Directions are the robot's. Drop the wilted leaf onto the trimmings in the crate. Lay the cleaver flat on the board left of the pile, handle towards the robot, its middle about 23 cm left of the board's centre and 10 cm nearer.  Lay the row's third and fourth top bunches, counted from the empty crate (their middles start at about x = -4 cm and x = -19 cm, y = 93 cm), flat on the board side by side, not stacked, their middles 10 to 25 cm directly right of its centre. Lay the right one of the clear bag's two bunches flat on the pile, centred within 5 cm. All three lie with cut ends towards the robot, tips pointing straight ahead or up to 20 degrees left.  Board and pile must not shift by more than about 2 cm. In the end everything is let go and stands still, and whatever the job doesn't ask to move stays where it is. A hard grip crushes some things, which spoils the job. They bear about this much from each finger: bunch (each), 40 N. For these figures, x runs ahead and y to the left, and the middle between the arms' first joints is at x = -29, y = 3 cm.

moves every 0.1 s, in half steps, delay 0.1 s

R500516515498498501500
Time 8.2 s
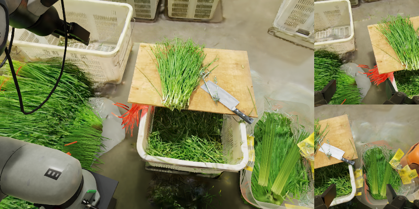C560 R614607303515588545594502465088e547559167 L441603362516587547595499469088e409561213

R498534529494494500500
R498568561487488501490
R497596589483482500490
R496624615477478501482
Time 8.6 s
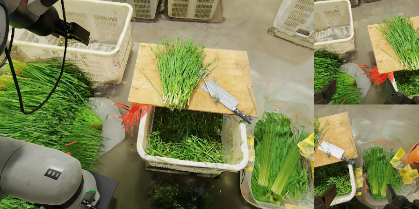C560 R614614307513589543595501468077e551553174 L441603362516587547595499469088e409561213

R498642632471476503491
R500650642469474504483
R503650649467472504491
R505650655469472504483
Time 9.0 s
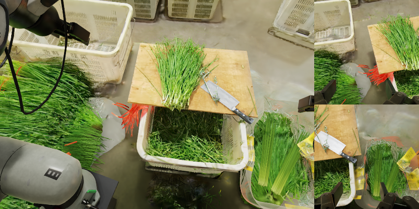C560 R612636324508595532598499479060e564537198 L441603362516587547595499469088e409561213

R506650657469472504492
R504650657472474505484
R501650656472474505492
R501648656474474506483
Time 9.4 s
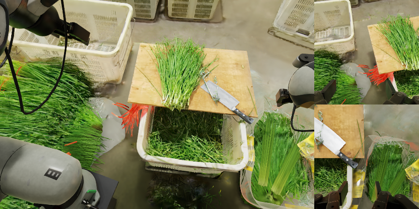C560 R613658343504599516600497492043e576533235 L441603362516587547595499469088e409561213

R499648657474474506492
R499642644476478505487
R499636629479480506494
R502618604485486506493
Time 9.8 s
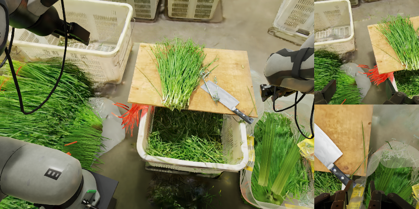C560 R613681362502600504600498504030e583544266 L441603362516587547595499469088e409561213

R504602582489490504500
R504574559495494504500
R502550542497496503500
R498522529
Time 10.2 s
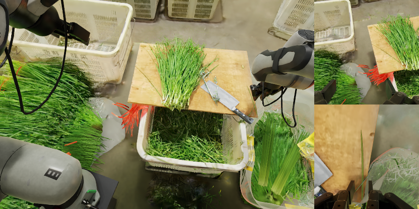C560 R614696371502600500600498508028e586556281 L441603362516587547595499469088e409561213

R497502519
R494492513
R495490509
R494490507
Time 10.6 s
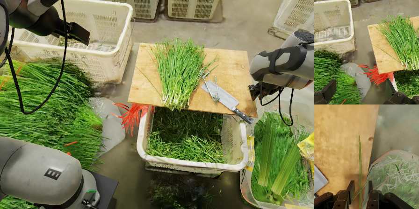C560 R614698373502600500600498508028e586558283 L441603362516587547595499469088e409561213

R493492505
R493492503
R494494502
R496496500
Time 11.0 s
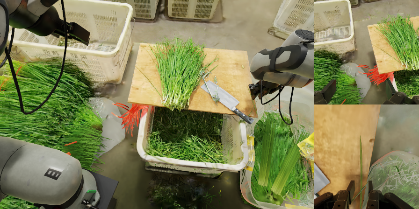C560 R614697374501600500600500509028e586558283 L441603362516587547595499469088e409561213

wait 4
R499502503
R498506507
R497508510
R497512514
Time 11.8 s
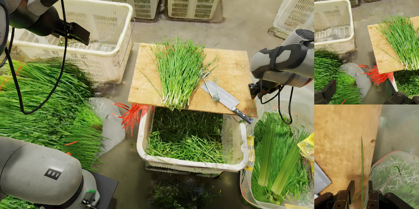C560 R613697374500600500600500509028e586559283 L441603362516587547595499469088e409561213

R498516516
R498520518
R499522520
R500524522
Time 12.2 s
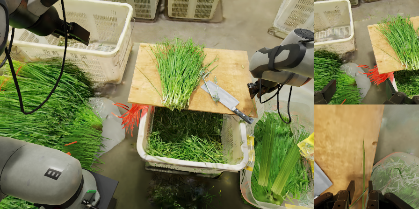C560 R613697375500600500600500509028e586559284 L441603362516587547595499469088e409561213

R501522519
R500522522
R500522522
R499522520
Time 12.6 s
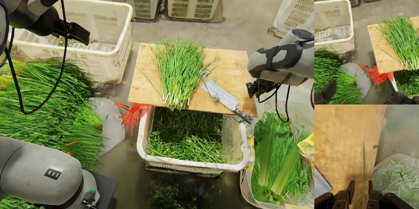C560 R612699377500600500600500510028e586561285 L441603362516587547595499469088e409561213

R499524520
R501526519
R501526514
R503528512
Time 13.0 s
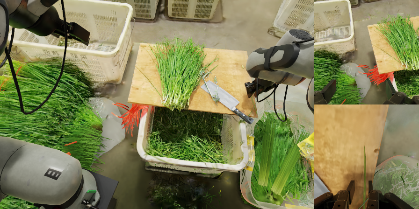C560 R612701378500600500599500510028e586563287 L441603362516587547595499469088e409561213

R502528510
R502526510
R503526512
R503526512
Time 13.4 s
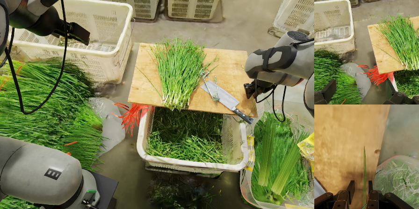C560 R612703378499600499599501510028e586565288 L441603362516587547595499469088e409561213

R504526511
R504528511
R505528513
R500500500500500500500
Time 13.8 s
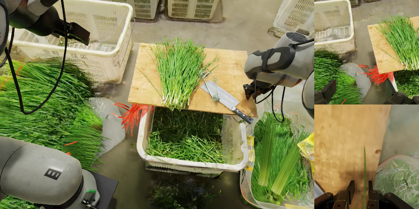C560 R612704378499600498599501510028e587565288 L441603362516587547595499469088e409561213

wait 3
R500500500500500500472
R500500500500500500472
R502500499500500500474
R506502498500500500490
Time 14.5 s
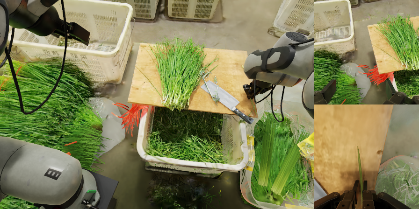C560 R611704378499600498599501510001e586565288 L441603362516587547595499469088e409561213

R506502498
R507512495
R507512495
R507510495
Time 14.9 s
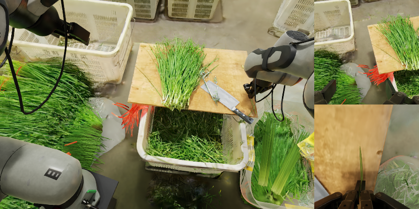C560 R611703378499600498599501510004e586565288 L441603362516587547595499469088e409561213

R507510495
R505508496
R506506498
R504506499
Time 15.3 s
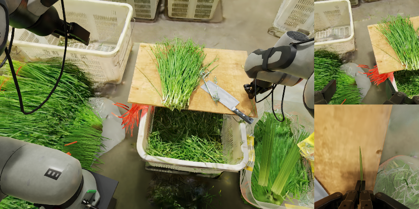C560 R611704378499600498599501511003e586563287 L441603362516587547595499469088e409561213

R504506499
R504506499
R504506499
R504506499
R504506499
R504506499
R504504499
R504504499
R497486493
R490470487
R467438466
R446408446504502499497
R408404414507502497497
R376410388512502493497
R354432364516502492497
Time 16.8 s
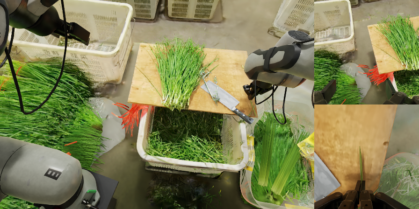C560 R604696371499600501599501511003e583556281 L441603362516587547595499469088e409561213

R346452350516500492497
R349464346518500491497
R356468348518500491497
R368496361518500491497
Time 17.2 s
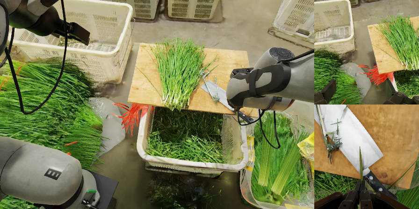C560 R581695351502600508599497510003e574545269 L441603362516587547595499469088e409561213

R378524370516500492497
R413574405513502495497
R441614437509502496497
R473636474506502498497
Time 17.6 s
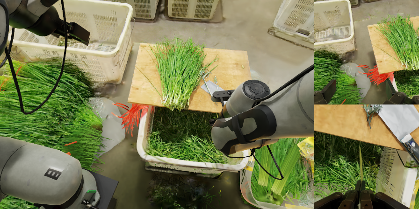C560 R566703334505599515599494510000e567545268 L441603362516587547595499469088e409561213

R491650499
R496638512
R496618523
R500500500500500500500
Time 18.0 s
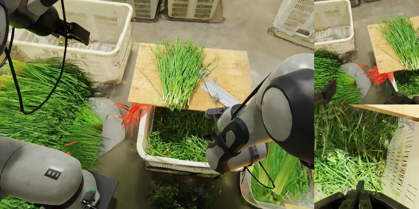C560 R566724330505599514599493510000e561556282 L441603362516587547595499469088e409561213

R500500500
R496474501
R496474501
R494476500
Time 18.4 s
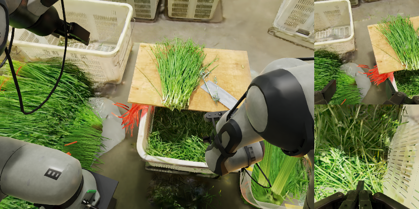C560 R567727330506599514599493509000e560561286 L441603362516587547595499469088e409561213

R493476498
R491476499
R491476499
R493476498
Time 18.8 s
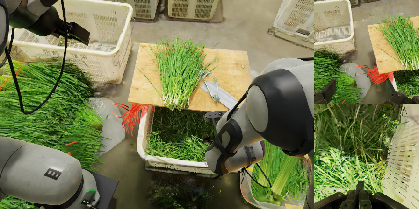C560 R566727330505599514599493510000e561561286 L441603362516587547595499469088e409561213

R496480500
R499486498
R499494498
hold
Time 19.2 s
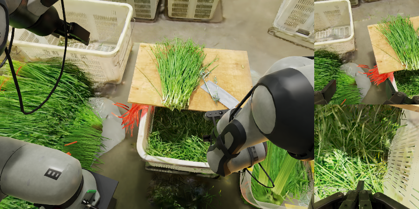C560 R566724331504599516599494510000e561559284 L441603362516587547595499469088e409561213

R499506498
R500506500
R501506502
R499504503
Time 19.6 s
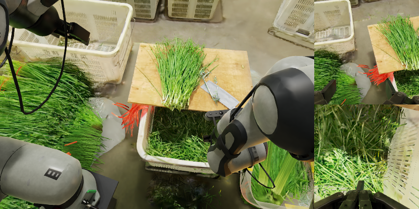C560 R566724330505599515599494509000e561558284 L441603362516587547595499469088e409561213

R499504503
R500504504
R500484504
R500466504
R500422504
R499382503
R503340503500496500500
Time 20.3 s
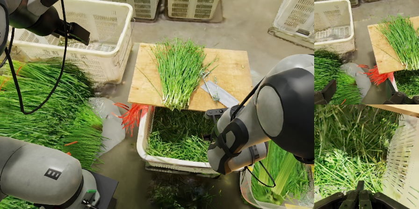C560 R566719332506599514599493509000e563553278 L441603362516587547595499469088e409561213

R509312501498492501500
R537328524494470502516
R566354547491452504516
R592410571488438503529
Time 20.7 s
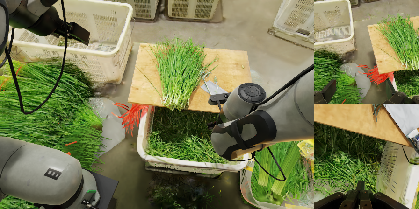C560 R569694335505599511598492520014e569540262 L441603362516587547595499469088e409561213

R598458590486432503517
R584494598484436504525
R567516600483440507513
R547526593486450508517
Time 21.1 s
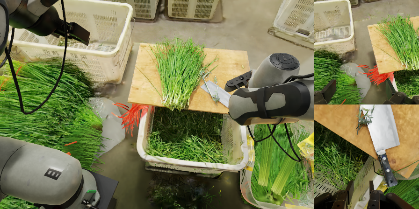C560 R586685346505600505586493551042e576539258 L441603362516587547595499469088e409561213

R536528585488456509507
R523526568491466510509
R513520555495474510500
R503514540497484510500
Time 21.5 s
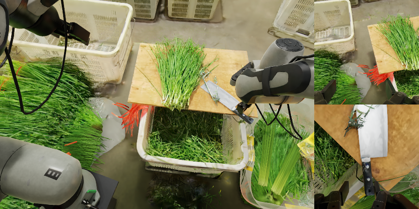C560 R593688354504600500575497566051e579543266 L441603362516587547595499469088e409561213

R493510526499490509500
R488508520499494509500
R485508517501496508500
R487508516501496508500
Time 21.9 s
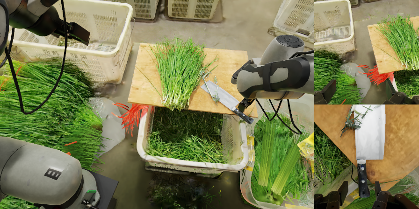C560 R593688356504600499573497568052e580544268 L441603362516587547595499469088e409561213

R489510515501496508500
R490510513501498508500
R494508511500498506500
R497506508
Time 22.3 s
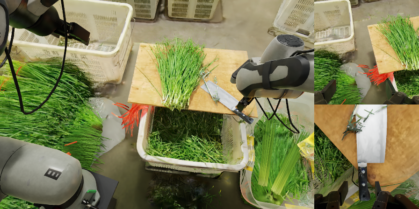C560 R592689357501600499572499570052e581545269 L441603362516587547595499469088e409561213

R497502503
hold
hold
R499496498
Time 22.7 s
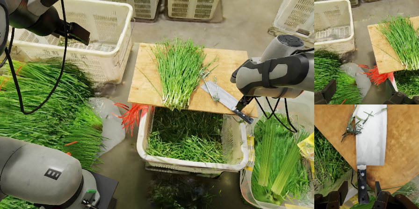C560 R592689358500600499572500570052e581546270 L441603362516587547595499469088e409561213

R501496497
R501496497
R501496497
R501496497
R501496497
R501496497
R501496497
R501496497
R501498497
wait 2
R500500496
R500500496
R499516496
R497532497500496500500
R496554500
R495576504
R497580510
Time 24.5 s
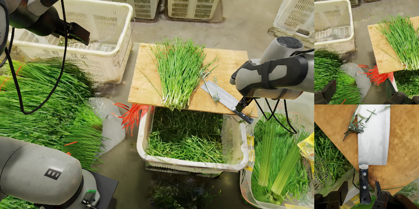C560 R591692356500600499571501570052e582547271 L441603362516587547595499469088e409561213

R498576512
R501562514
R504548516
R505534519
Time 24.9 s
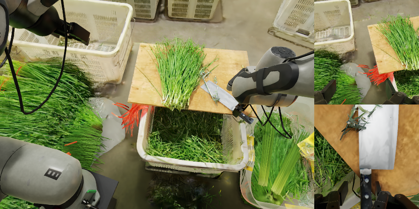C560 R591701355499600498571502570052e583550275 L441603362516587547595499469088e409561213

R504524520503496497500
R504518520503496497500
R504516520503496497500
R504516520503496497500
R504518520
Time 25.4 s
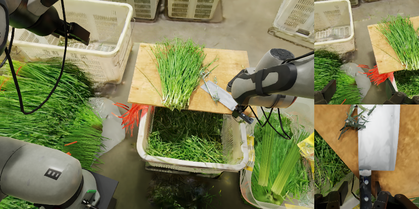C560 R591701356499600499571502571052e583551276 L441603362516587547595499469088e409561213

R502518516503496497460
R503514512500498496460
R502510506500498496460
R503502503499500498466
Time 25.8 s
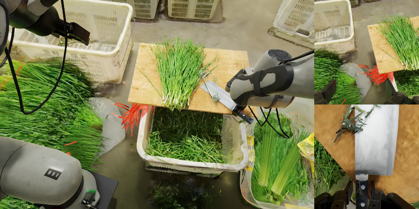C560 R591704358500600499569500572029e583552278 L441603362516587547595499469088e409561213

R503500501500502500471
R501500502500504500471
R501500502500504500471
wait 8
R503488501
R503476501
R503444497
R503412492
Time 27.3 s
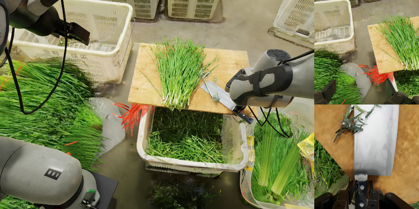C560 R591703358500600500569500572029e583552277 L441603362516587547595499469088e409561213

R504378483
R503350475
R501350470
R497362465
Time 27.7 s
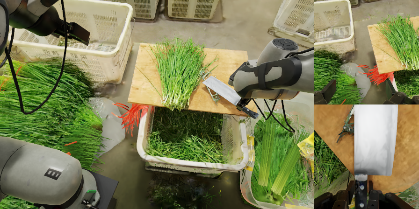C560 R593689359502600499569499572029e581547271 L441603362516587547595499469088e409561213

R492394462
R487420462
R487450466500502506490
R486468471500502506490
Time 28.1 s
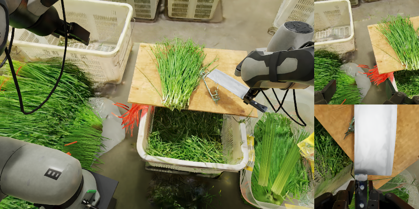C560 R594677358504600500569498572029e579542263 L441603362516587547595499469088e409561213

R485476474498502507490
R486478475498502507490
R487476477501502508490
R487476479501502508490
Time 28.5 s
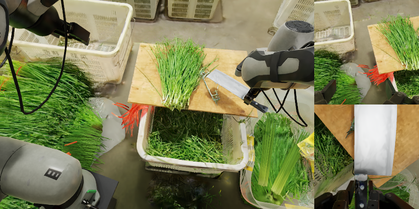C560 R593677357503600499569499572029e579541261 L441603362516587547595499469088e409561213

R490476480500502506490
R494480485
R494488491
R497496497
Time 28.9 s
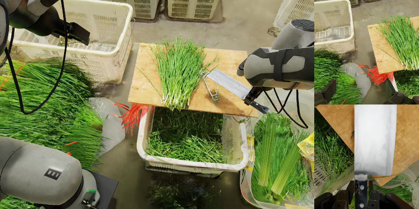C560 R592674354501600499570500572029e579539259 L441603362516587547595499469088e409561213

hold
R501506502
R502506506
R502506506
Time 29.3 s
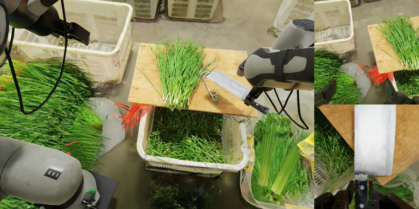C560 R592673354500600499570500571029e579539258 L441603362516587547595499469088e409561213

R502504506
R500504506
R500504506
R500504506
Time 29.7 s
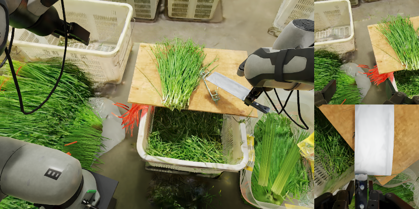C560 R592673354500600499570500571029e579539258 L441603362516587547595499469088e409561213

R500504506
R500504506
R501502508
R501500508
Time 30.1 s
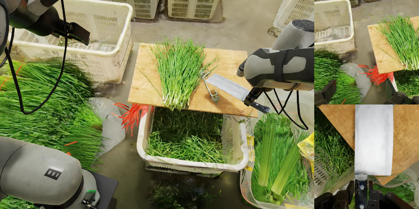C560 R592674354500600499570501571029e579539258 L441603362516587547595499469088e409561213

R500500506
R501500504
hold
hold
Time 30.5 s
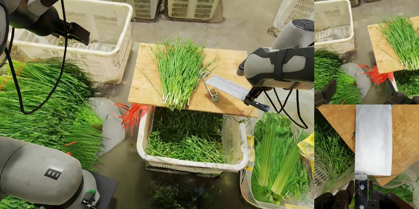C560 R592674355500600499570501571029e579539259 L441603362516587547595499469088e409561213

hold
hold
hold
hold
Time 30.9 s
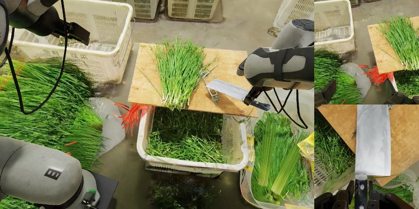C560 R592674355500600499570501571029e579539259 L441603362516587547595499469088e409561213

hold
hold
hold
hold
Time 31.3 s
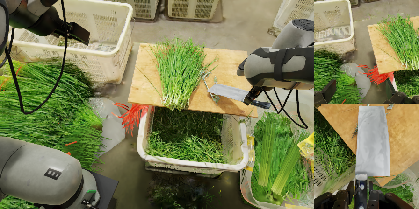C560 R592674355500600499570500571029e579539259 L441603362516587547595499469088e409561213

hold
hold
hold
hold
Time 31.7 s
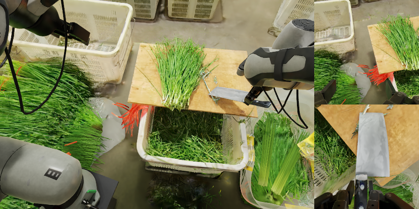C560 R592674355500600499570500571029e579539259 L441603362516587547595499469088e409561213

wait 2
R498480501502502499490
R496460501503502501490
R491414506506506504490
R487374505507508506490
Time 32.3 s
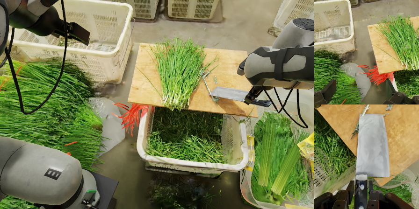C560 R592672356500600501571500571029e578538256 L441603362516587547595499469088e409561213

R466336511509514507490
R446318517510518509490
R407336532513524510490
R375364547512532508490
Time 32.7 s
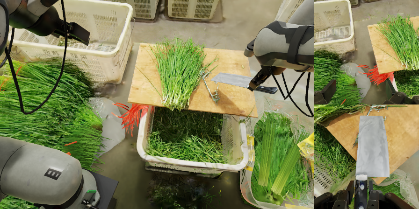C560 R587648361495600508575498566029e575535248 L441603362516587547595499469088e409561213

R348416562511536506490
R335458571509540507490
R331490577507540506490
R337508588509540505490
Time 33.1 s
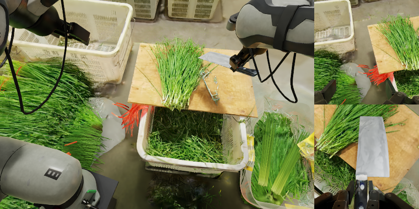C560 R562637369493599516586498551029e571534246 L441603362516587547595499469088e409561213

R343518598508540503490
R348522605509540501490
R349520609508540499490
R346518610510540498490
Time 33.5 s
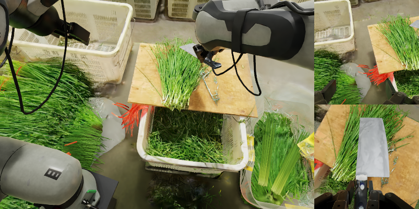C560 R537640381494598521594499534029e567538256 L441603362516587547595499469088e409561213

R344514611511540500490
R342512612513540499490
R344512613513540499490
R349512613513542499490
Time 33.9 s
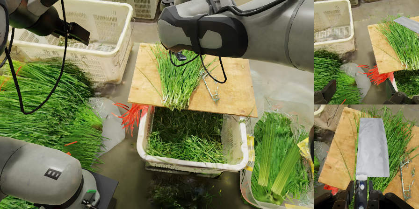C560 R511642394496596526599499516029e560547270 L441603362516587547595499469088e409561213

R362512608510540498490
R373512604509538496490
R395510595509532496490
R413506586509528496490
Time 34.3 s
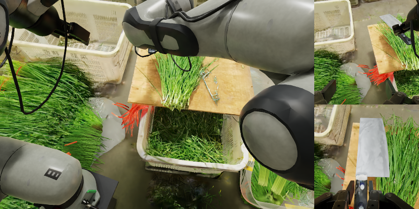C560 R489644405499595530600501499029e549559281 L441603362516587547595499469088e409561213

R442504572509524494490
R463500560509520494490
R488496546508516493490
R503492535506512493490
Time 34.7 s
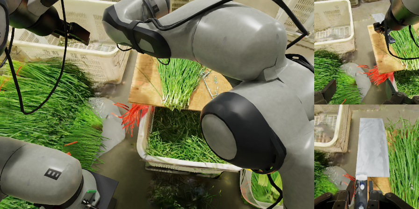C560 R479646412500595531600502493029e542570287 L441603362516587547595499469088e409561213

R514492525506510493490
R518490519506510493490
R518492514503510492490
R518494512503508492490
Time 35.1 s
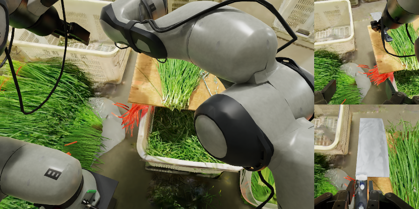C560 R479645413501595532600502491029e541573288 L441603362516587547595499469088e409561213

R513496510504506494490
R506500509503504497490
R501502504
hold
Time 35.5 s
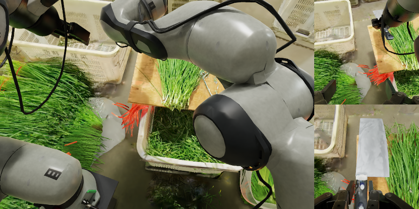C560 R480645415504594534599500488029e540573288 L441603362516587547595499469088e409561213

hold
hold
hold
hold
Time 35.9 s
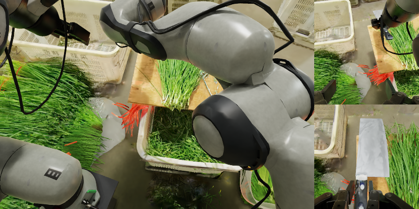C560 R480645415505594534599499488029e540574288 L441603362516587547595499469088e409561213

R500516489
R498534479
R497570458
R494602440
R496628420
R502640402
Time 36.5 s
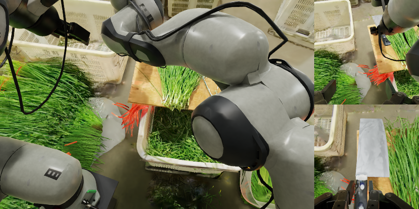C560 R478658410505594534599500488029e539574288 L441603362516587547595499469088e409561213

R509632402
R513620407496500500490
R515596423
R514578438494500502490
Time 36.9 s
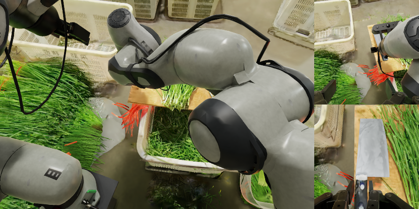C560 R477680399505595532599498488029e538573287 L441603362516587547595499469088e409561213

R512562454494500502490
R509558464493500503490
R508558467493500503490
R506562467491502504490
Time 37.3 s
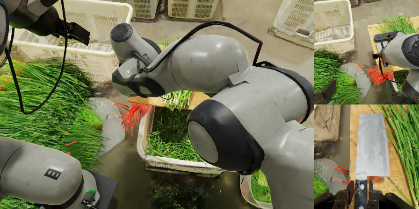C560 R477688395505595530599498489029e538574287 L441603362516587547595499469088e409561213

R506558472493502503490
R504552477493502505490
R503546480493502505490
R503542481495502504490
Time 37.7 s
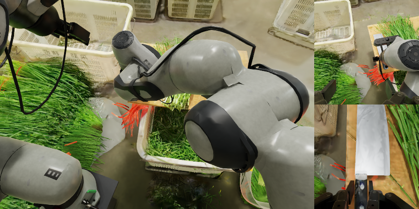C560 R478695393505596528599498489029e537577288 L441603362516587547595499469088e409561213

R502540484495502504490
R502540484495502504490
R501532487495502504490
R500524489496502506490
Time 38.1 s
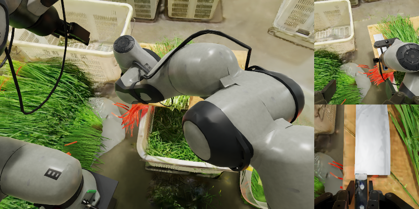C560 R478699392506596527599497489029e537578289 L441603362516587547595499469088e409561213

R500516489498502505490
R501512491498502505490
R501510491498502505529
R501510491498502505529
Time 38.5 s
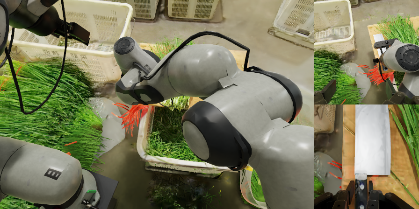C560 R478700392505596527599497489029e537579290 L441603362516587547595499469088e409561213

R501510491498502505529
R503508490497502503521
R505506490497502503509
R503504490
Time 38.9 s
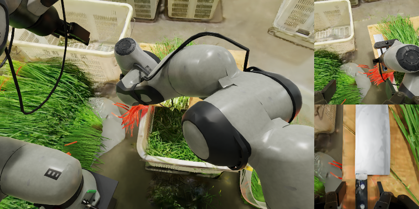C560 R478701392504596526599499488058e537579290 L441603362516587547595499469088e409561213

R502500493
R500498494
R500496496
R499494496
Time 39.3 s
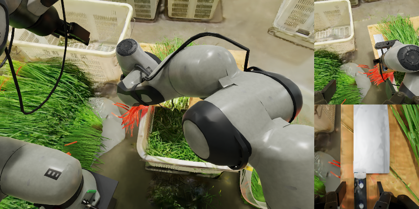C560 R478701391504597526599500488058e537579290 L441603362516587547595499469088e409561213

R499494496
R499494498
R500496496
R500496496
hold
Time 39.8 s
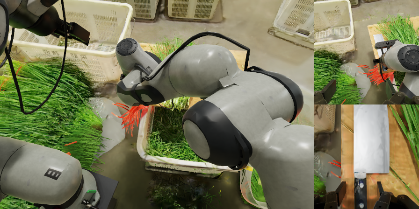C560 R478701391504597526599500488058e537579290 L441603362516587547595499469088e409561213

hold
hold
hold
hold
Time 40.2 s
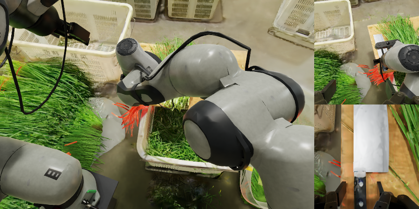C560 R478700391504597526599500488058e537578289 L441603362516587547595499469088e409561213

hold
R501480497
R502460495
R520422479498502501500
R538390466
R587398438493508498500
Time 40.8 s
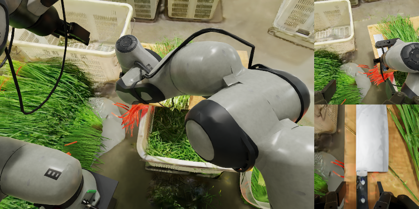C560 R478693390502596526599501488058e539572287 L441603362516587547595499469088e409561213

R630416416491514499500
R667454400489518500500
R681484392490518502500
R681500392491518504500
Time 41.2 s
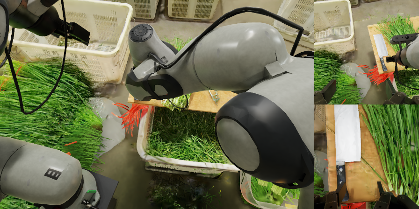C560 R498683379505598521598499480058e548557279 L441603362516587547595499469088e409561213

R676504394491518506500
R671502398493518505500
R668496402493518505500
R667494404495518504500
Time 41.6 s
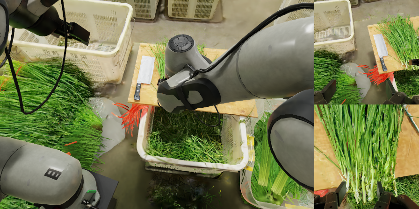C560 R525686364505599515596500471058e559547270 L441603362516587547595499469088e409561213

R666492409496518506500
R667492411496518506500
R666490413497518503500
R666490415497518503500
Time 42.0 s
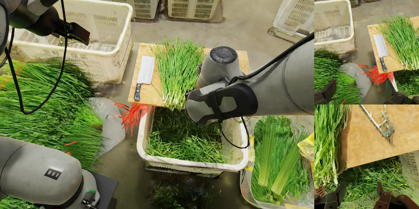C560 R551687350504599510592500462058e567540261 L441603362516587547595499469088e409561213

R663490417497518503500
R663490417497518503500
R662490421497518503500
R663492423497518503500
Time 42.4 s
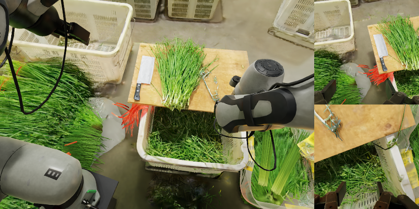C560 R577688335502600505588500453058e573536253 L441603362516587547595499469088e409561213

R664494425496518501500
R665502427496518501500
R663510427496516501500
R662524430498514501500
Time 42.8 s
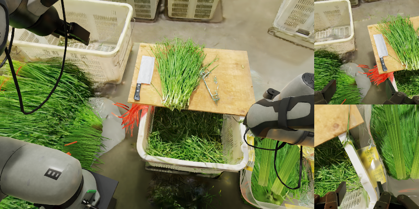C560 R603689322501600501583500445058e579535248 L441603362516587547595499469088e409561213

R661536434498512501500
R662556441500508500500
R664574446500506500500
R655588456
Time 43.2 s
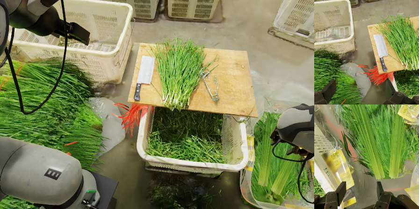C560 R625694308499600501580501440058e586537250 L441603362516587547595499469088e409561213

R648596467
R629590484
R609582494
R582564506
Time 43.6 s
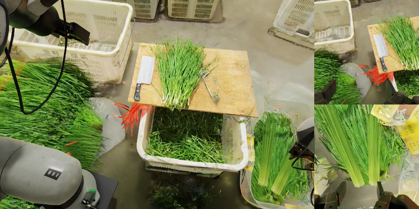C560 R644706299499600500579500439058e597543257 L441603362516587547595499469088e409561213

R565548513
R545530521
R531516524
R521510526
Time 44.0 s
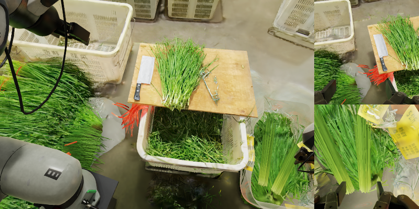C560 R650711298499600499579500439058e603547261 L441603362516587547595499469088e409561213

R516506524
R517506521
R519506521
R517508517
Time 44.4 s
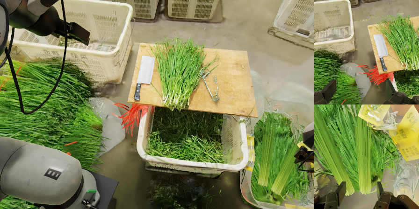C560 R650711300500600500580500440058e604548262 L441603362516587547595499469088e409561213

R513508512
R507508506
R503506501
hold
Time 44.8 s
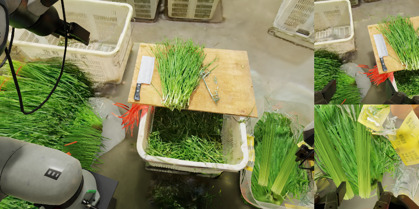C560 R652712301500600500580500440058e605549262 L441603362516587547595499469088e409561213

hold
R497496499
R497494499
R497494499
R497494499
R497494499
R497494499
R497494499
R497494499
R497494499
R497496499
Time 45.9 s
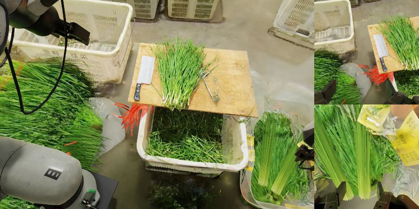C560 R652712301500600500580500440058e605549263 L441603362516587547595499469088e409561213

R497496497
R497498497
R494500496
R497500497
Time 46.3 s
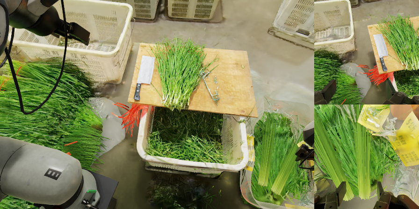C560 R652712301500600501580500440058e605549262 L441603362516587547595499469088e409561213

R497500497
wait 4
L495500504e503496503
L482500514501500508500e514486508
L460500529502502516500e531470518
L431500549500504528500e552450533
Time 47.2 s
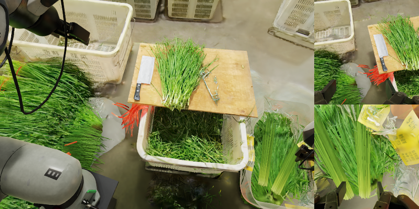C560 R652712301500600500580500440058e605549262 L440603362515587547595501469088e411560214

L403502570498506539500e573428555
L377506587495510547500e588408581
L356512599490514556500e596394608
L336520608483518560500e597388636
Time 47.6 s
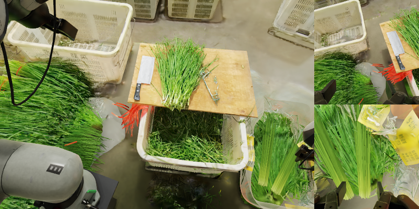C560 R652712301500600500580500440058e605549262 L424603371499588548592520465088e420552220

L318532610475522563500e587390661
L300546609469526564500e571396687
L285562604461532560500e547408707
L273580594455538556500e518424721
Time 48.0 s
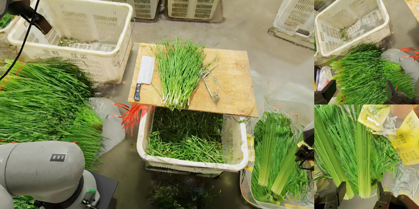C560 R652712301500600500580500440058e605549262 L396608385476589539576542451088e430539241

L262600583449542550500e487444729
L255620566446546543500e455464729
L328592548459534527500e454482666
L326606534459536521500e430498656
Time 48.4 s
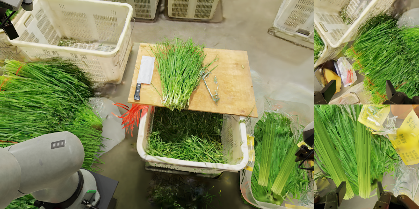C560 R652712301500600500580500440058e605549262 L361623393461589523554542427088e429532269

L320620517458542519500e409514645
L295646497455548516500e383530645
L282674476452550510500e359548639
L339634484465536505500e388542602
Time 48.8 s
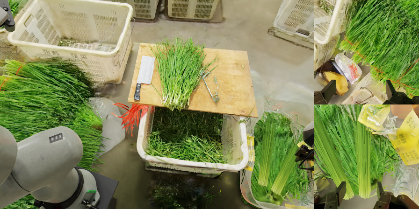C560 R652712301500600500580500440058e605549262 L335642392458590512533528410088e416534288

L350642475470536499500e374554584
L362646466471540496500e368564563
L361658447472546494500e359576547
L366668437476544492500e354584534
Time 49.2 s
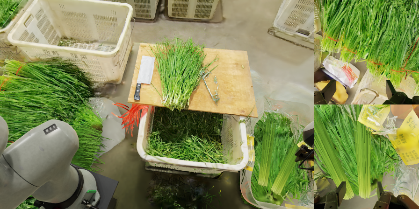C560 R652712301500600500580500440058e605549262 L313664385460592505515512402088e398542300

L382664435479540491500e359588519
L404648441486536491500e376586508
L426622454490530491500e399576499
L446590467493524494500e424560493
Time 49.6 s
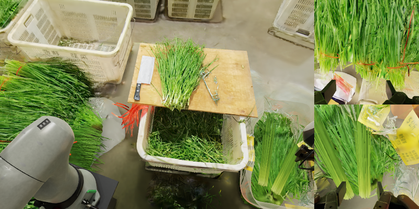C560 R652712301500600500580500440058e605549262 L298688373466594502498502400088e381552303

L465556482497518497500e450540492
L481526497497512499500e472522494
L490508502500508500500
L495500504
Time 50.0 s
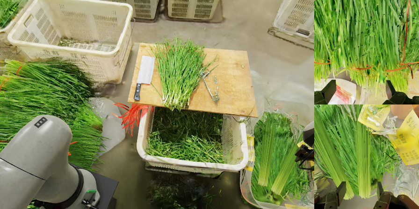C560 R652712301500600500580500440058e605549262 L294695371468595503492500400088e374558302

L496498500
L496500495
L495502493
L496502495
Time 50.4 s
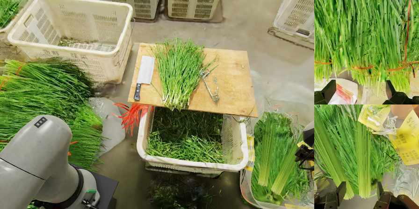C560 R652712301500600500580500440058e605549262 L294695371467595503491500400088e373558302

L499502496
hold
hold
L503504501
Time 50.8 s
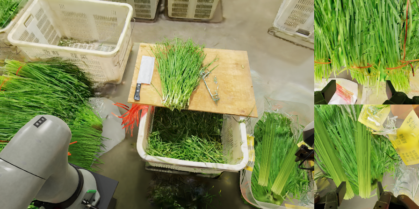C560 R652712301500600500580500440058e605549262 L293695371467594503490500400088e373558301

hold
hold
hold
hold
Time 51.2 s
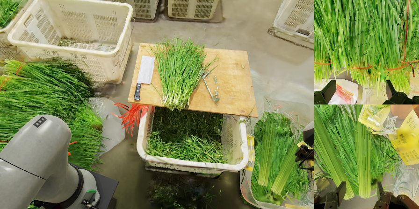C560 R652712301500600500580500440058e605549262 L294695371468595503490500401088e372559302

hold
L505516502499498496500
L511534506498498490500
L522572513498496479500
L530604516499494470500
L539638521497492460500
L543662526499492453500
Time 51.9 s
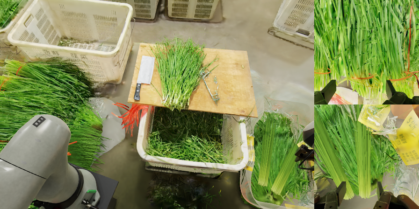C560 R652712301500600500580500440058e605549262 L298707372478598502491500400088e367566302

L539662528498492458500
L531656529501492463500
L518634523499492475500
L511612517498494484500
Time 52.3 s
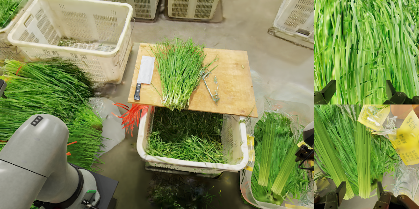C560 R652712301500600500580500440058e605549262 L304730375496600502494502400088e358582304

L505582513498496490500
L504560509497498493500
L502544510
L501538508
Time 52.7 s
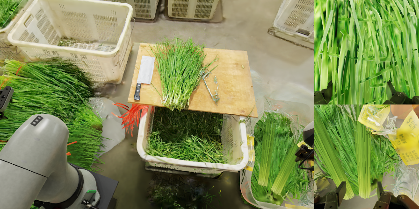C560 R652712301500600500580500440058e605549262 L304742375499600503495503400088e354594305

L503536507
L504536505
L503526501
L503518501
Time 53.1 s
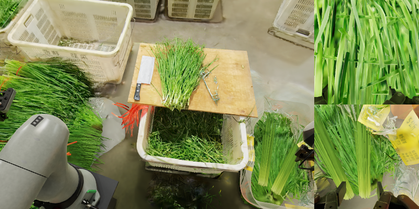C560 R652712301500600500580500440058e605549262 L304747376500600503495503400088e354598306

L501508502
hold
hold
L504502499
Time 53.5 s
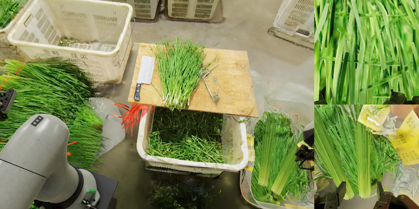C560 R652712301500600500580500440058e605549262 L304747377500600503495503400088e354599306

L504502499496500500460
L504502499497500499460
L503500497497500499460
L502498495497500499460
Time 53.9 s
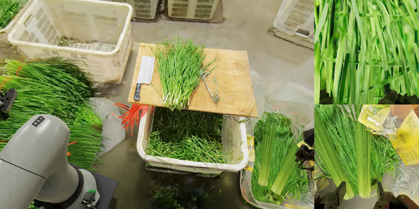C560 R652712301500600500580500440058e605549262 L304748377500600502495502400060e354599308

L500498496499498498460
L500500496500498500460
L500500496500498500460
L500500496500498500460
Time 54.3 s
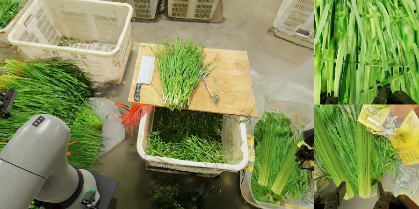C560 R652712301500600500580500440058e605549262 L304748377500600501495501400054e354599308

L500500496
L500500496
L500500496
L500500496
L500500496
L500500496
L500500496
L500500496
L500500496
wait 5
L507478495
L511458496
L526410494
L535362501
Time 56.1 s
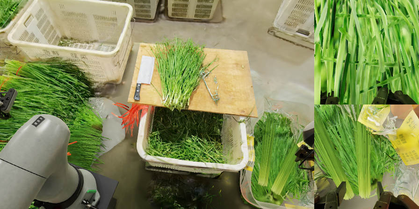C560 R652712301500600500580500440058e605549262 L305747375501600501498501400054e355595307

L562316516502502499490
L586288522502498499490
L626296532500490496490
L655314540502486493490
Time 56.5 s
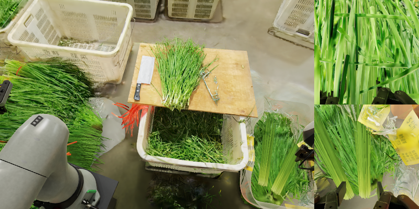C560 R652712301500600500580500440058e605549262 L313725377501600502501502400054e360579304

L679348550501480491490
L688374557502478488490
L688390562503474490490
L685396565503474490490
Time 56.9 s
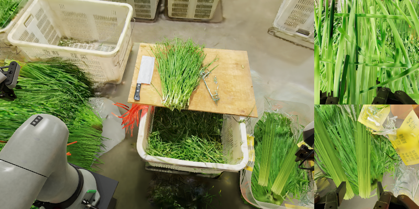C560 R652712301500600500580500440058e605549262 L339707384508600503515502401054e371561303

L680396569503474492490
L677394572504474494490
L676394570504474494490
L677396568505474496490
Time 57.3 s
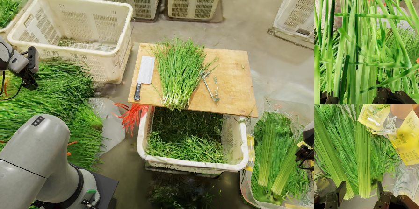C560 R652712301500600500580500440058e605549262 L366697392514599505532500405054e382552304

L680400565506474498490
L682404559507474497490
L685410556508474499490
L687414553511474500490
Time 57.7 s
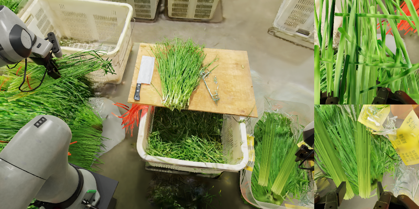C560 R652712301500600500580500440058e605549262 L394687399519598507547497412054e395545304

L687420549511474500490
L691424548511474500490
L693430542512476502490
L696436539512476502490
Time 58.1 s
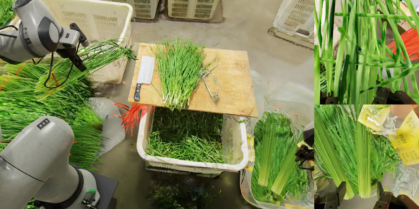C560 R652712301500600500580500440058e605549262 L423680402520597510561496421054e407540305

L701440535513476501490
L704444532513476501490
L706450526513478501490
L706454522514478503490
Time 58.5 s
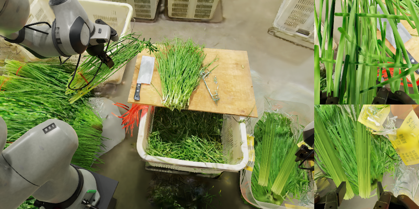C560 R652712301500600500580500440058e605549262 L452677402519597513573495431054e418538306

L705458518516480502490
L705462518516480502490
L709462519515482500490
L717464522514482499490
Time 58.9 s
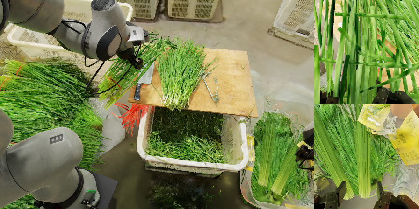C560 R652712301500600500580500440058e605549262 L480676398513597518582499443054e428539308

L723468522513484495490
L727476520510484494490
L728482518509484494490
L728484518509482496490
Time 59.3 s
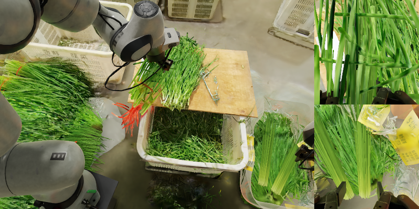C560 R652712301500600500580500440058e605549262 L509675396512597523589500454054e438542312

L730484517507482497490
L734484515507482497490
L736484515509482496490
L736484515509482496490
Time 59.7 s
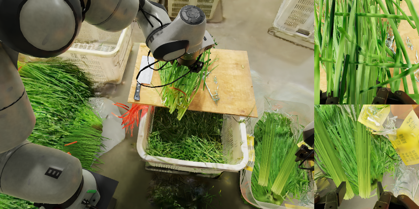C560 R652712301500600500580500440058e605549262 L538676393509596525594501466054e451550319

L738484514509482496490
L739486511509482496490
L735492513509482496490
L731500512509482496490
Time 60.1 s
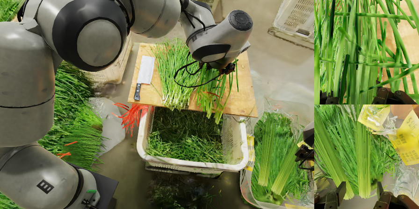C560 R652712301500600500580500440058e605549262 L567676390505596527597501477054e468562322

L703528515509484496490
L678554516509488496490
L637576519509492496490
L603586522507496497490
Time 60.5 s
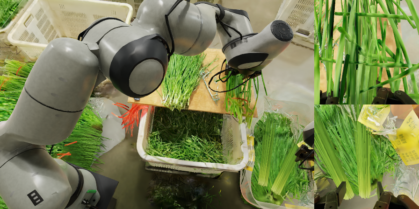C560 R652712301500600500580500440058e605549262 L590684388503596529599501485054e484581322

L572572523507498497490
L553552524507500497490
L541526523507502497490
L535508518507502497490
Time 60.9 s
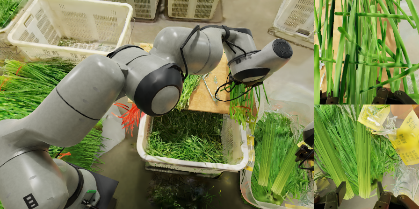C560 R652712301500600500580500440058e605549262 L595700389503596528599501488054e491596322

L534500515509504496490
L532498511509504496490
L533502508509504496490
L535504508507504497490
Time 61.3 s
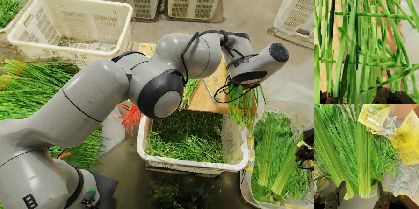C560 R652712301500600500580500440058e605549262 L595703389502596529599502488054e492600322

L538498509509506494490
L537494507509506494490
L535494508507506495519
L535494508507506495519
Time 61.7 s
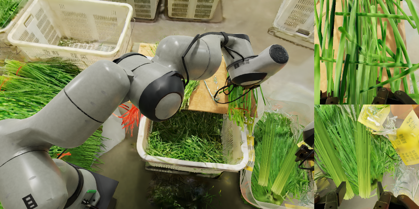C560 R652712301500600500580500440058e605549262 L595704390502596529599502489054e492602322

L535492508507506495519
L535494506507506495515
L529496504505504496500
L520498503
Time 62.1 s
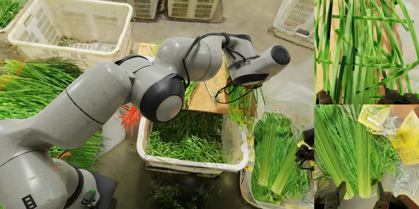C560 R652712301500600500580500440058e605549262 L597703390503595531599502487073e493603321

L516498502
L513498501
L512498502
L512498502
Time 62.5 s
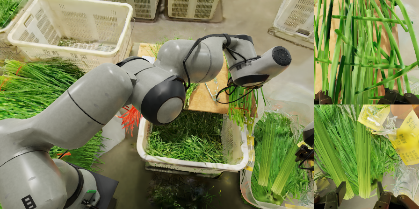C560 R652712301500600500580500440058e605549262 L598703390503595532599501487073e493604321

L512498502
L511496500
L511496500
L511496500
L511496500
L511496500
L511496500
L511496500
L511496500
L511496500
L507476497
L503456492
L495410483
L487366473
L453332467497506499500
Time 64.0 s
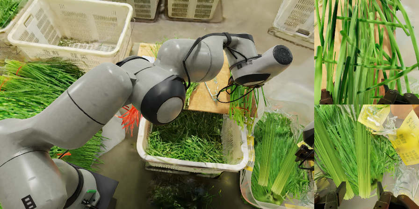C560 R652712301500600500580500440058e605549262 L600698390504594533599500486073e492598321

L414316463496506501500
L350356473493510505500
L301400481490516508500
L269452488488520509500
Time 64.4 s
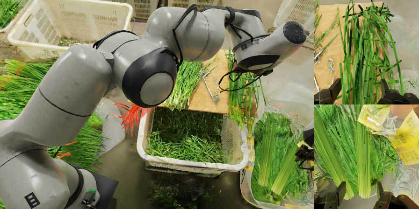C560 R652712301500600500580500440058e605549262 L591674391507594533598499483073e482578322

L257484488487524510500
L259500483486524508500
L266500478486524508500
L272494478488524507506
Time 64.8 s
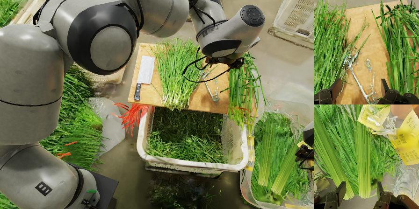C560 R652712301500600500580500440058e605549262 L560673396507596529596501472073e463559323

L277488478488524507506
L280484481490522506507
L281484483491522504500
L283486484491522506500
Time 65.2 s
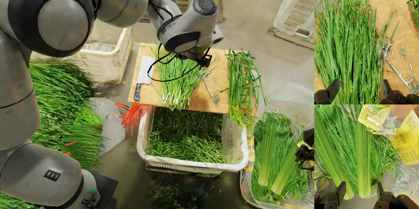C560 R652712301500600500580500440058e605549262 L530673400508597523592502460079e447549320

L286488485491522506500
L288490487491522506500
L293490487493522505500
L295490488493522505500
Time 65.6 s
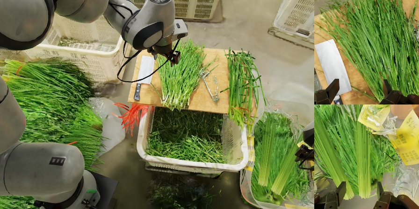C560 R652712301500600500580500440058e605549262 L500672404509598517586501450079e436542314

L295490488494522507500
L298492485494522507505
L300494484494522507505
L301496475492522507506
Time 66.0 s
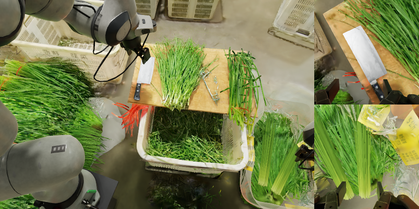C560 R652712301500600500580500440058e605549262 L470672408509599514580501440084e428539309

L303496468491522510500
L305498458489522511500
L305498452489522511500
L308498442489522511500
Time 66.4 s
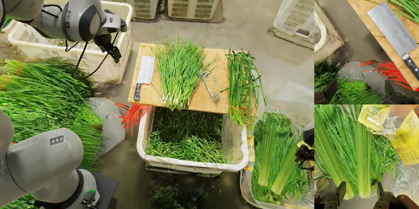C560 R652712301500600500580500440058e605549262 L440672409507599510572502430085e422538306

L310500437489522511500
L312500428487522511500
L317502422487522511500
L320502414488522513500
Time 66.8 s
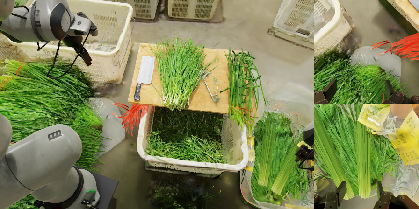C560 R652712301500600500580500440058e605549262 L411673405503600506563503423085e417537304

L320504408487524516500
L323504400488524518500
L327506394486526518500
L332508385485526517500
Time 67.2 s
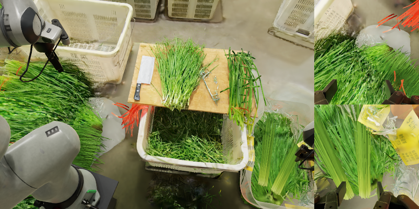C560 R652712301500600500580500440058e605549262 L382675396496600502553504415085e411538302

L337510381487524516500
L343512379487524516500
L347514380490524517500
L351518383491526516500
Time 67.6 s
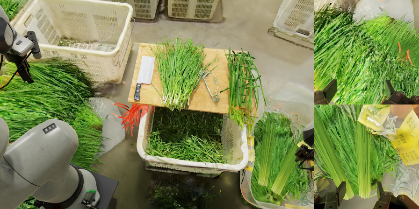C560 R652712301500600500580500440058e605549262 L355676381486599497542503409085e406538299

L353520384491526514500
L352524386491526514500
L354526390491524514500
L351528395492524514500
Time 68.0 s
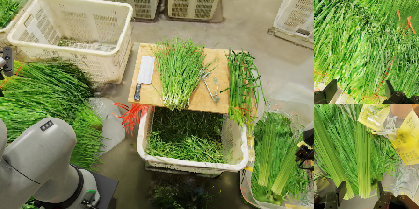C560 R652712301500600500580500440058e605549262 L330678365476597495530502405085e400539296

L350528402492524512500
L356536417493520509500
L363546431494516507500
L385552453495512504500
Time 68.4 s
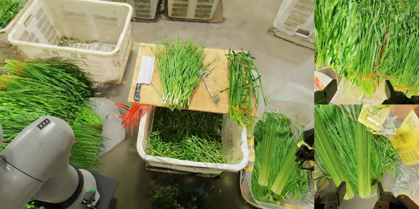C560 R652712301500600500580500440058e605549262 L306682352469595494521501402085e391543296

L403556467497508503500
L430548480498506501500
L450538487
L472520489
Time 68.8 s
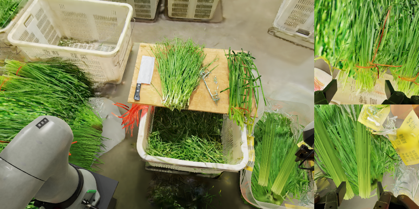C560 R652712301500600500580500440058e605549262 L293690348468595494518499402085e382549298

L487506490
L497498488
L501494487
L503494486
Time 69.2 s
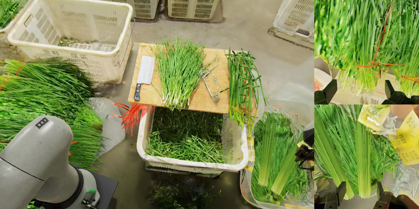C560 R652712301500600500580500440058e605549262 L291692349468594494517499402085e379552298

L506496487
L506496489
L510496492
L510496494
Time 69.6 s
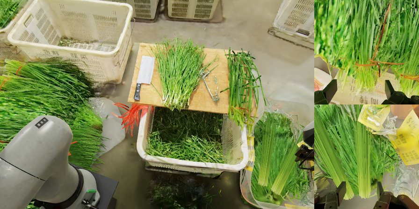C560 R652712301500600500580500440058e605549262 L290692348468594494517499401085e379551298

L509494496
L507494497
L506494500
L504496500
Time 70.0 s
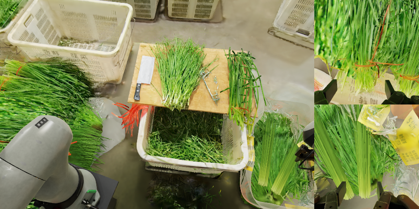C560 R652712301500600500580500440058e605549262 L292691347468595494517499401085e379551298

hold
hold
hold
hold
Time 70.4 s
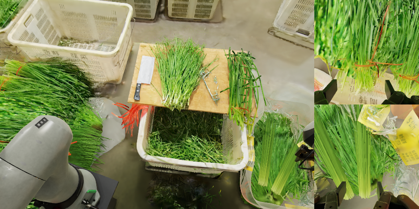C560 R652712301500600500580500440058e605549262 L292691347468595494516499401085e380551297

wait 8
L500520500502500495500
L502538499505500490500
L504578500507500480500
L504610500510500470500
L502644506513500463500
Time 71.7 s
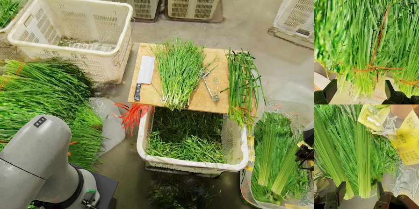C560 R652712301500600500580500440058e605549262 L294697346475597496516500401085e375555295

L499668509517500457500
L494670513515500462500
L491662516513500467500
L488638520509500479500
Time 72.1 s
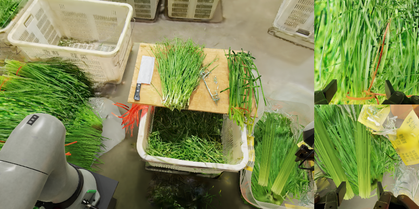C560 R652712301500600500580500440058e605549262 L296720344494600503516504401085e362568292

L490616523504500488500
L492586523502498493500
L492564523
L490552517
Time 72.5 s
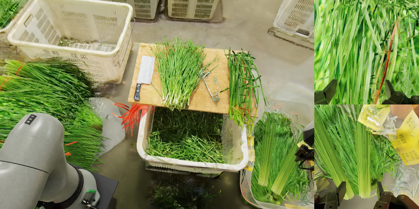C560 R652712301500600500580500440058e605549262 L296734346500600505517505402085e354581291

L490546513
L490544508
L490544506
L490536506
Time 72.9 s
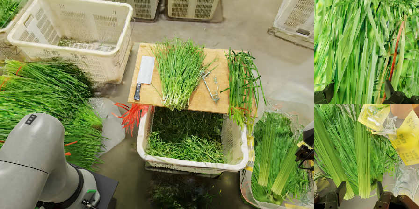C560 R652712301500600500580500440058e605549262 L296739347500600505517505402085e352585292

L490528506
L490520506
L491514504
L493512505
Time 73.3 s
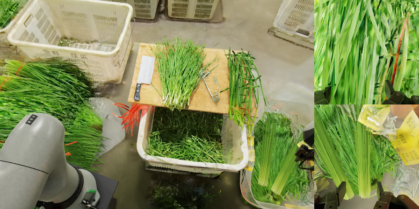C560 R652712301500600500580500440058e605549262 L295742347500600505517505402085e352588293

L497508503
L499504503500500500460
L500502500500500500460
L501500497502500499460
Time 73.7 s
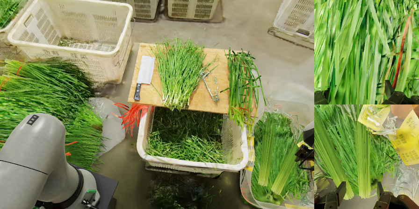C560 R652712301500600500580500440058e605549262 L295743348499600504517504401071e352589295

L501498497502500499460
L503498501502500499460
L503500501502502499460
L503500501502502499460
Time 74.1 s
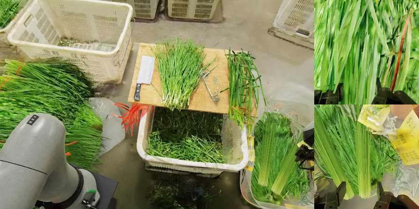C560 R652712301500600500580500440058e605549262 L295743347499600504517504402053e352588295

L501500502502502499460
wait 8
L507478502
L513458501
L527412502
L539366502
L568322508501498497490
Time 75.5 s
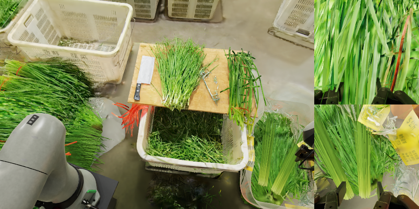C560 R652712301500600500580500440058e605549262 L295739349499600505517505402053e354584294

L594294508
L631302517497492493490
L658322526494488491490
L681358539494484490490
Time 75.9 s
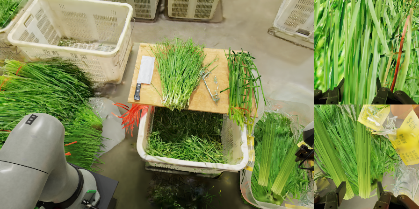C560 R652712301500600500580500440058e605549262 L306715357500600508519508402053e363567293

L691388548496482489490
L691408554496480489490
L685418556494478490490
L678418559494478491490
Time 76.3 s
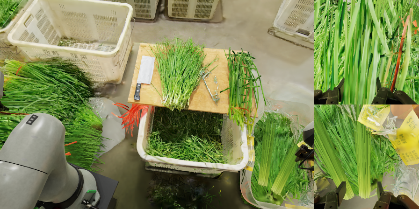C560 R652712301500600500580500440058e605549262 L333703369507599510528508404053e375554295

L672416559493478492490
L668414556493480494490
L666414555493480494490
L664418551494480496490
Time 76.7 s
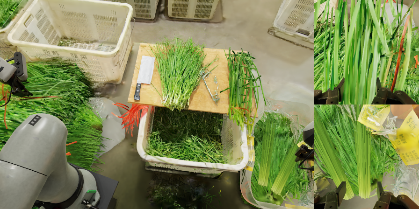C560 R652712301500600500580500440058e605549262 L359694384513598512538506408053e386547298

L664422550492478497490
L666428544493478498490
L667430542493478498490
L668436535495476498490
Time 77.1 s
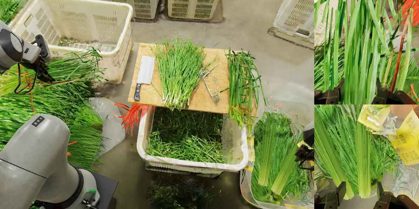C560 R652712301500600500580500440058e605549262 L385685396517598513547504412053e396542301

L669440530496476500490
L668446524496474500490
L670450521496474501490
L670454517497472503490
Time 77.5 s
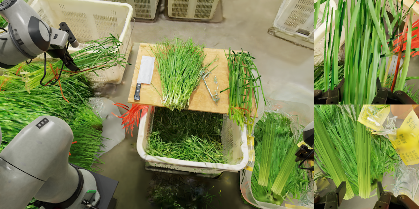C560 R652712301500600500580500440058e605549262 L414678404521597514557500418053e406540303

L669458515500472504490
L672464510502472506490
L671468508504470505490
L670474500505470507490
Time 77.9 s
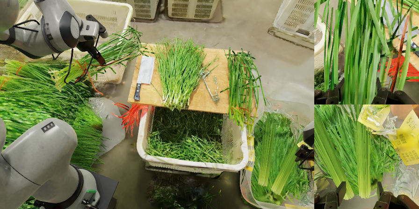C560 R652712301500600500580500440058e605549262 L443675408522596516568497426053e415539306

L668476496505472507490
L665482493505472507490
L665484493505470507490
L668486496507470506490
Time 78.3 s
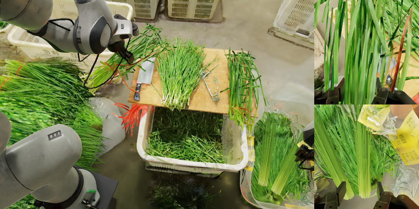C560 R652712301500600500580500440058e605549262 L472674405519596519578497437053e424539309

L674486500508470503490
L681490502507472502490
L682494504506472500490
L681496506504472500490
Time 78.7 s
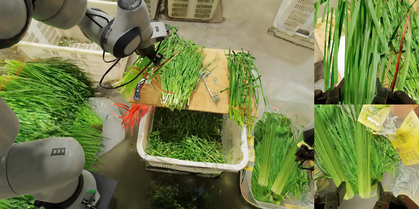C560 R652712301500600500580500440058e605549262 L501673402516596524586499449053e435542313

L677498508505470502490
L679496511506470504490
L679494513506470504490
L680492515508470503490
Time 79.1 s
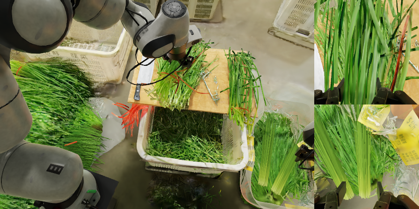C560 R652712301500600500580500440058e605549262 L529675399513596525592498462053e447548319

L681490517508470503490
L674500522510470503490
L668508524510472503490
L640536529510476503490
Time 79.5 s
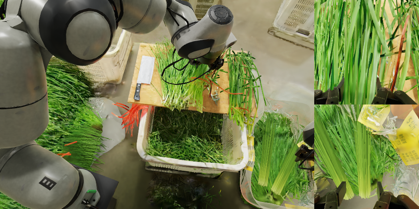C560 R652712301500600500580500440058e605549262 L557677396509596527597498474053e462559323

L615558530510478503490
L576574535510484503490
L549580537510488503490
L526564539510490503490
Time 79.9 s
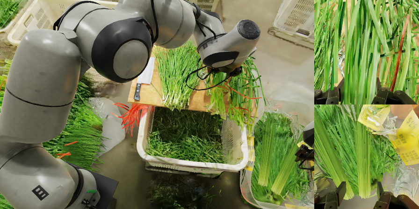C560 R652712301500600500580500440058e605549262 L573690394507596527598498481053e475572326

L513544538510492503490
L508520538512494502490
L505504535511496500490
L505498530511496500490
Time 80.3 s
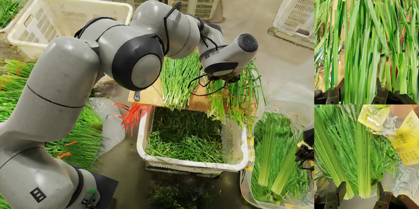C560 R652712301500600500580500440058e605549262 L574701396505596527598500483053e479581328

L504500526511496500490
L504502526510498498490
L503504525510498498490
L501498525508498499490
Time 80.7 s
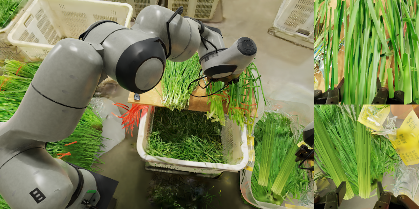C560 R652712301500600500580500440058e605549262 L574704396505596528598500483053e480583328

L501490525508496499490
L501490525509496501520
L501490525509496501520
L501490525508496499520
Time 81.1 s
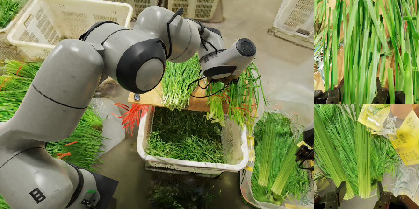C560 R652712301500600500580500440058e605549262 L574704396505596528598500483057e480583328

L501490525508496499515
L497494519506498500500
L495500509
L494504502
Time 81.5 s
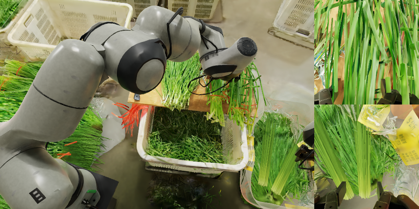C560 R652712301500600500580500440058e605549262 L575702399506595532599500484073e480584329

L495504498
L497502497
hold
hold
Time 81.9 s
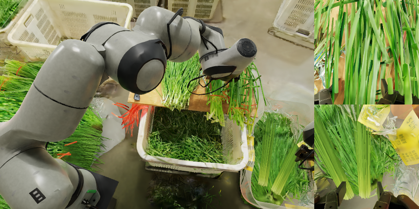C560 R652712301500600500580500440058e605549263 L575703399505595532599500484073e480584329

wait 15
R506518509505500496500 L496476495
R511536517512500491500 L494456491
R521574531523498482500 L489414478
R524604538532498477500 L481378469
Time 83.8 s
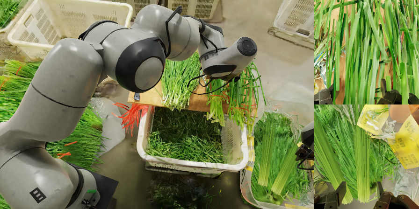C560 R654714304506600506580499440058e610553264 L575699399507594532599499483073e478579328

R523622536529496480500 L447354463
R522628530523498487500 L411342460496500506500
R522610530514498492500 L359370465494500507500
R524590534509498496500 L320400474492504507500
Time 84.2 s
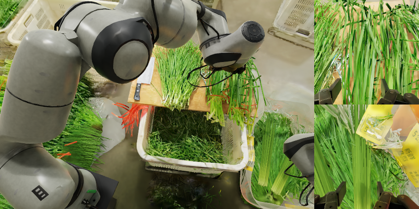C560 R657731307515597518580499440058e624567267 L570677396508594534598498483073e469565323

R519564533506496498500 L295434482492506507500
R514546531504494500500 L292452485491506504500
R512534525503494501500 L297458485492508501500
R508530520 L305456486494508500500
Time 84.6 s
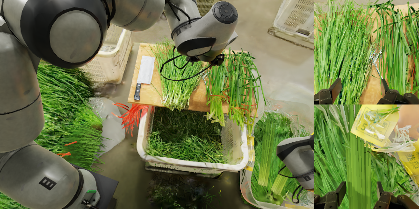C560 R659740310516597520579499439058e630578269 L539668396506595531598501480073e453548315

R506520515 L311450489494508500500
R503514512 L313446490496508500500
R501508508 L317442493497508499500
R501504508 L317440495499508498500
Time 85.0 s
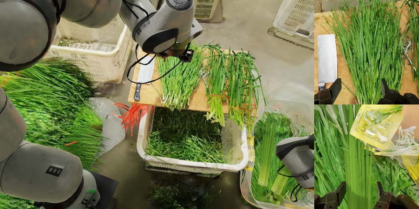C560 R659743311516597520579500439058e631581270 L510663396506596527597500476073e441538303

R500504506 L321438497499508498500
R500504506 L323436499500508500500
R500504504500496500460 L325434502502508499500
R499502503500498500460 L327436503501506497500
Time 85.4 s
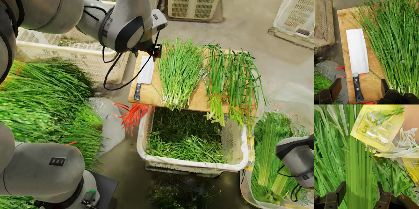C560 R660743311516597520580499440056e631581270 L481656396506596526596501472073e436533287

R498502501500498500460 L340440503499506498500
R503502497500500500460 L354442501497508497500
R503502497500500500460 L384448500497508497500
R503502497500500500460 L406454502498508494500
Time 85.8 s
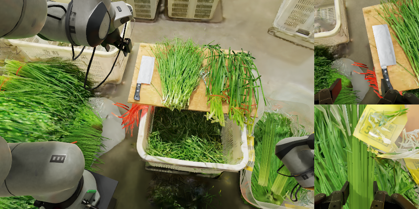C560 R659743312516597521581500441044e631581270 L454650397505597525595503470073e433531277

R503502497 L439462503498506494500
R503502497 L460468503497506493500
R503502497 L488474503499504492500
R503502497 L504476505499504492500
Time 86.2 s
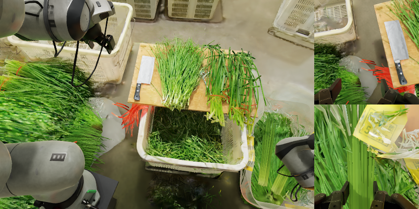C560 R659743312516597521581500441044e631581270 L443648397505597524595503468073e432531274

L513478506500504494500
L515480505500504494500
L515480505500504494500
L515480505500504494500
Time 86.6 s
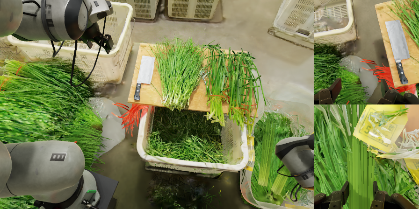C560 R659743312516597521581500441044e631581270 L443647397506597525595503468073e432531274

L515480505500502494500
L513484506
L509490505
L506496504
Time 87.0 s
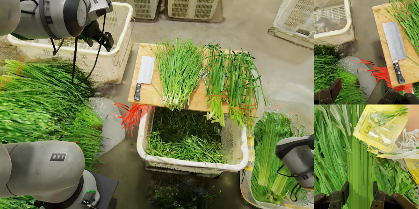C560 R659743312516597521581500441044e631581270 L444645397508597525594501467073e432531273

L503502503
L501504502
L501504502
L501504502
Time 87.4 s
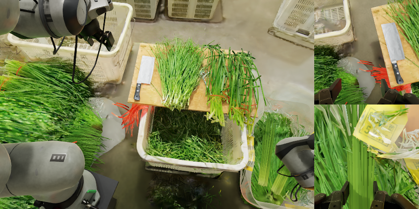C560 R659743312516597521581500441044e631581270 L445645397508597524594500467073e432531273

L501504502
L501504502
L501504502
L501504502
L501504502
L501504502
L501504502
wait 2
L500498504
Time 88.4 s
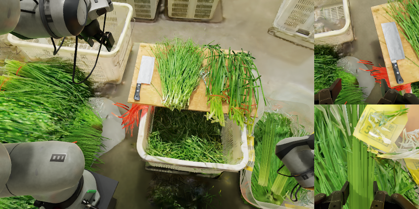C560 R659743312516597521581500441044e631581270 L445645397509597524594500467073e432531273

L500498504
R500486500498496501490
R498472501498492501490
R490444506496476501490
R479416513494462502490
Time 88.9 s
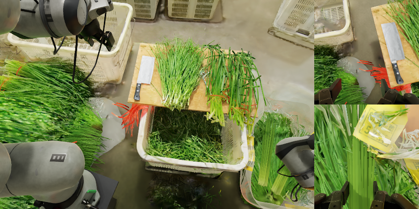C560 R660742312515597521582500443044e630579269 L445645397509597524594500467073e432531273

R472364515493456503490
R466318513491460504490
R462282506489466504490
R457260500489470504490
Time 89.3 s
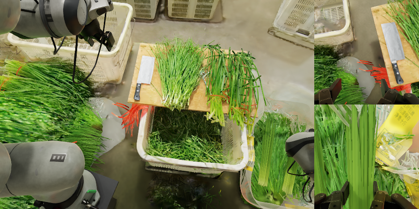C560 R660727316509597521592500462044e624566263 L445645397509597524594500467073e432531273

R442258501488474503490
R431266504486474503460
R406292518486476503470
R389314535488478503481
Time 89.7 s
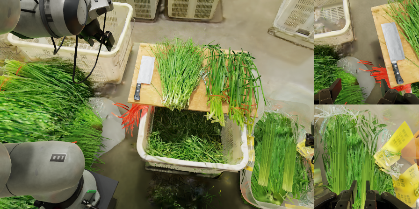C560 R656694319504599516597500475008e607545253 L445645397509597524594500467073e432531273

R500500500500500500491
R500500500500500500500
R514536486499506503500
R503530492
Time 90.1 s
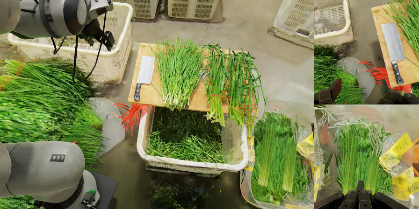C560 R654686320503599514598500479000e598539248 L445645397509597524594500467073e432531273

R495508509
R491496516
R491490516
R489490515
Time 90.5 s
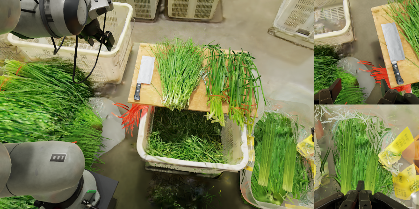C560 R655689320503599514598501479000e600541249 L445645397509597524594500467073e432531273

R488490513
R488492509
R491494504
R496494500
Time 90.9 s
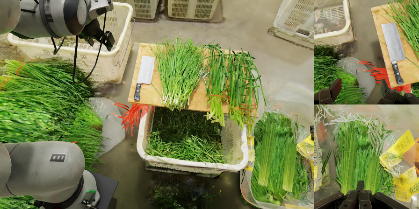C560 R653688322503599515598500480000e600540249 L445645397509597524594500467073e432531273

R499494496
R500494494
R500496494
R498498494
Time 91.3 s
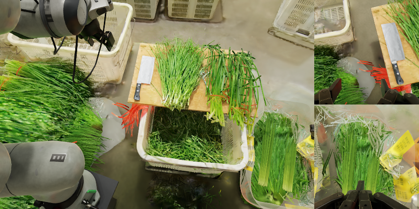C560 R654687322503599515598500479000e599540249 L445645397509597524594500467073e432531273

R495500493
R493502494
R496502495
hold
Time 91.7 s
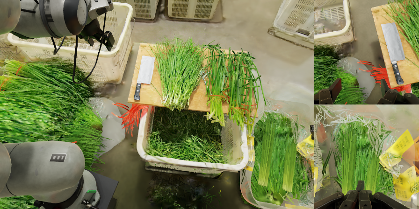C560 R653688321503599514598500479000e599540249 L445645397509597524594500467073e432531273

hold
hold
hold
R502516495500502500514
R504534488500504500508
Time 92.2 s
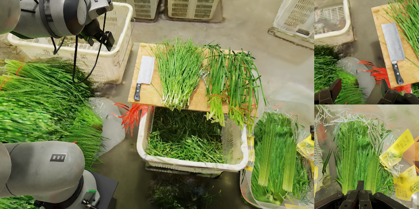C560 R653688321503599514598500478001e600540249 L445645397509597524594500467073e432531273

R510570477503510501526
R515604468503514501514
R518632463501516502536
R521646461501518504523
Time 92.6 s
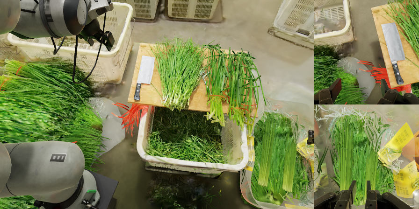C560 R654696315504599514596500473027e604543252 L445645397509597524594500467073e432531273

R520636469501516504530
R519622477501514504519
R520592490503512501517
R521570498503510501507
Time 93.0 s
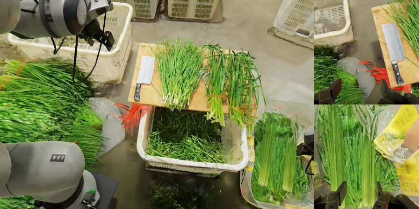C560 R655713309505599513594500467057e613551257 L445645397509597524594500467073e432531273

R517544506503506501505
R514528509
R513518510
R511516511
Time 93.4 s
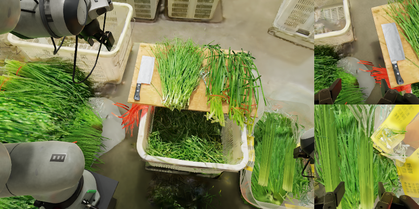C560 R656717308505599513594500465062e617555259 L445645397509597524594500467073e432531273

R510516509
R507516508
R505514507
R500510506
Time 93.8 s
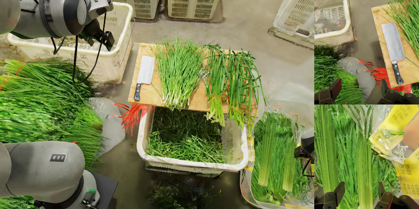C560 R658718309505599514593500464062e618556260 L445645397509597524594500467073e432531273

R498504505
R497500503
R498496501
R499494498
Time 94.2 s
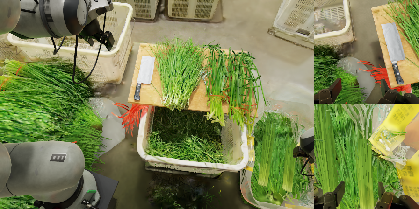C560 R657719310504599514593501463062e619557260 L445645397509597524594500467073e432531273

R499496498
R499496496
R499496496
R499496496
R499496496
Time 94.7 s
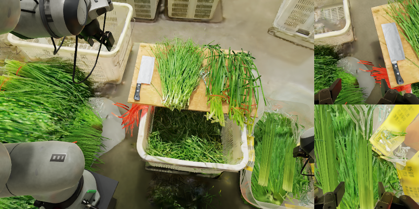C560 R657719310504599514593501464062e619557260 L445645397509597524594500467073e432531273

R499496498
R499496498
R499496498
R499496498
R499496498
R497496497
R497498497
R497498497
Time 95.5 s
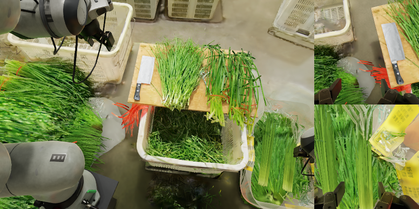C560 R658719310505599515593501464062e619557260 L445645397509597524594500467073e432531273

R497498497
R497500497
hold
hold
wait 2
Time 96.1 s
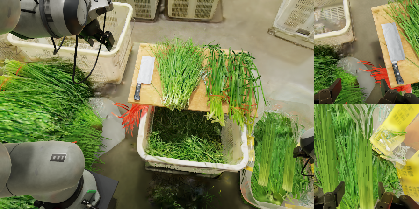C560 R657719309505599515593501464062e620558260 L445645397509597524594500467073e432531273

hold
R505520507506500498500
R508540514511498496500
R511576523515496494500
R514610531519496495500
R515622533514496497500
R517620536510498498500
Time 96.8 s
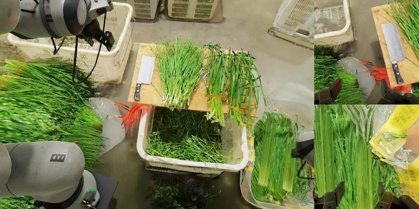C560 R658727311508597521594500465062e626564260 L445645397509597524594500467073e432531273

R517600536506498500500
R515580537506498500500
R513562534504496499500
R512554530504496499500
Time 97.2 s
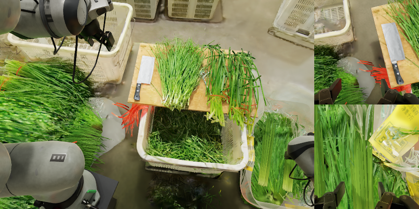C560 R659738313507597523593501464062e632575263 L445645397509597524594500467073e432531273

R508542525
R504534520
R503528518
R502524516
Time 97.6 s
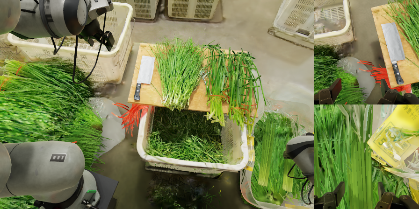C560 R660740314507597523593502464062e634578264 L445645397509597524594500467073e432531273

R501522514503496497500
R500522515
R500522511502496499460
R500518506500498500460
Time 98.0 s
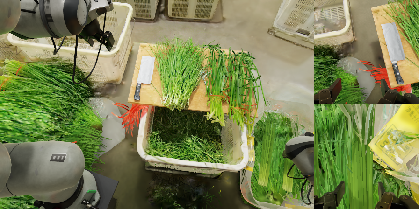C560 R660742316507597524594501467061e634580264 L445645397509597524594500467073e432531273

R503510503500502500460
R501506502500502500460
R501506502500502500460
R501506502500502500460
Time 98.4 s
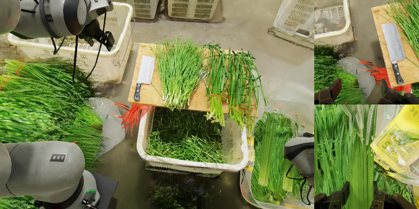C560 R660742316507597524594501467043e635581265 L445645397509597524594500467073e432531273

R501506502500502500460
R501506502
R501506502
R501506502
R501506502
R501506502
R501506502
R501506502
R501506502
R501506502
R501506502
R501506502
R501506502
R501490502
R501472502498500501490
R498432505496498501490
R495392509494494502490
R490338508491492504490
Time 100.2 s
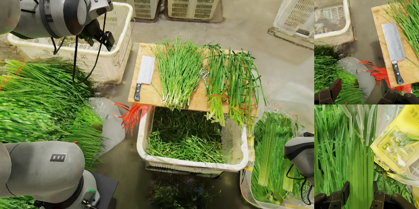C560 R661740317507597524595501469043e632577264 L445645397509597524594500467073e432531273

R482298503489490504490
R471272496486488503490
R461262489486488503490
R445270492484488504490
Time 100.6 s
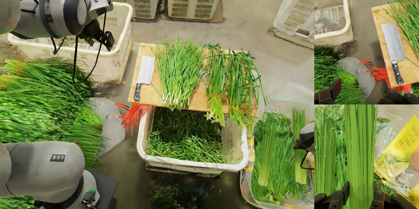C560 R661714323504598521597501476043e620559259 L445645397509597524594500467073e432531273

R433282499484490504490
R410306516486492503490
R391328534487492501490
R369364554490494502490
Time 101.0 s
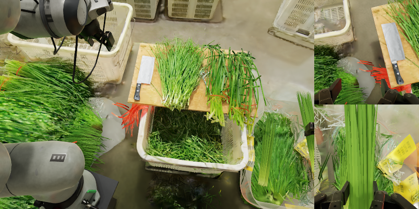C560 R652686328501599515598501482043e602542251 L445645397509597524594500467073e432531273

R354392566492496501490
R345428576492500501490
R345452580494502500490
R349470585494502500490
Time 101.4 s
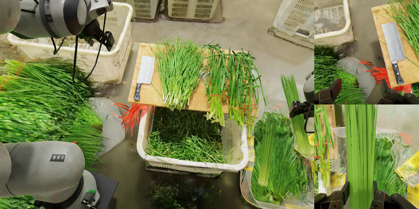C560 R629674342500599512599502485043e589537249 L445645397509597524594500467073e432531273

R355476591494502500490
R359482596494502500490
R361486604
R360490609
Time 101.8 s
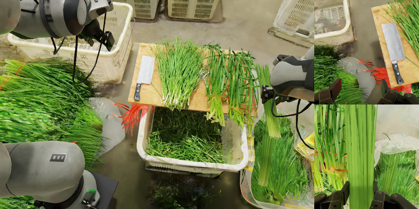C560 R605672356500599510599501485043e585538255 L445645397509597524594500467073e432531273

R359492611494504502490
R359492611494504500490
R360492613494504500490
R359490616494502500490
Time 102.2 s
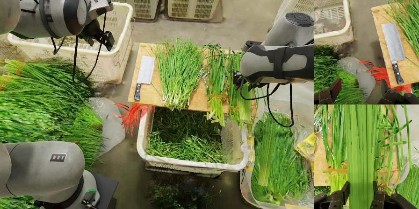C560 R582672372500600509599501485043e584543265 L445645397509597524594500467073e432531273

R359490616
R361490617
R362490619496504500490
R363490621496504500490
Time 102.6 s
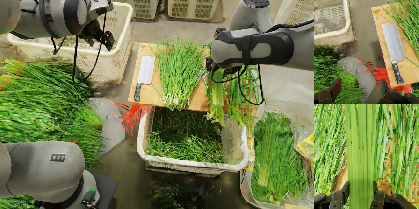C560 R558672388499600508599502486043e579552278 L445645397509597524594500467073e432531273

R363490623496504500490
R373502621496504500490
R385512616
R414532603
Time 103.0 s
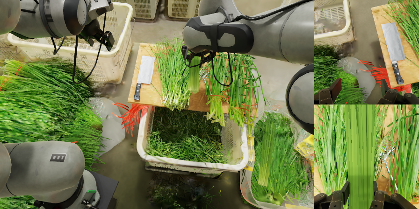C560 R536673404499600506599502486043e572566290 L445645397509597524594500467073e432531273

R436546590
R466546567
R485538549
R498522533
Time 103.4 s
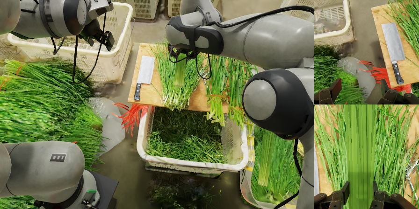C560 R527683414499600506599502485043e565581299 L445645397509597524594500467073e432531273

R504508520
R504502511
R502500506
R501502504
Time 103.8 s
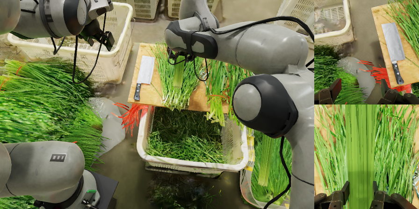C560 R528688416498600505599502484043e564587301 L445645397509597524594500467073e432531273

R500504504
R500498506
R499490509
R499486509
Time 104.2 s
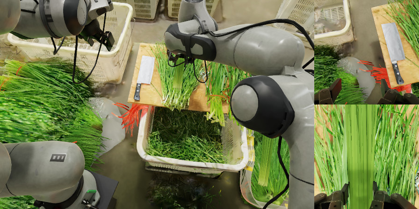C560 R528691415499600504599502484043e564588301 L445645397509597524594500467073e432531273

R499486509
R499486509501502497525
R499486509501502497525
R500486506499502498525
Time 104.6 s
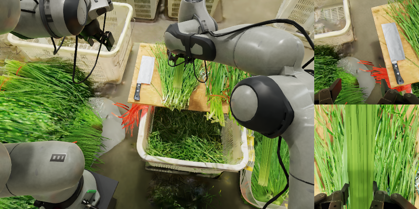C560 R528690416499600505599502484049e563588301 L445645397509597524594500467073e432531273

R501488502499500498518
R503496497497500499506
R504502494
R503506492
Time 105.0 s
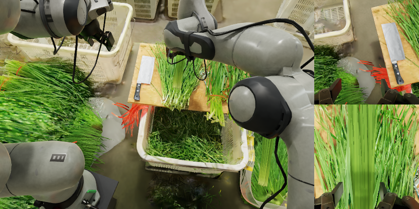C560 R527688417500600506599501484068e563589301 L445645397509597524594500467073e432531273

R502506495
R501504497
hold
hold
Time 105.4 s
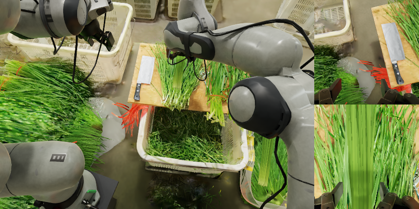C560 R528689416500600505599501484068e563589301 L445645397509597524594500467073e432531273

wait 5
R501476497
R501456497
R508410488
R513370480
R545356444503502501500
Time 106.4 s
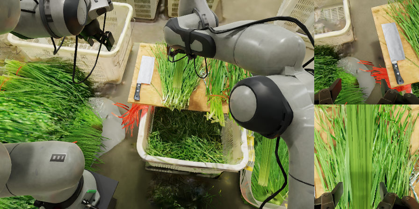C560 R529681417501600506599500484068e564584299 L445645397509597524594500467073e432531273

R572360409503504503500
R605394368503508503500
R626424341505510502500
R636448322507510502500
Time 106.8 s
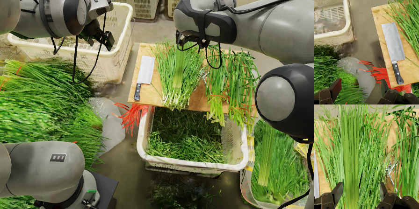C560 R542662410503599510598499481068e569565289 L445645397509597524594500467073e432531273

R637460313508510503500
R634462312510510503500
R633458314512510502500
R632454321512510502500
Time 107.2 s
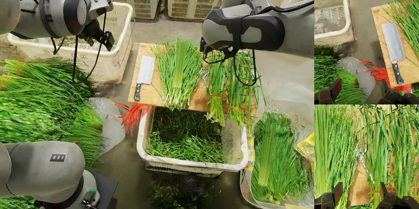C560 R564656390505599514597499475068e575546269 L445645397509597524594500467073e432531273

R631452326513510501500
R626454339513510501500
R617456351514510499500
R596462372513508499500
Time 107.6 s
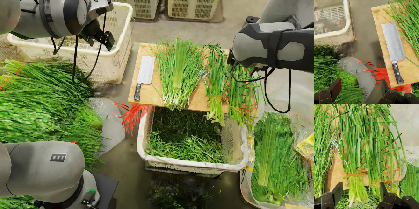C560 R585649369507598518596499470068e574535249 L445645397509597524594500467073e432531273

R579468389513506501500
R555476416512504502500
R539484435510504503500
R520490458508502503500
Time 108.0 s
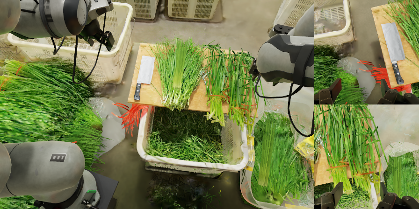C560 R596645356509597521595499468068e571532236 L445645397509597524594500467073e432531273

R507496474508502503500
R500498483508500503500
R499498486506500504500
R499496486506500504500
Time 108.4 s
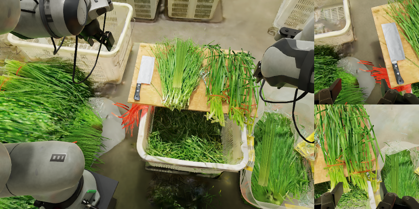C560 R597645355509597522595499468068e570531233 L445645397509597524594500467073e432531273

R499496486506500504500
R501496487
R502496488
R502496493
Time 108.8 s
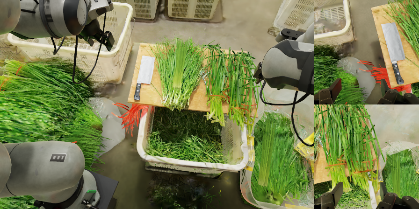C560 R597645353507597524595501468068e570531231 L445645397509597524594500467073e432531273

hold
hold
R500502504
R500502504
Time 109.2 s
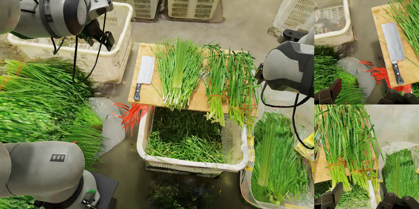C560 R597644352507597524595501467068e569531230 L445645397509597524594500467073e432531273

R500502504
R500502504
R500502504
R500502504
R500502504
R500502504
R500502504
R500502504
R500502504
R500502504
R500502504
R500500504
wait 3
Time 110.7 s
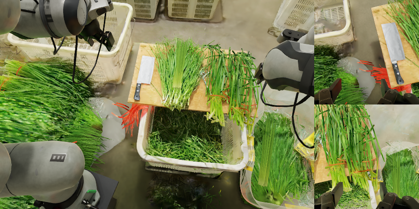C560 R597644353507597524595501467068e569531231 L445645397509597524594500467073e432531273

hold
hold
hold
hold
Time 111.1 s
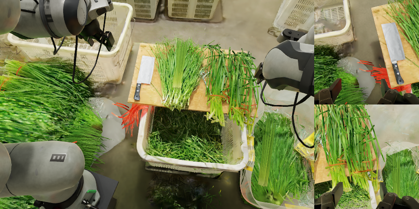C560 R597644353507597525595501467068e569531231 L445645397509597524594500467073e432531273

hold
hold
hold
hold
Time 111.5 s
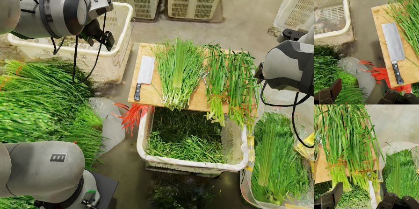C560 R597644353507597525595501467068e569531231 L445645397509597524594500467073e432531273

hold
hold
hold
hold
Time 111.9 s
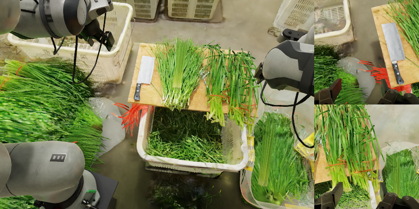C560 R597644353507597525595501467068e569531231 L445645397509597524594500467073e432531273

done
